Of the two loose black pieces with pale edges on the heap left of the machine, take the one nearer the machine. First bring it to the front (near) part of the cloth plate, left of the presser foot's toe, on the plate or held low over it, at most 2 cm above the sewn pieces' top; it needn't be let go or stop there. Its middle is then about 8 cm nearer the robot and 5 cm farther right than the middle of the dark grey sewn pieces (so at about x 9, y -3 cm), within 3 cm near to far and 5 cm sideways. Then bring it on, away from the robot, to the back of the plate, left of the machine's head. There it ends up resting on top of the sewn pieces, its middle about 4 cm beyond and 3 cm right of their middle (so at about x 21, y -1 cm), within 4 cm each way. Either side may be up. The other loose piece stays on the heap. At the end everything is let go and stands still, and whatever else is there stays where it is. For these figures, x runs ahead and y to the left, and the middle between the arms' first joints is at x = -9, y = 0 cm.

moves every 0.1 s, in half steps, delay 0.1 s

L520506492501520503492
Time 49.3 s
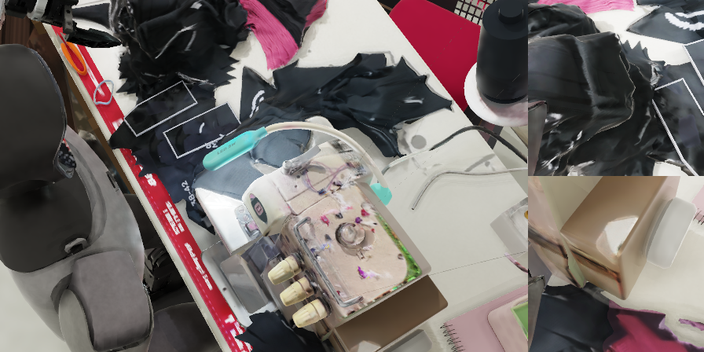C569 R526696250539557572586504450081e468683226 L448699378581558510515495401082e396696348

L539510484503540503492
L552516477505552504487
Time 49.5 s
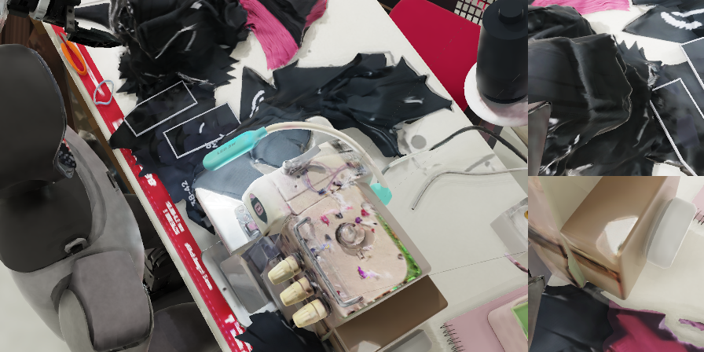C569 R526696250539557572586504450081e468683226 L451700377581559502506496400075e396696350

L553520474504556506491
L556524470504558506487e506468538
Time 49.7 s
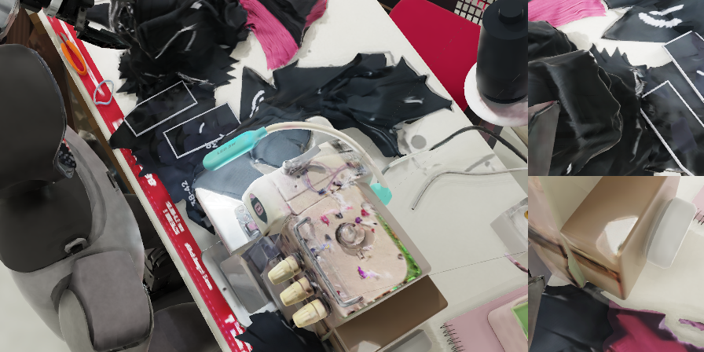C569 R526696250539557572586504450081e468683226 L454701376580560493494497400069e397695352

L556526470504558506490e509462543
L556528466501556503485
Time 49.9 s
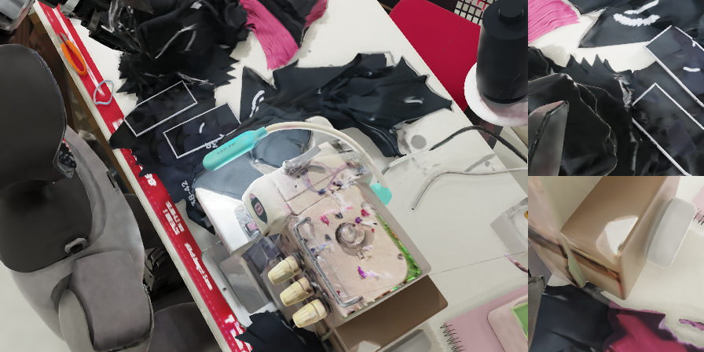C569 R526696250539557572586504450081e468683226 L459703374576562480476499403061e399693356

L558528467502554501490
L554532465503556503488
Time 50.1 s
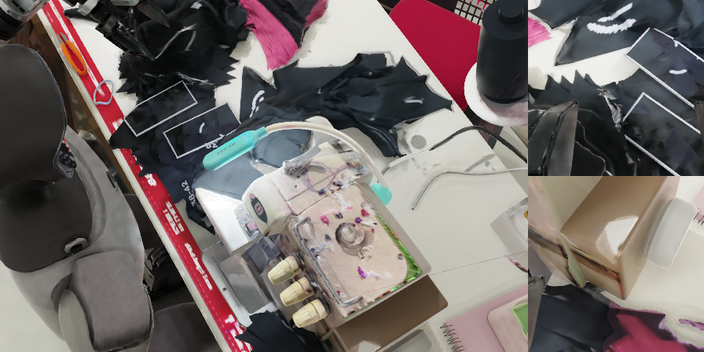C569 R526696250539557572586504450081e468683226 L465706371570563466456499410049e402690361

L549538466504556506492e549478544
L545548467504552508490e552480539
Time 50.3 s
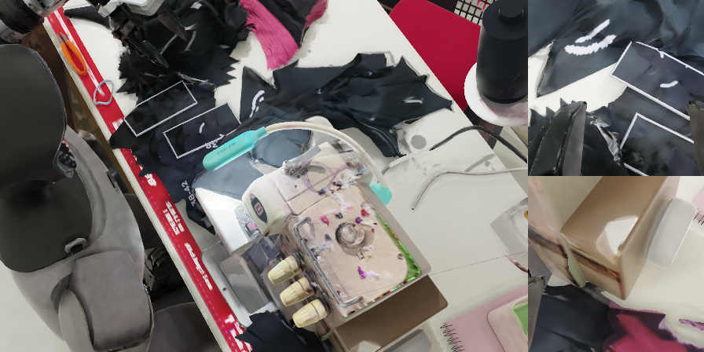C569 R526696250539557572586504450081e468683226 L470709368562564455441500419043e407689365

L544550464503550505493
L540550463501546504491
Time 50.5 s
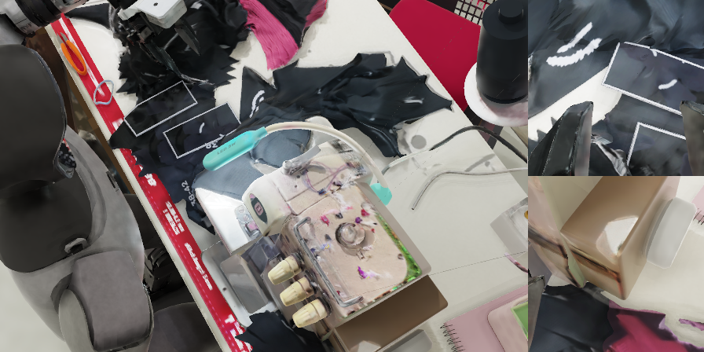C569 R526696250539557572586504450081e468683226 L473712366555565448432500427038e410688367

L534552467504542506494
L519536481505526504500e537500510
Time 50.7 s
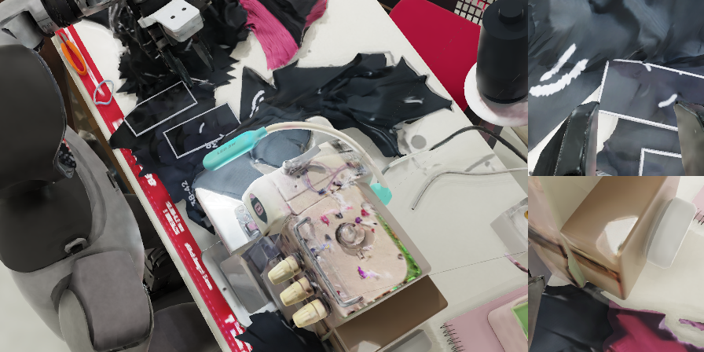C569 R526696250539557572586504450081e468683226 L478718362545566439421498439032e417690369

L506514494504512501500e514492509
hold
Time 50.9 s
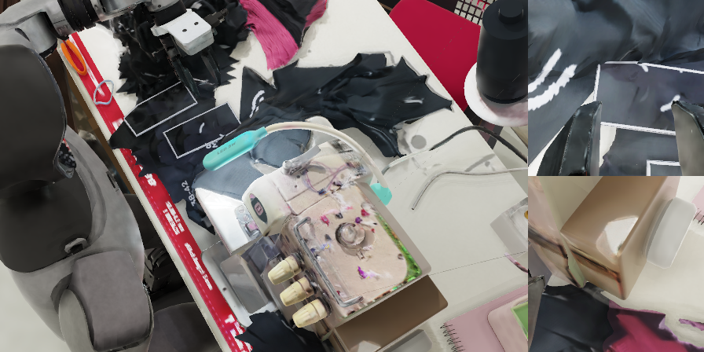C569 R526696250539557572586504450081e468683226 L478721361540568439418497443031e419690369

L508488501
L508486503
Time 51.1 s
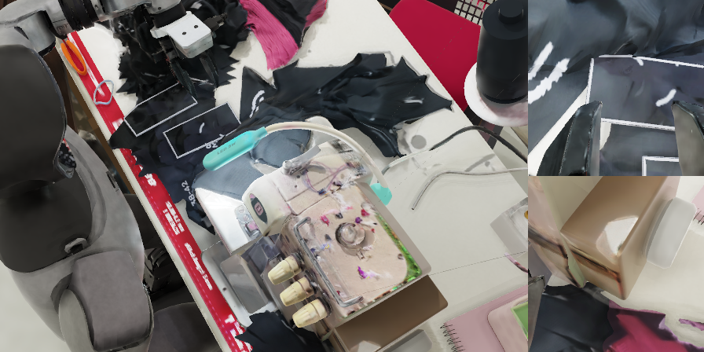C569 R526696250539557572586504450081e468683226 L478721361540568438417497444031e419689370

L509486503
L508488503
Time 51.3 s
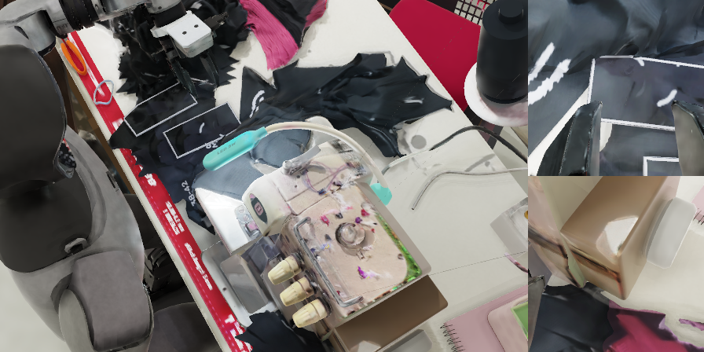C569 R526696250539557572586504450081e468683226 L478721361540568438417497444031e419689370

L506490502
L502494501
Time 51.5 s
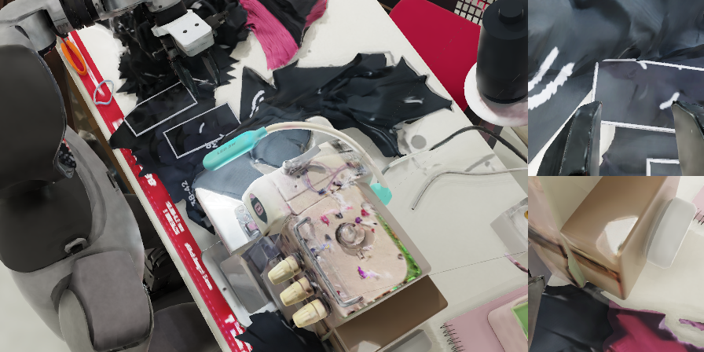C569 R526696250539557572586504450081e468683226 L479720361540567438417498444031e420689370

L502496501
hold
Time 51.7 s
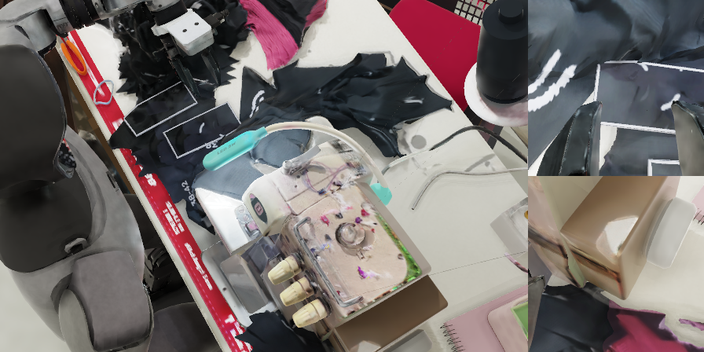C569 R526696250539557572586504450081e468683226 L479720361541567438417499444031e419689370

hold
hold
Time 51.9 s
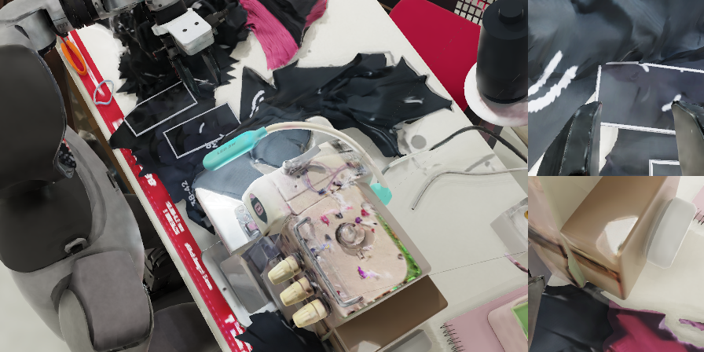C569 R526696250539557572586504450081e468683226 L479720361541567438417499444031e420689370

hold
L517516493502506501500
L535530484501512503500
L541548480503516503500
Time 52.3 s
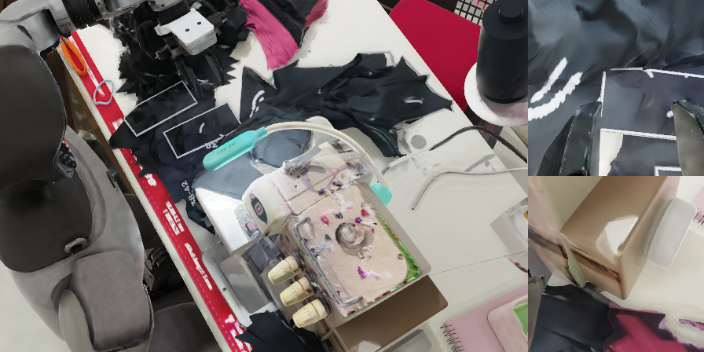C569 R526696250539557572586504450081e468683226 L482720360541566437416500445031e422690370

L534560480504514508500
L523566482504510506500e540510494
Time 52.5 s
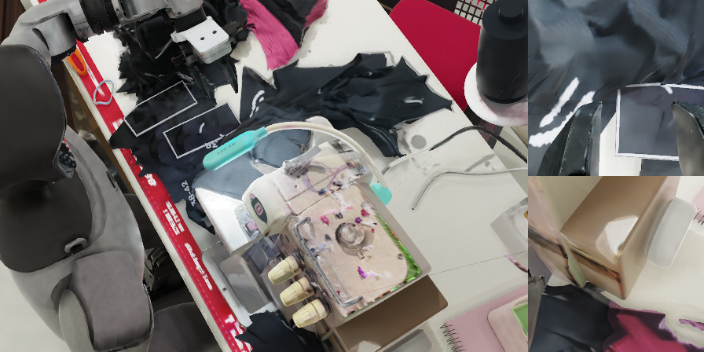C569 R526696250539557572586504450081e468683226 L486723358539566436414500449031e427692370

L518568485504508506500e532508494
L506560487503504505500
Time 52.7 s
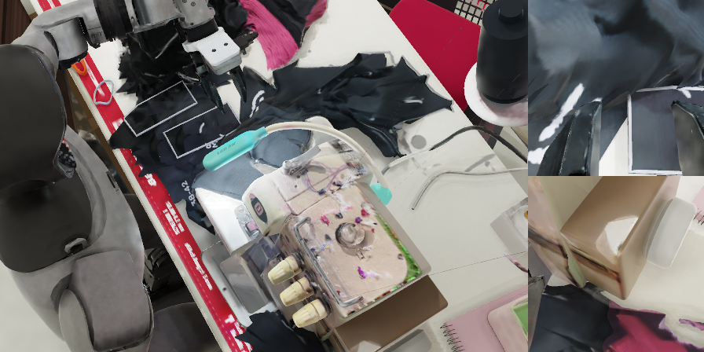C569 R526696250539557572586504450081e468683226 L489730357535568436413500451031e431693369

L504546489
L498534493
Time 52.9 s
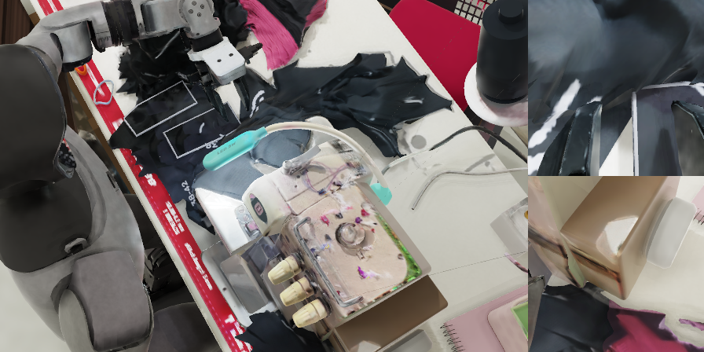C569 R526696250539557572586504450081e468683226 L490733356535568435413499451031e432694368

L496528492
L496518492
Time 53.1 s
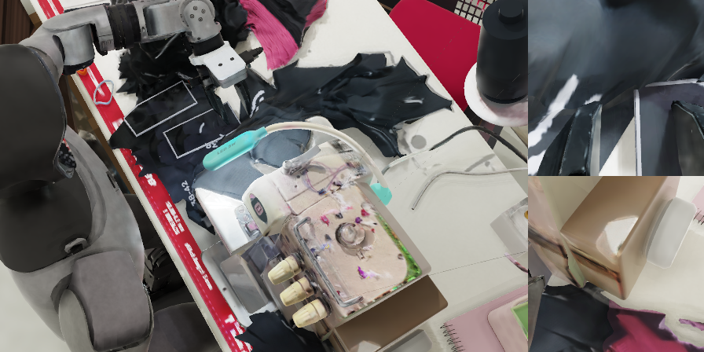C569 R526696250539557572586504450081e468683226 L490735356536568436413499451031e433694368

L496514494
L496512494
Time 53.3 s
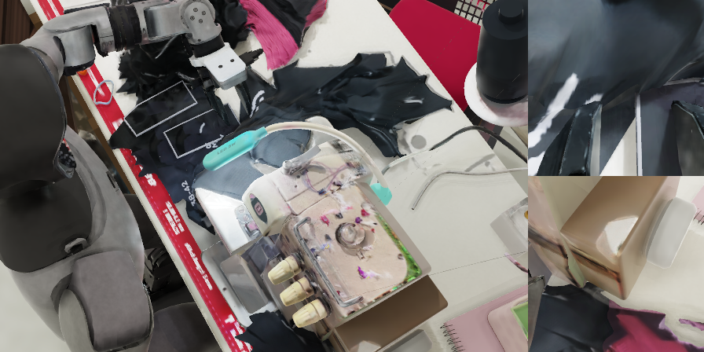C569 R526696250539557572586504450081e468683226 L490736356536568436413500451031e433695368

L496510494
L496510494
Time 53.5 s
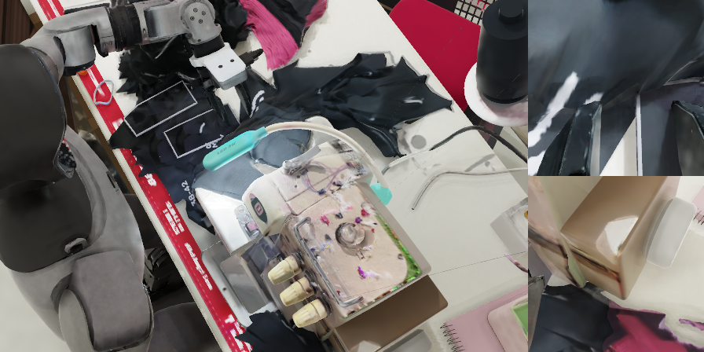C569 R526696250539557572586504450081e468683226 L490736356536568436413500451031e433695368

L496510494
L496508494
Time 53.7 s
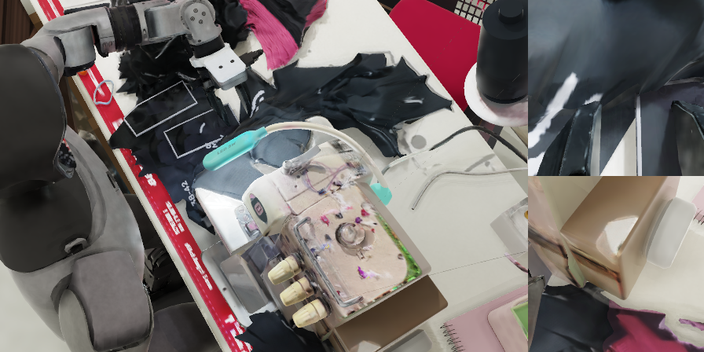C569 R526696250539557572586504450081e468683226 L490736356536568436413500451031e433695367

L495506496
L497506497
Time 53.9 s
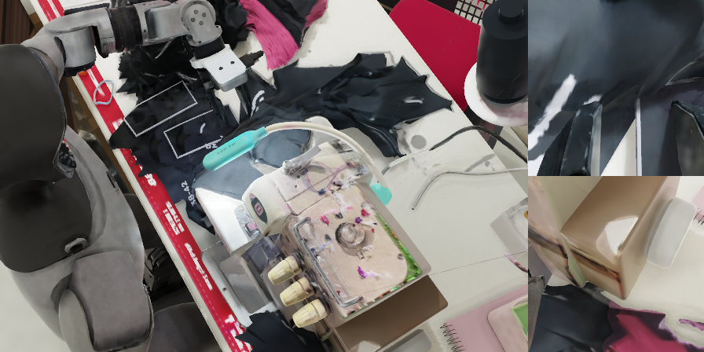C569 R526696250539557572586504450081e468683226 L490736356535568436412500452031e433695367

L496504499
L496504499
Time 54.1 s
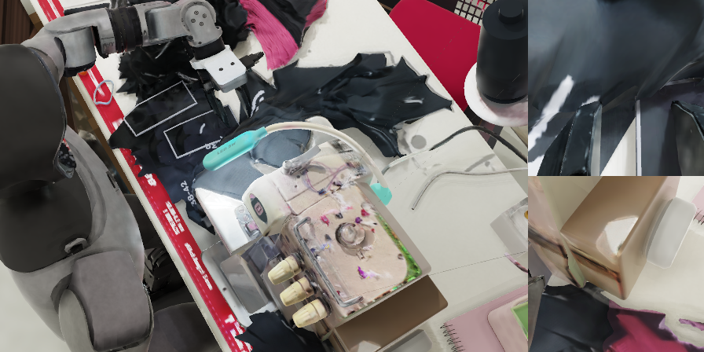C569 R526696250539557572586504450081e468683226 L490736356535568436412500452031e433695367

L496502499
hold
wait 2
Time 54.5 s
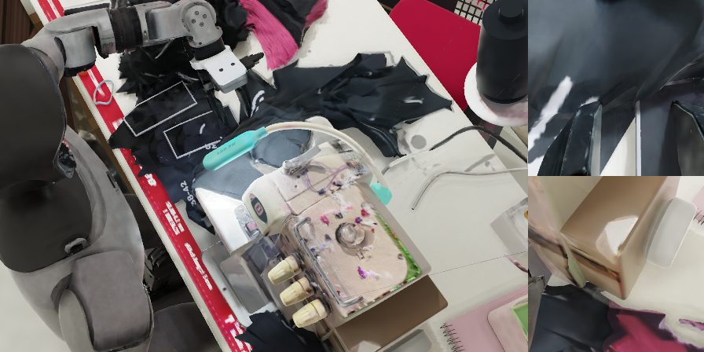C569 R526696250539557572586504450081e468683226 L490736356535568436412499452031e433695367

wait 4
L496502501500500500491
L492502497500500500491
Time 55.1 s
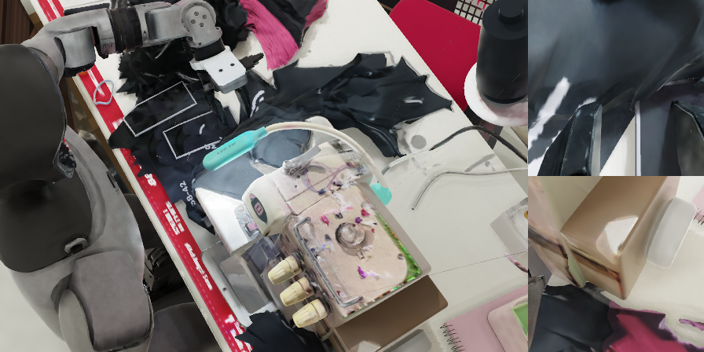C569 R526696250539557572586504450081e468683226 L489737355534568435412499452029e433695367

L491502497500500500488
L491504497500498500492
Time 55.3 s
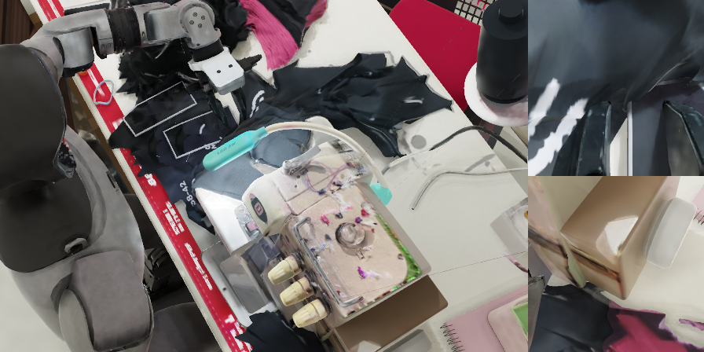C569 R526696250539557572586504450081e468683226 L488737355534568435411500454019e432695367

L492502497500498500490
L492502497500498500492
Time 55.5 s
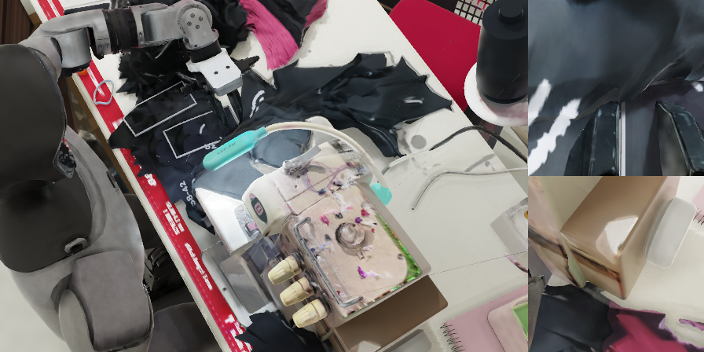C569 R526696250539557572586504450081e468683226 L488737354535568436412501453014e431695367

L492502497497498501486
L496502501497498501489
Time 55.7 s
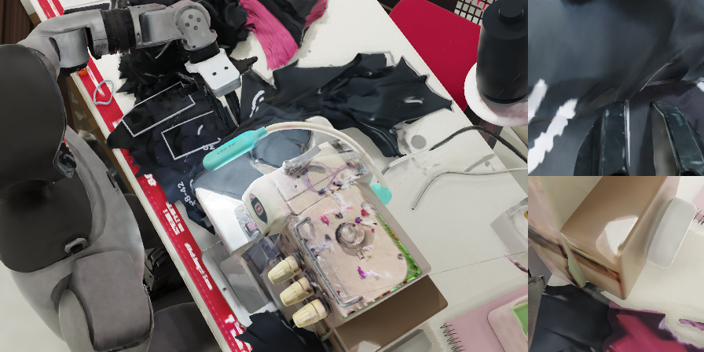C569 R526696250539557572586504450081e468683226 L488737354535568436412501453010e431695367

L497502501497498501492
L499502502499498502492
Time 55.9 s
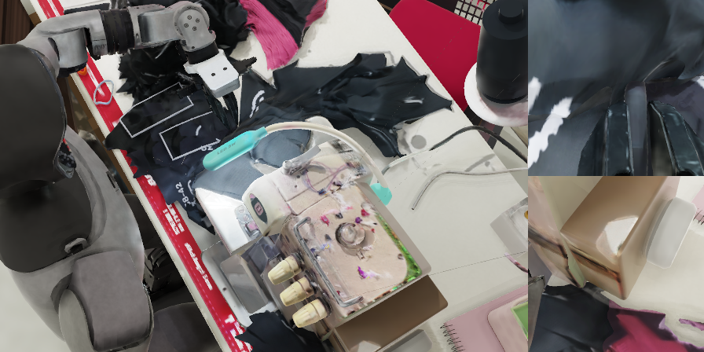C569 R526696250539557572586504450081e468683226 L487737354534568436412501453009e430695367

L499500502499498502492
hold
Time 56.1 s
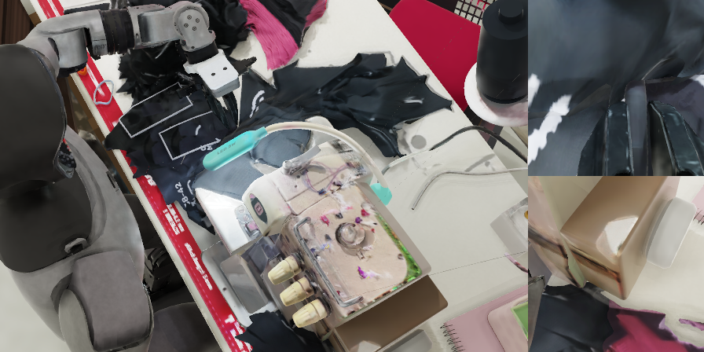C569 R526696250539557572586504450081e468683226 L487737354534568436412500453009e430695367

hold
hold
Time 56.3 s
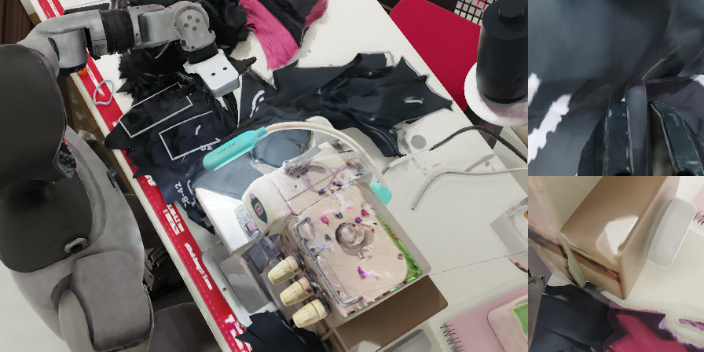C569 R526696250539557572586504450081e468683226 L487737354534568436412500453009e430695367

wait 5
L500474500
L500450500
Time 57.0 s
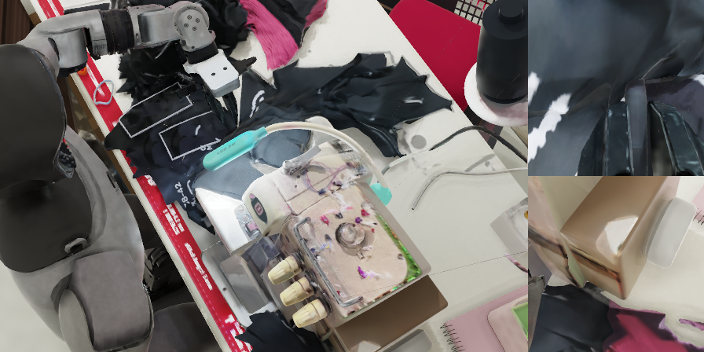C569 R526696250539557572586504450081e468683226 L486737355533569436412498452009e430695368

L499426496496498494492
L505408491492496487492
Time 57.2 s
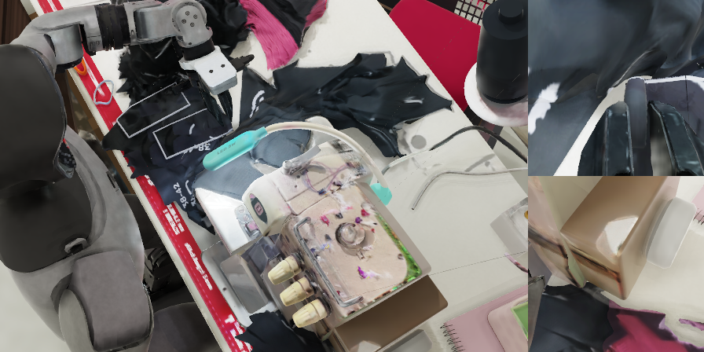C569 R526696250539557572586504450081e468683226 L485734355532570436412496452009e428693369

L492400485488492485492
L484396478487490483492
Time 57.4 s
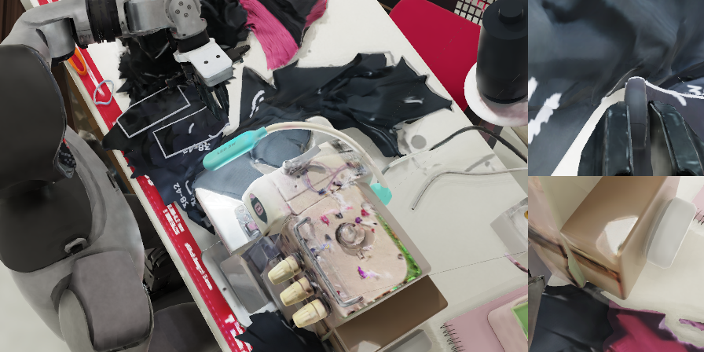C569 R526696250539557572586504450081e468683226 L482726354534568435414495450009e424690370

L472398470486490480492
L465400465486492478492
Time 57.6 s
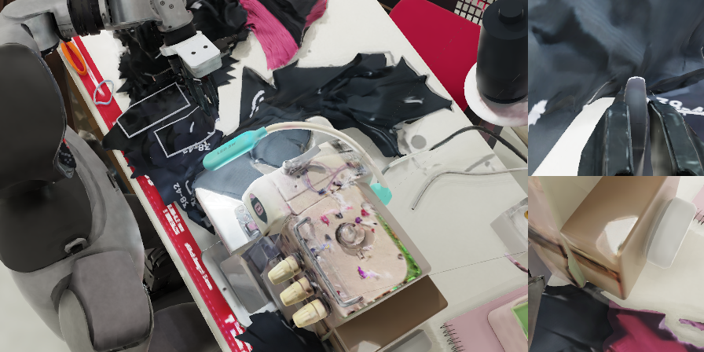C569 R526696250539557572586504450081e468683226 L479721352537566434415494447009e420688370

L456404462488494479492e423446491
L450406460489496477492e420446481
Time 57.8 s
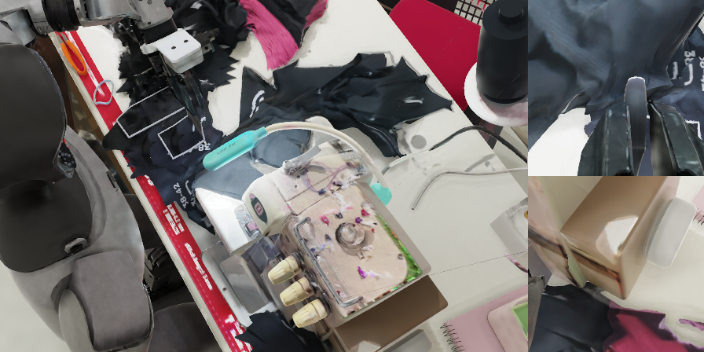C569 R526696250539557572586504450081e468683226 L472714349541561432418493444009e410683369

L451414458487500475492
L456418462489504471492
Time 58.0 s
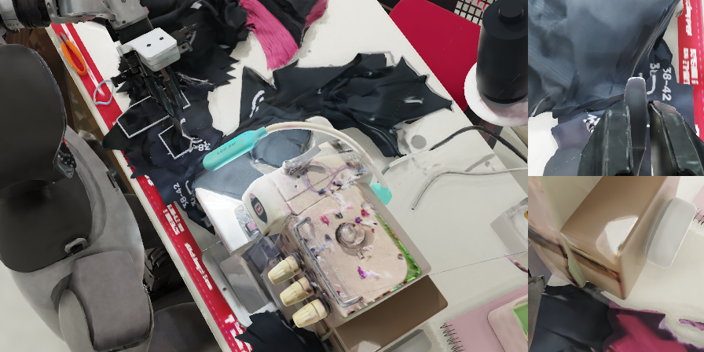C569 R526696250539557572586504450081e468683226 L467710346542558430418491443009e405680368

L463430473494506473492
L464444475495508477492
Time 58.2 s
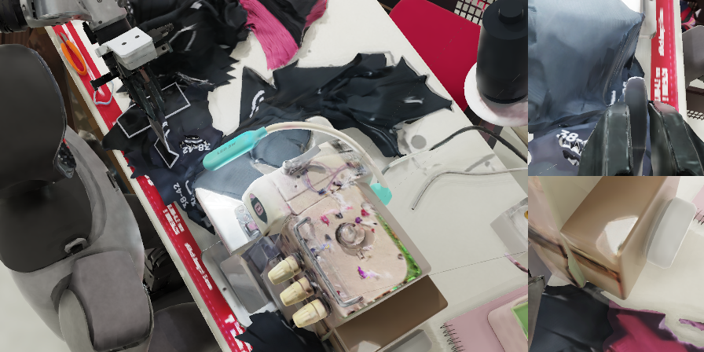C569 R526696250539557572586504450081e468683226 L461704342545551427417493444009e398679363

L481464487499506483492
L496478494500504487492
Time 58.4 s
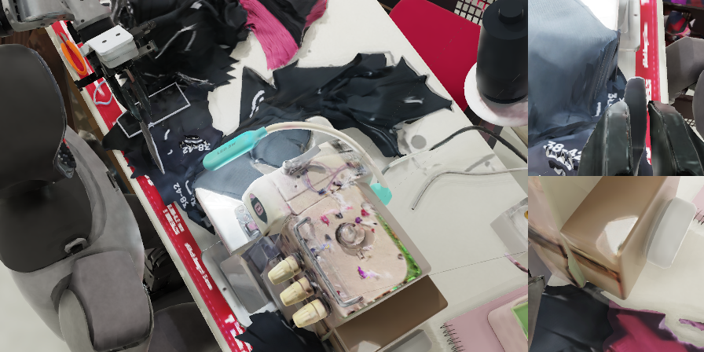C569 R526696250539557572586504450081e468683226 L458701340545549425416495446009e395679361

L504486499501502490492
L506488500501500492492
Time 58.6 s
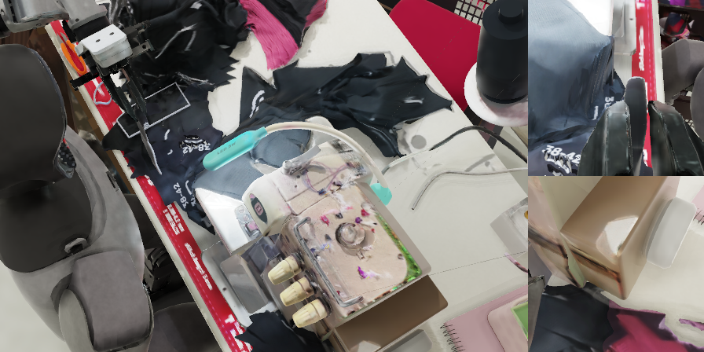C569 R526696250539557572586504450081e468683226 L458701340545549425416496446009e395679360

L506490500501500492492
L506490500500500494492
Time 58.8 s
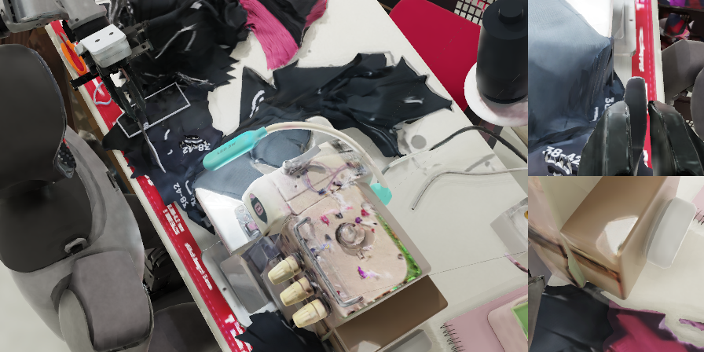C569 R526696250539557572586504450081e468683226 L458700340546548425416497447009e395679360

L504492499
L504494501
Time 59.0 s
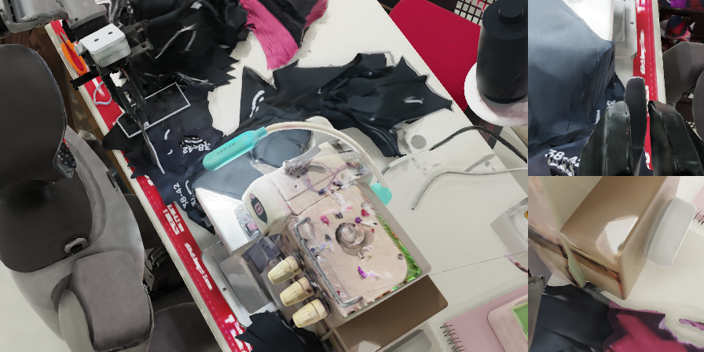C569 R526696250539557572586504450081e468683226 L458700340546547425415498447009e395679360

hold
hold
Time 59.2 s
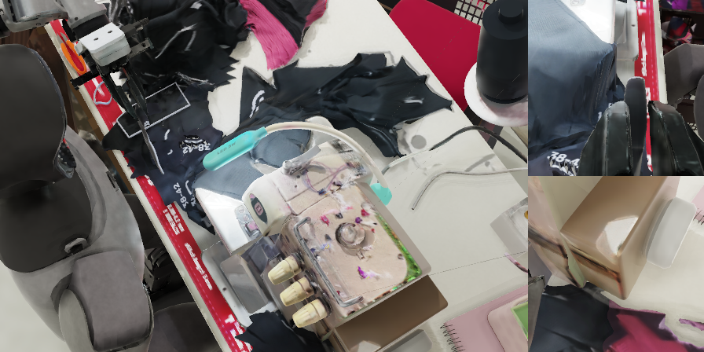C569 R526696250539557572586504450081e468683226 L459699340546547425415498447009e395679360

hold
hold
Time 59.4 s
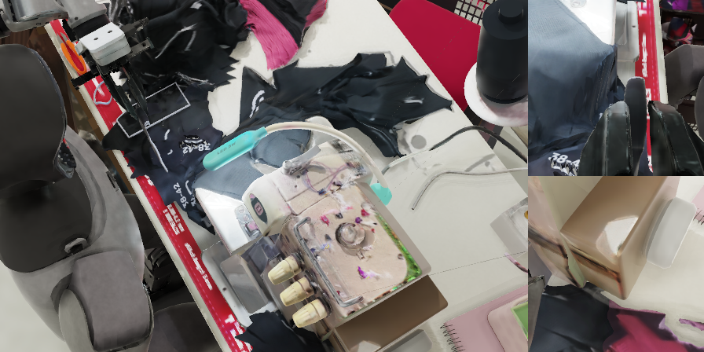C569 R526696250539557572586504450081e468683226 L459699340546547425415499447009e395679360

hold
hold
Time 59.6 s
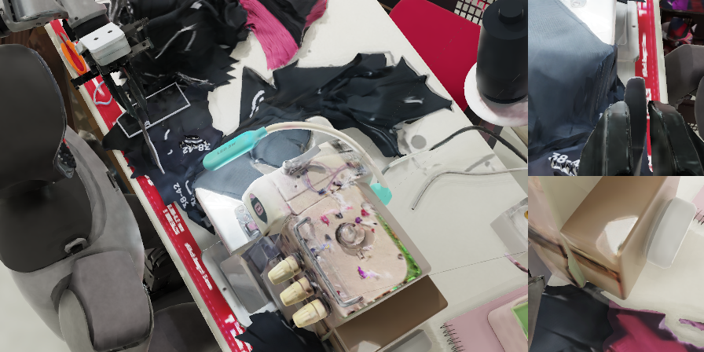C569 R526696250539557572586504450081e468683226 L459699340546547425415499447009e395679360

hold
hold
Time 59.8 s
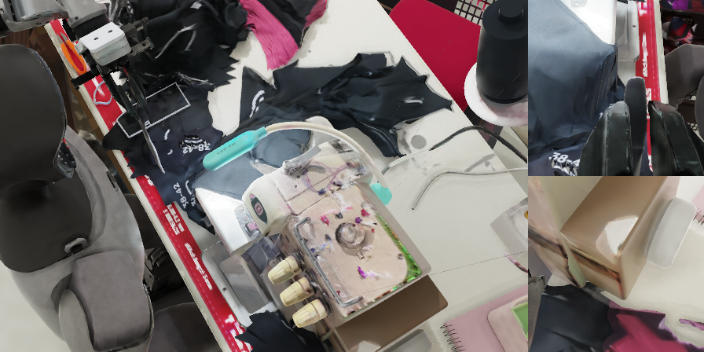C569 R526696250539557572586504450081e468683226 L459699340546547425415499447009e395679360

hold
hold
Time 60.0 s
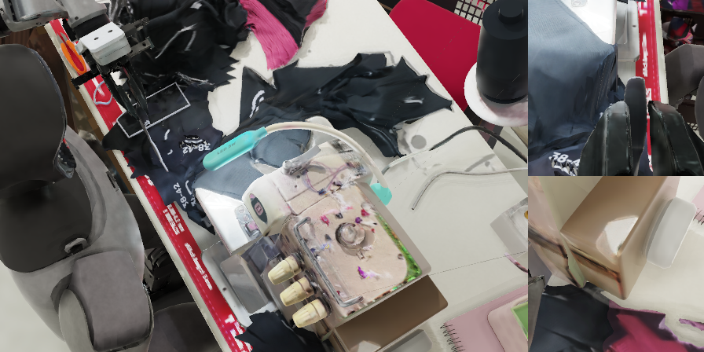C569 R526696250539557572586504450081e468683226 L459699340546547425415499447009e395679360

hold
hold
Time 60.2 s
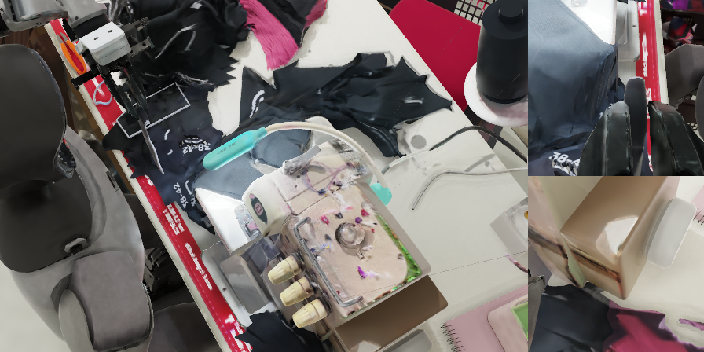C569 R526696250539557572586504450081e468683226 L459699340546547425415499447009e395679360

hold
hold
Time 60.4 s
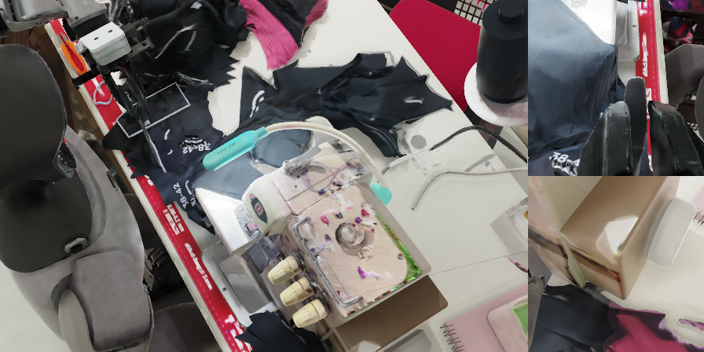C569 R526696250539557572586504450081e468683226 L459699340546547425415499447009e395679360

hold
hold
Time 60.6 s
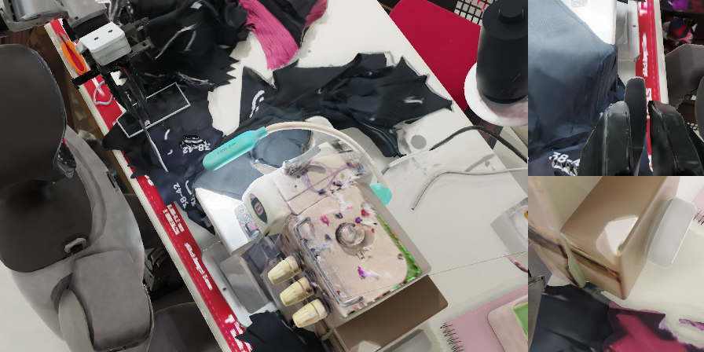C569 R526696250539557572586504450081e468683226 L459699340546547425415499447009e395679360

hold
hold
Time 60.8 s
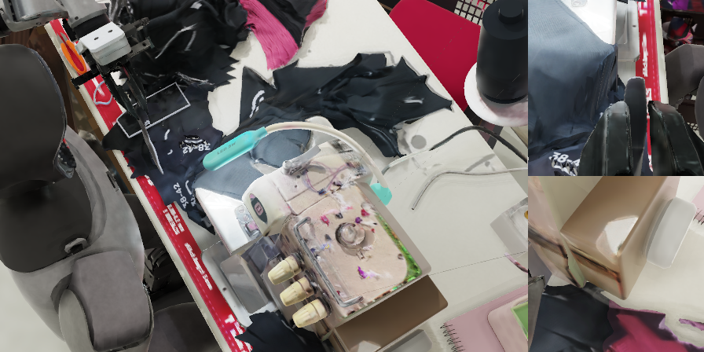C569 R526696250539557572586504450081e468683226 L459699340546547425415499447009e395679360

hold
hold
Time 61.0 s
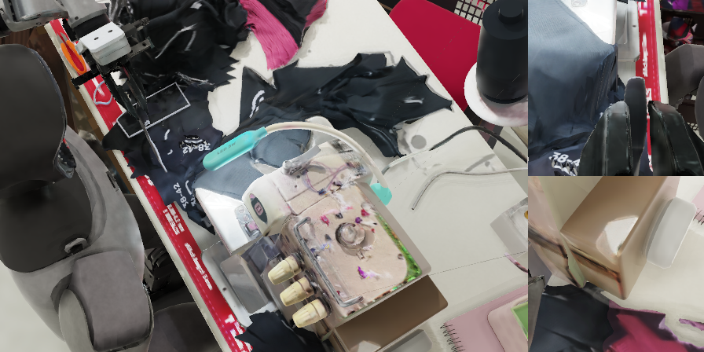C569 R526696250539557572586504450081e468683226 L459699340546547425415499447009e395679360

hold
hold
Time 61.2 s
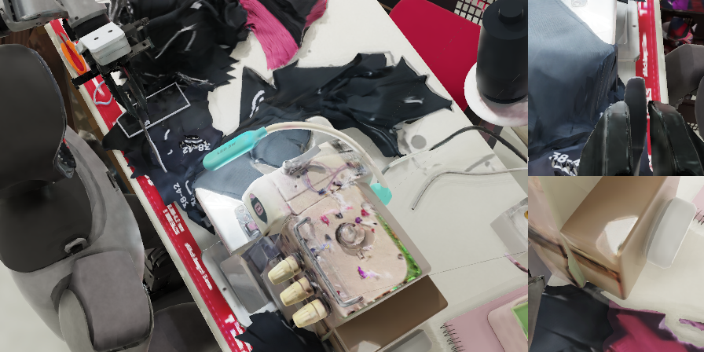C569 R526696250539557572586504450081e468683226 L459699340546547425415499447009e395679360

hold
hold
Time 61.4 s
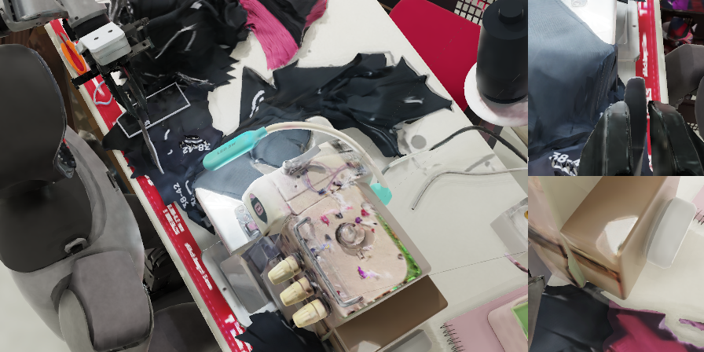C569 R526696250539557572586504450081e468683226 L459699340546547425415499447009e395679360

hold
hold
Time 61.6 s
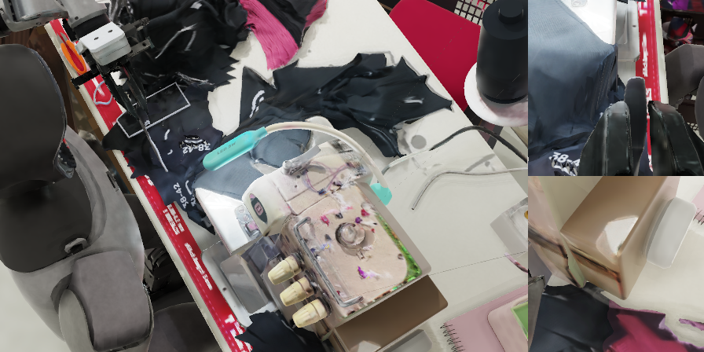C569 R526696250539557572586504450081e468683226 L459699340546547425415499447009e395679360

hold
hold
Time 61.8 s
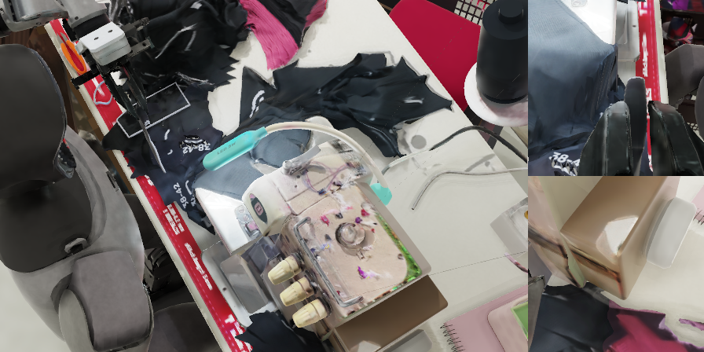C569 R526696250539557572586504450081e468683226 L459699340546547425415499447009e395679360

hold
hold
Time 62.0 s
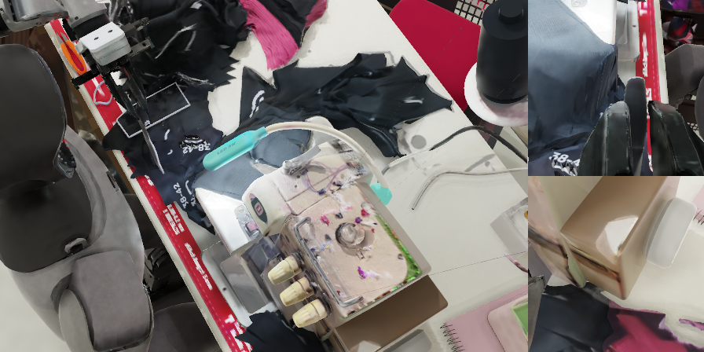C569 R526696250539557572586504450081e468683226 L459699340546547425415499447009e395679360

hold
hold
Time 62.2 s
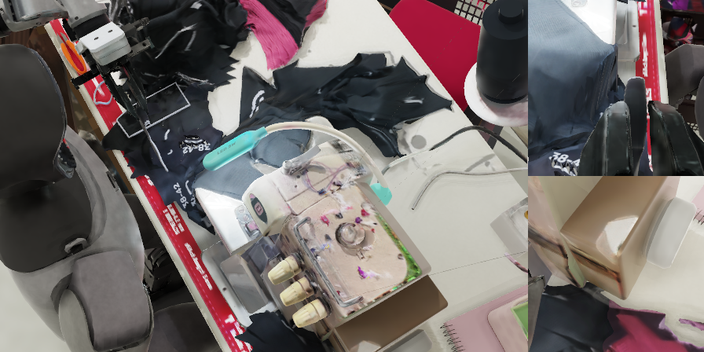C569 R526696250539557572586504450081e468683226 L459699340546547425415499447009e395679360

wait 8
L512498464499510497492
L524496428497520497492
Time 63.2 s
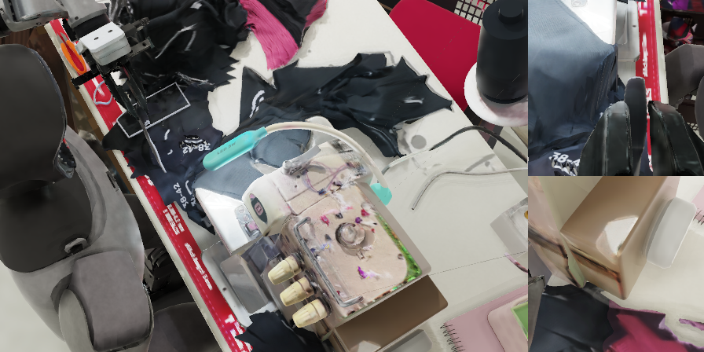C569 R526696250539557572586504450081e468683226 L459699340546547425415499447009e396679361

L533496401492520497492
L535500398489512502492
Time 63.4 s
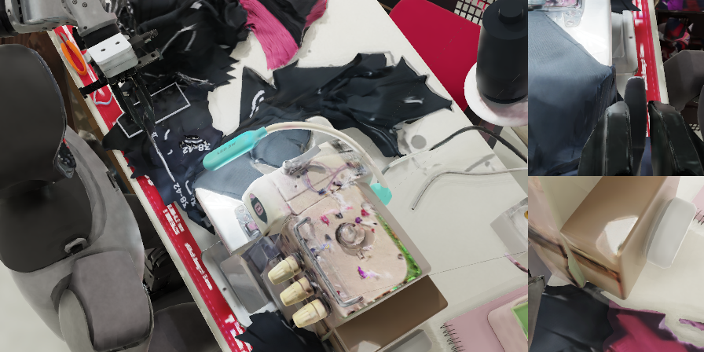C569 R526696250539557572586504450081e468683226 L464698331542546422411503454009e400678365

L540504408490502505492
L543508415491498508492
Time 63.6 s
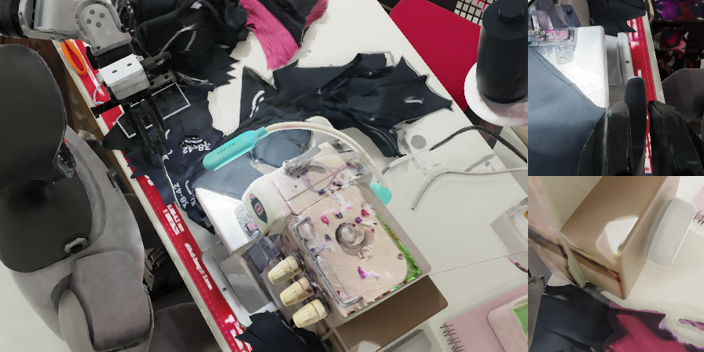C569 R526696250539557572586504450081e468683226 L467697325542544421411504455009e405678368

L553514450490494509492
L558520479492494512492
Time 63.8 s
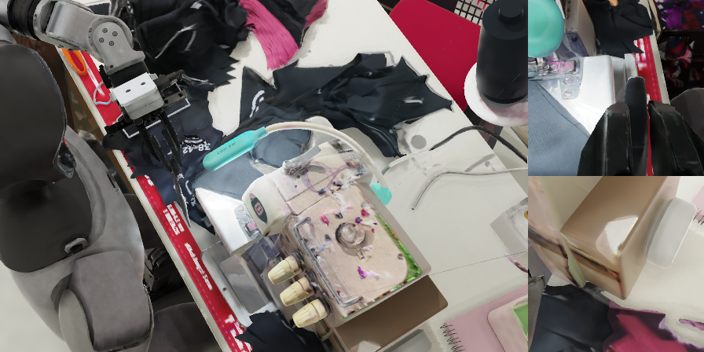C569 R526696250539557572586504450081e468683226 L473696319543542420411505455009e413680371

L563524513496490513492
L564522530499488510492
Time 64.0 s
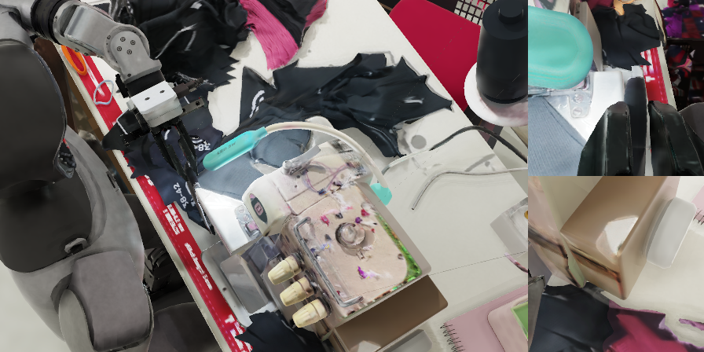C569 R526696250539557572586504450081e468683226 L478697317543541420412502453009e420683373

L561534538502488507492
L557542538502490501492
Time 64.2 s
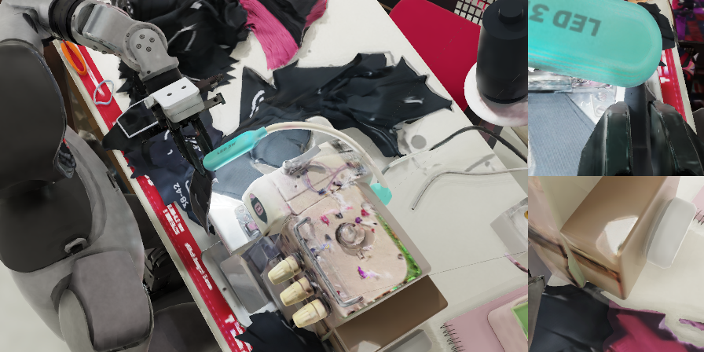C569 R526696250539557572586504450081e468683226 L483699320545542421413498450009e424685373

L554548535503492499492
L552548532503494497492
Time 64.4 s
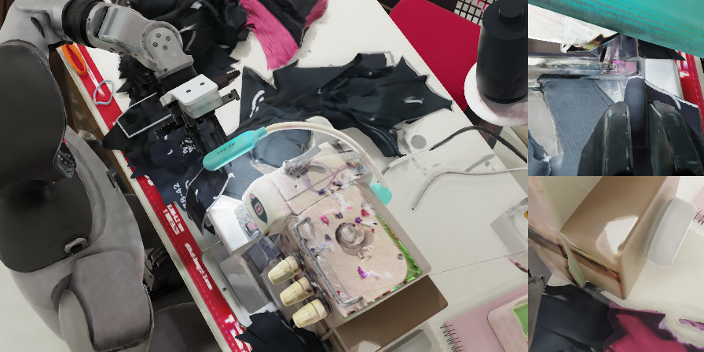C569 R526696250539557572586504450081e468683226 L488703323546542422415496447009e426687372

L555538531505496497492
L558526534506498496492
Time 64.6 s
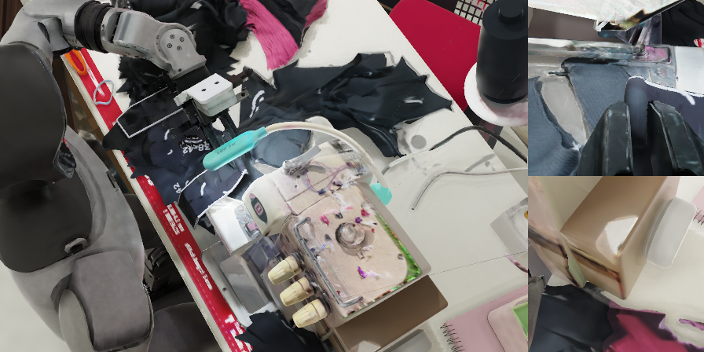C569 R526696250539557572586504450081e468683226 L494708326548542423416496445009e429690371

L563512538505498497492
L568506542503496497492
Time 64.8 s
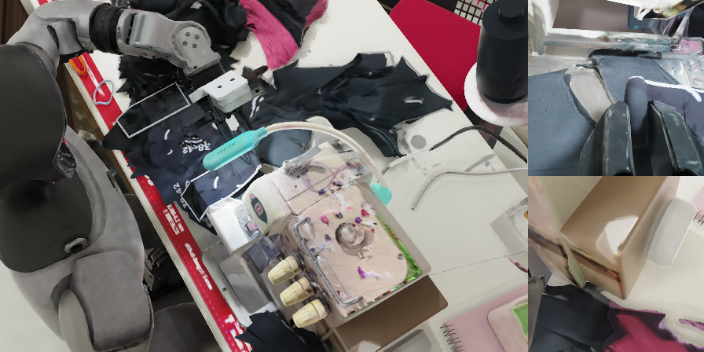C569 R526696250539557572586504450081e468683226 L499709329549542424417497445009e433690370

L572502543
L575502546503496497492
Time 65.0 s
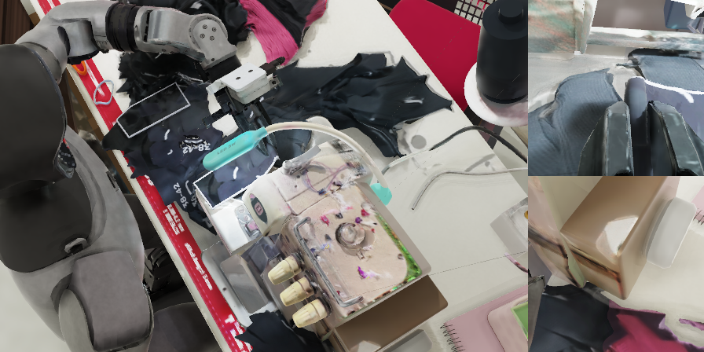C569 R526696250539557572586504450081e468683226 L505709333550542424417496444009e439690369

L571504545505496497492
L564508541504496499492
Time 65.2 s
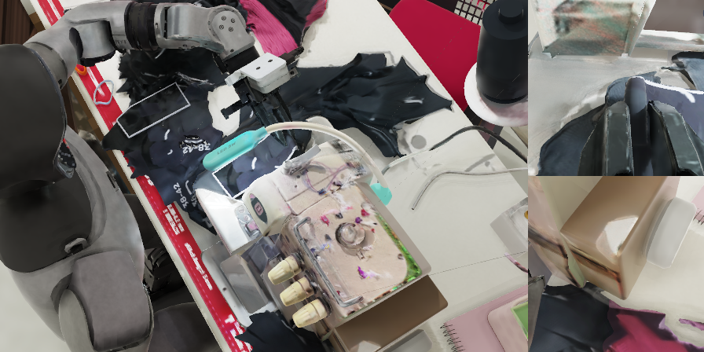C569 R526696250539557572586504450081e468683226 L510710336551542425418497443009e443690369

L552510532
L544510525
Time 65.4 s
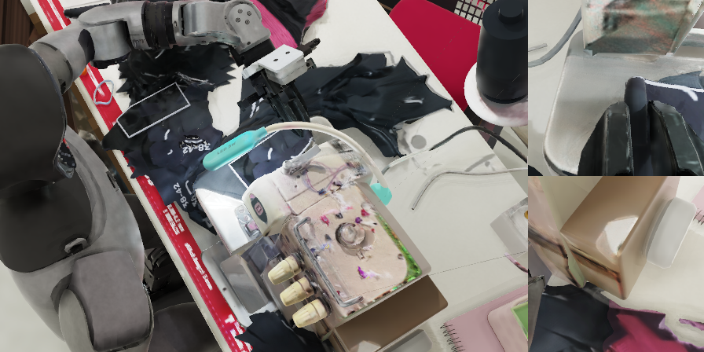C569 R526696250539557572586504450081e468683226 L516711339552542426419496441009e448689367

L525504515
L513498504506500496492
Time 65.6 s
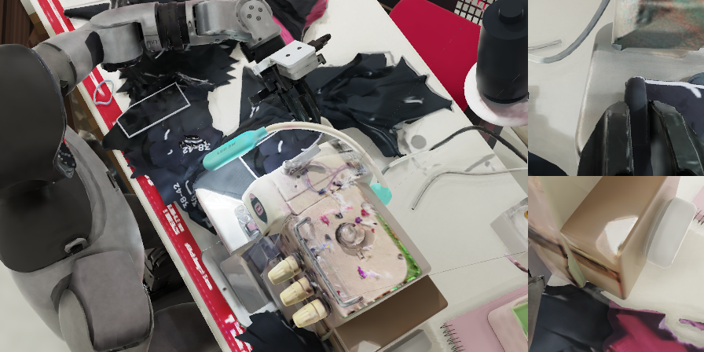C569 R526696250539557572586504450081e468683226 L519712342552542426420495441009e451689366

L505492497506502496492
L504490495504504495492
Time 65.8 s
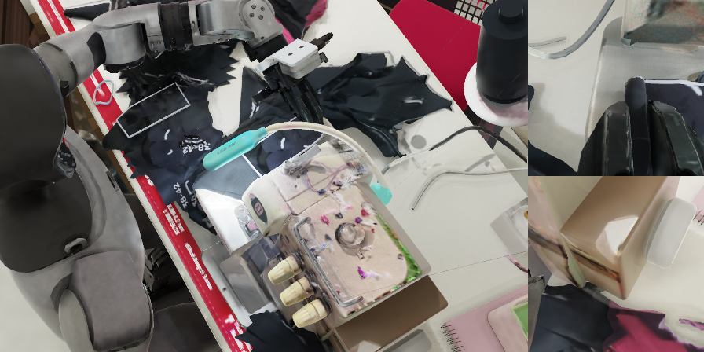C569 R526696250539557572586504450081e468683226 L519713342553542426420496440009e452689365

L504492495
L505492497
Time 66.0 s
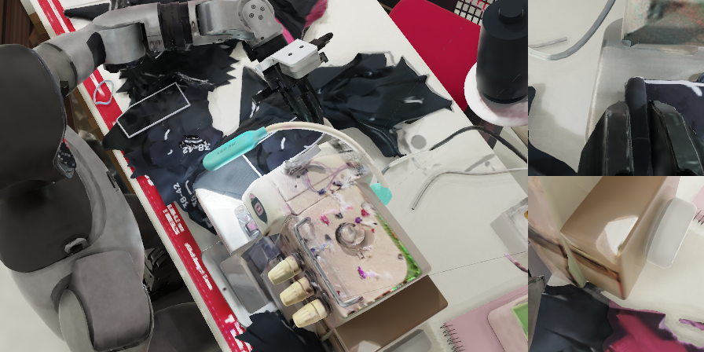C569 R526696250539557572586504450081e468683226 L519713342553542426420496440009e452688365

L506492496
L504492495
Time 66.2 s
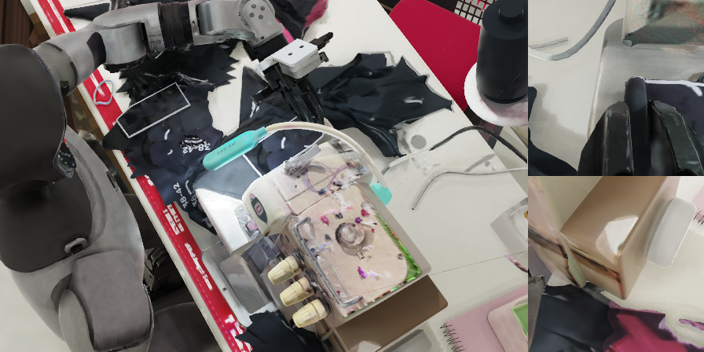C569 R526696250539557572586504450081e468683226 L519712342553543427420497441009e452688365

L501496496
L501496498
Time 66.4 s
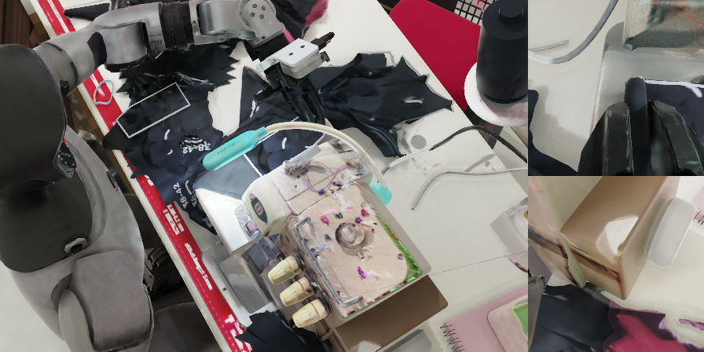C569 R526696250539557572586504450081e468683226 L520712342553543426419498441009e452688365

hold
hold
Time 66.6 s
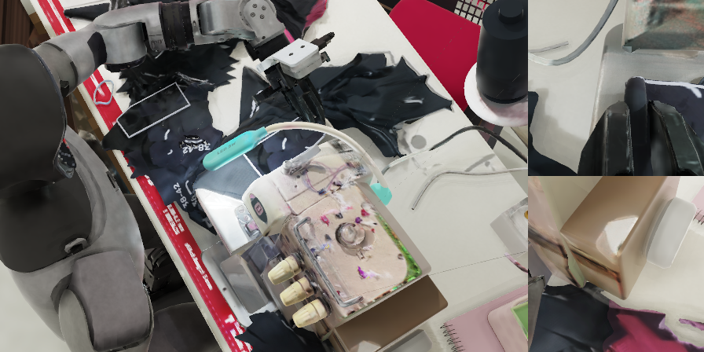C569 R526696250539557572586504450081e468683226 L520712342552543426419498441009e452688365

L500500500500500500517
L500500500500500500517
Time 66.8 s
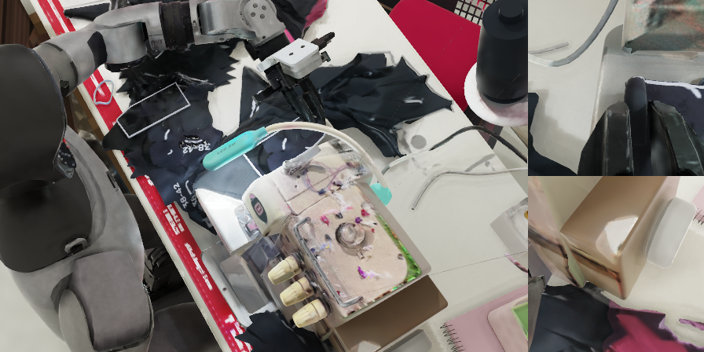C569 R526696250539557572586504450081e468683226 L520712342552543426419498441010e452688365

L500500500500500500513
hold
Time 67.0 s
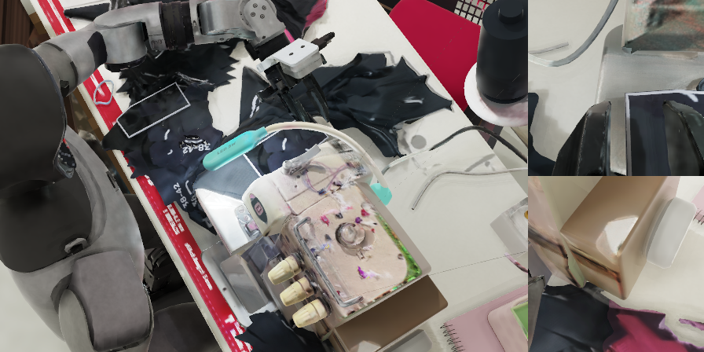C569 R526696250539557572586504450081e468683226 L520712342552543426419498441024e452688365

hold
hold
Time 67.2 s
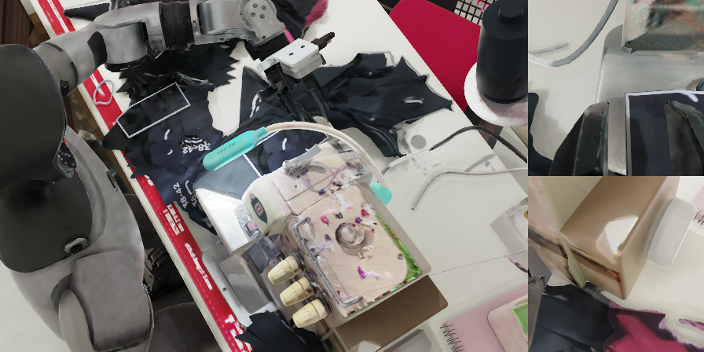C569 R526696250539557572586504450081e468683226 L520712342552543426419498441025e452688365

hold
L489486515500500500513
L477472530500500500513
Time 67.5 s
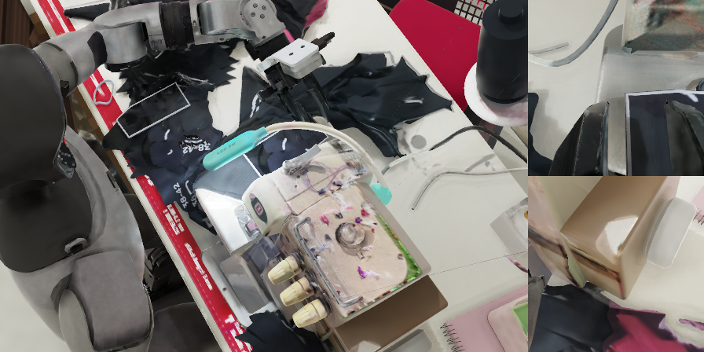C569 R526696250539557572586504450081e468683226 L519711343552543426419499442030e452688366

L466462539500498500521
L460458537496498499515
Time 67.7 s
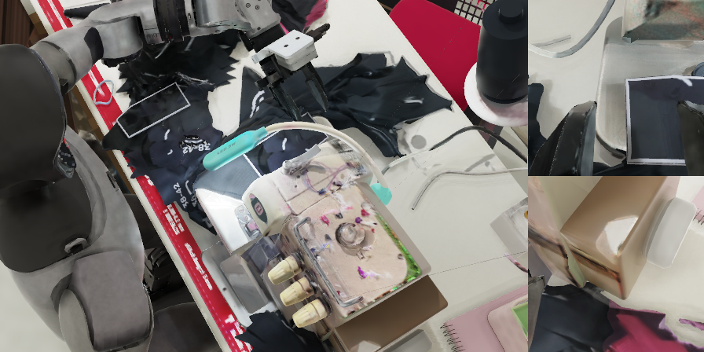C569 R526696250539557572586504450081e468683226 L517709346552545427419500442040e450687367

L453460533496500501523
L449462531494500500516
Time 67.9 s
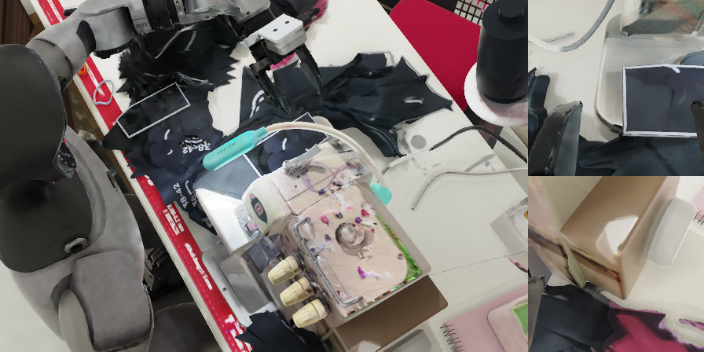C569 R526696250539557572586504450081e468683226 L514706349552545428419500441054e447685370

L446462528494500500523
L444464528494500498516
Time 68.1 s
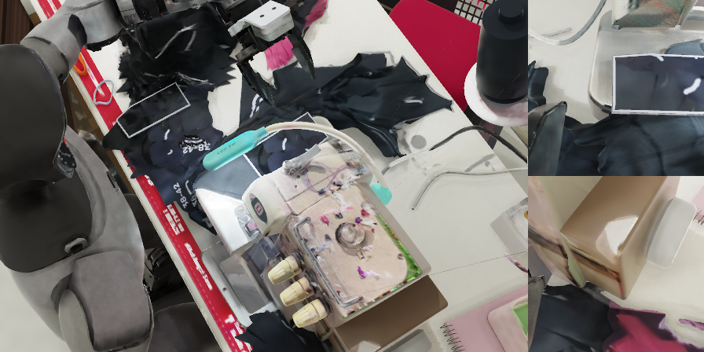C569 R526696250539557572586504450081e468683226 L508703353552545427419499441072e441683372

L463474517496500499509
L483484507
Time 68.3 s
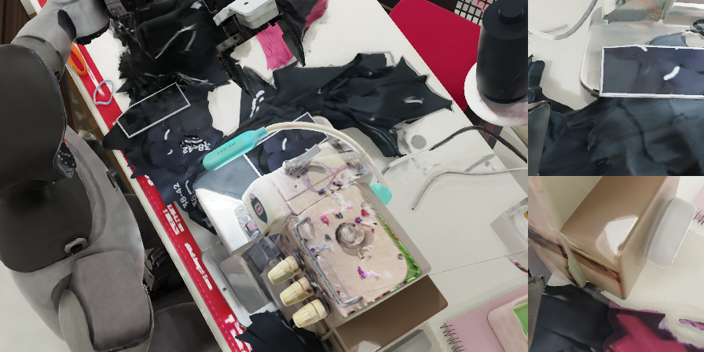C569 R526696250539557572586504450081e468683226 L504701355552545427419499442080e439683373

L496492501
L499496504
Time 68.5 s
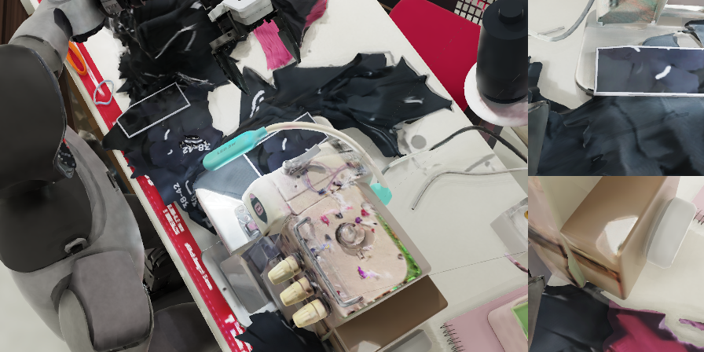C569 R526696250539557572586504450081e468683226 L503700355552544427418499442080e438682373

L498498506
L498498506
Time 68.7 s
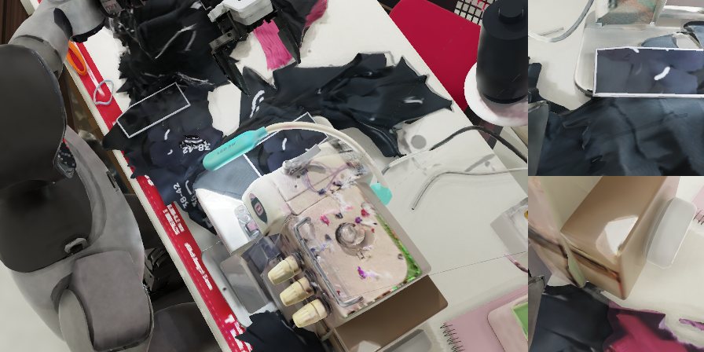C569 R526696250539557572586504450081e468683226 L503699355552544427418499442080e438682373

L499498504
hold
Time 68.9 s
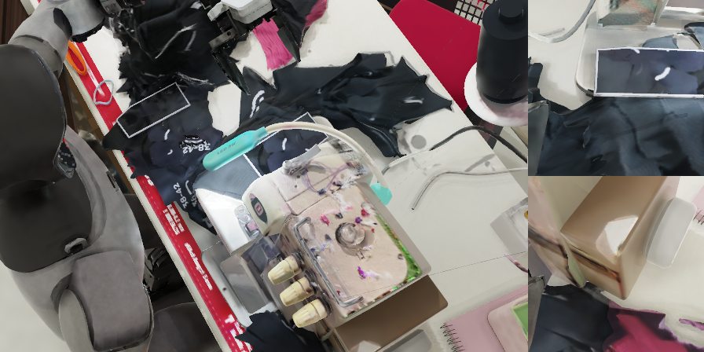C569 R526696250539557572586504450081e468683226 L503699355552544427419499442080e437682374

hold
hold
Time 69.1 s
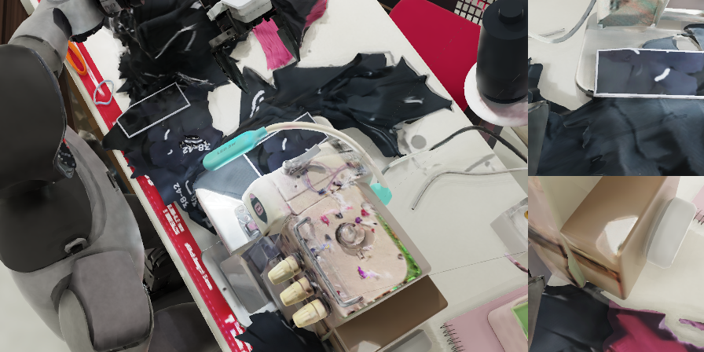C569 R526696250539557572586504450081e468683226 L503699355552543426419499442080e437682374

hold
hold
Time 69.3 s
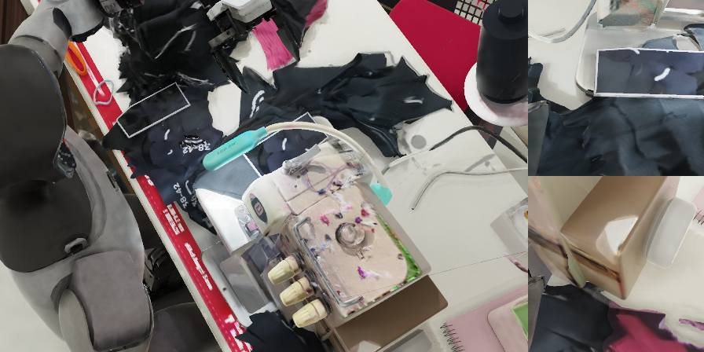C569 R526696250539557572586504450081e468683226 L503699355552543426419499442080e437682374

hold
hold
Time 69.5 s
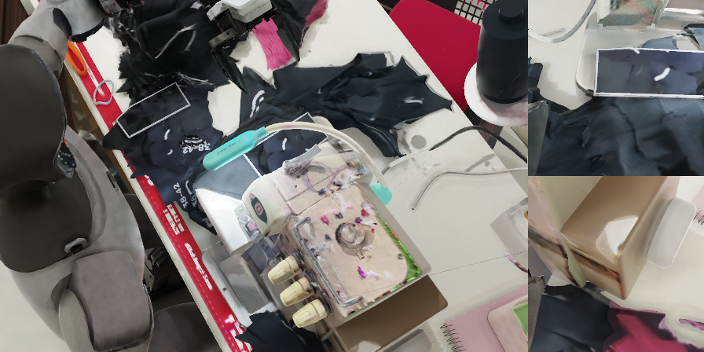C569 R526696250539557572586504450081e468683226 L503699355552543426419499442080e437682374

hold
hold
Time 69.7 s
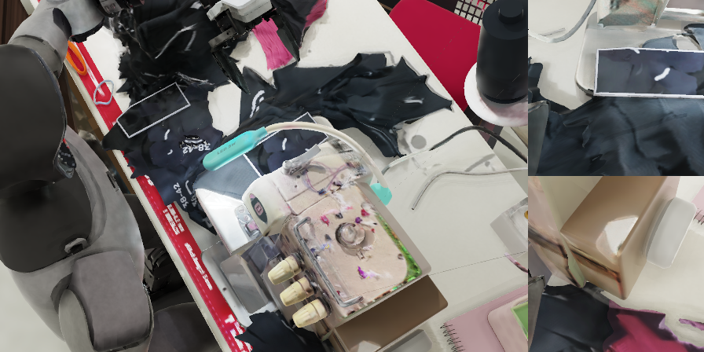C569 R526696250539557572586504450081e468683226 L503699355552543427419499442080e437682374

hold
hold
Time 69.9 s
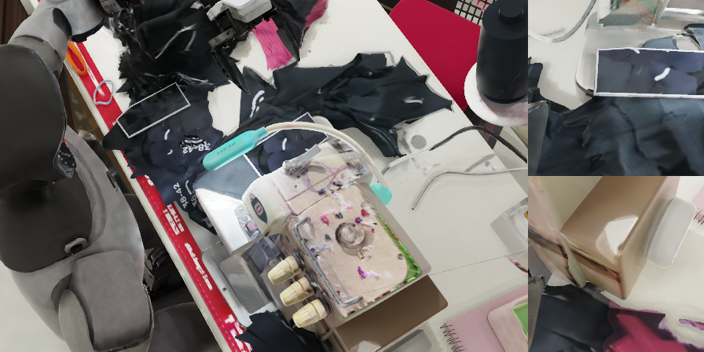C569 R526696250539557572586504450081e468683226 L503699355552543427419499442080e437682374

hold
hold
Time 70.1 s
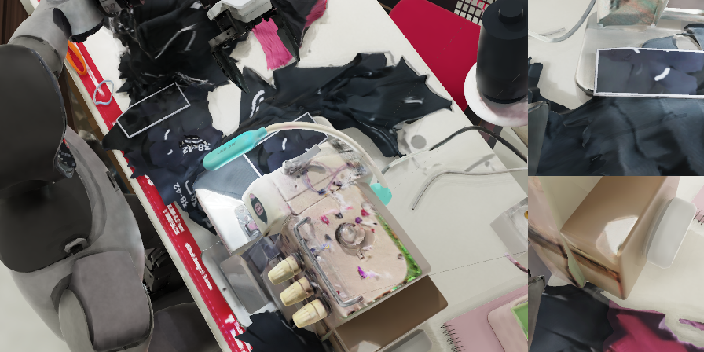C569 R526696250539557572586504450081e468683226 L503699355552543427419499441080e437682374

done
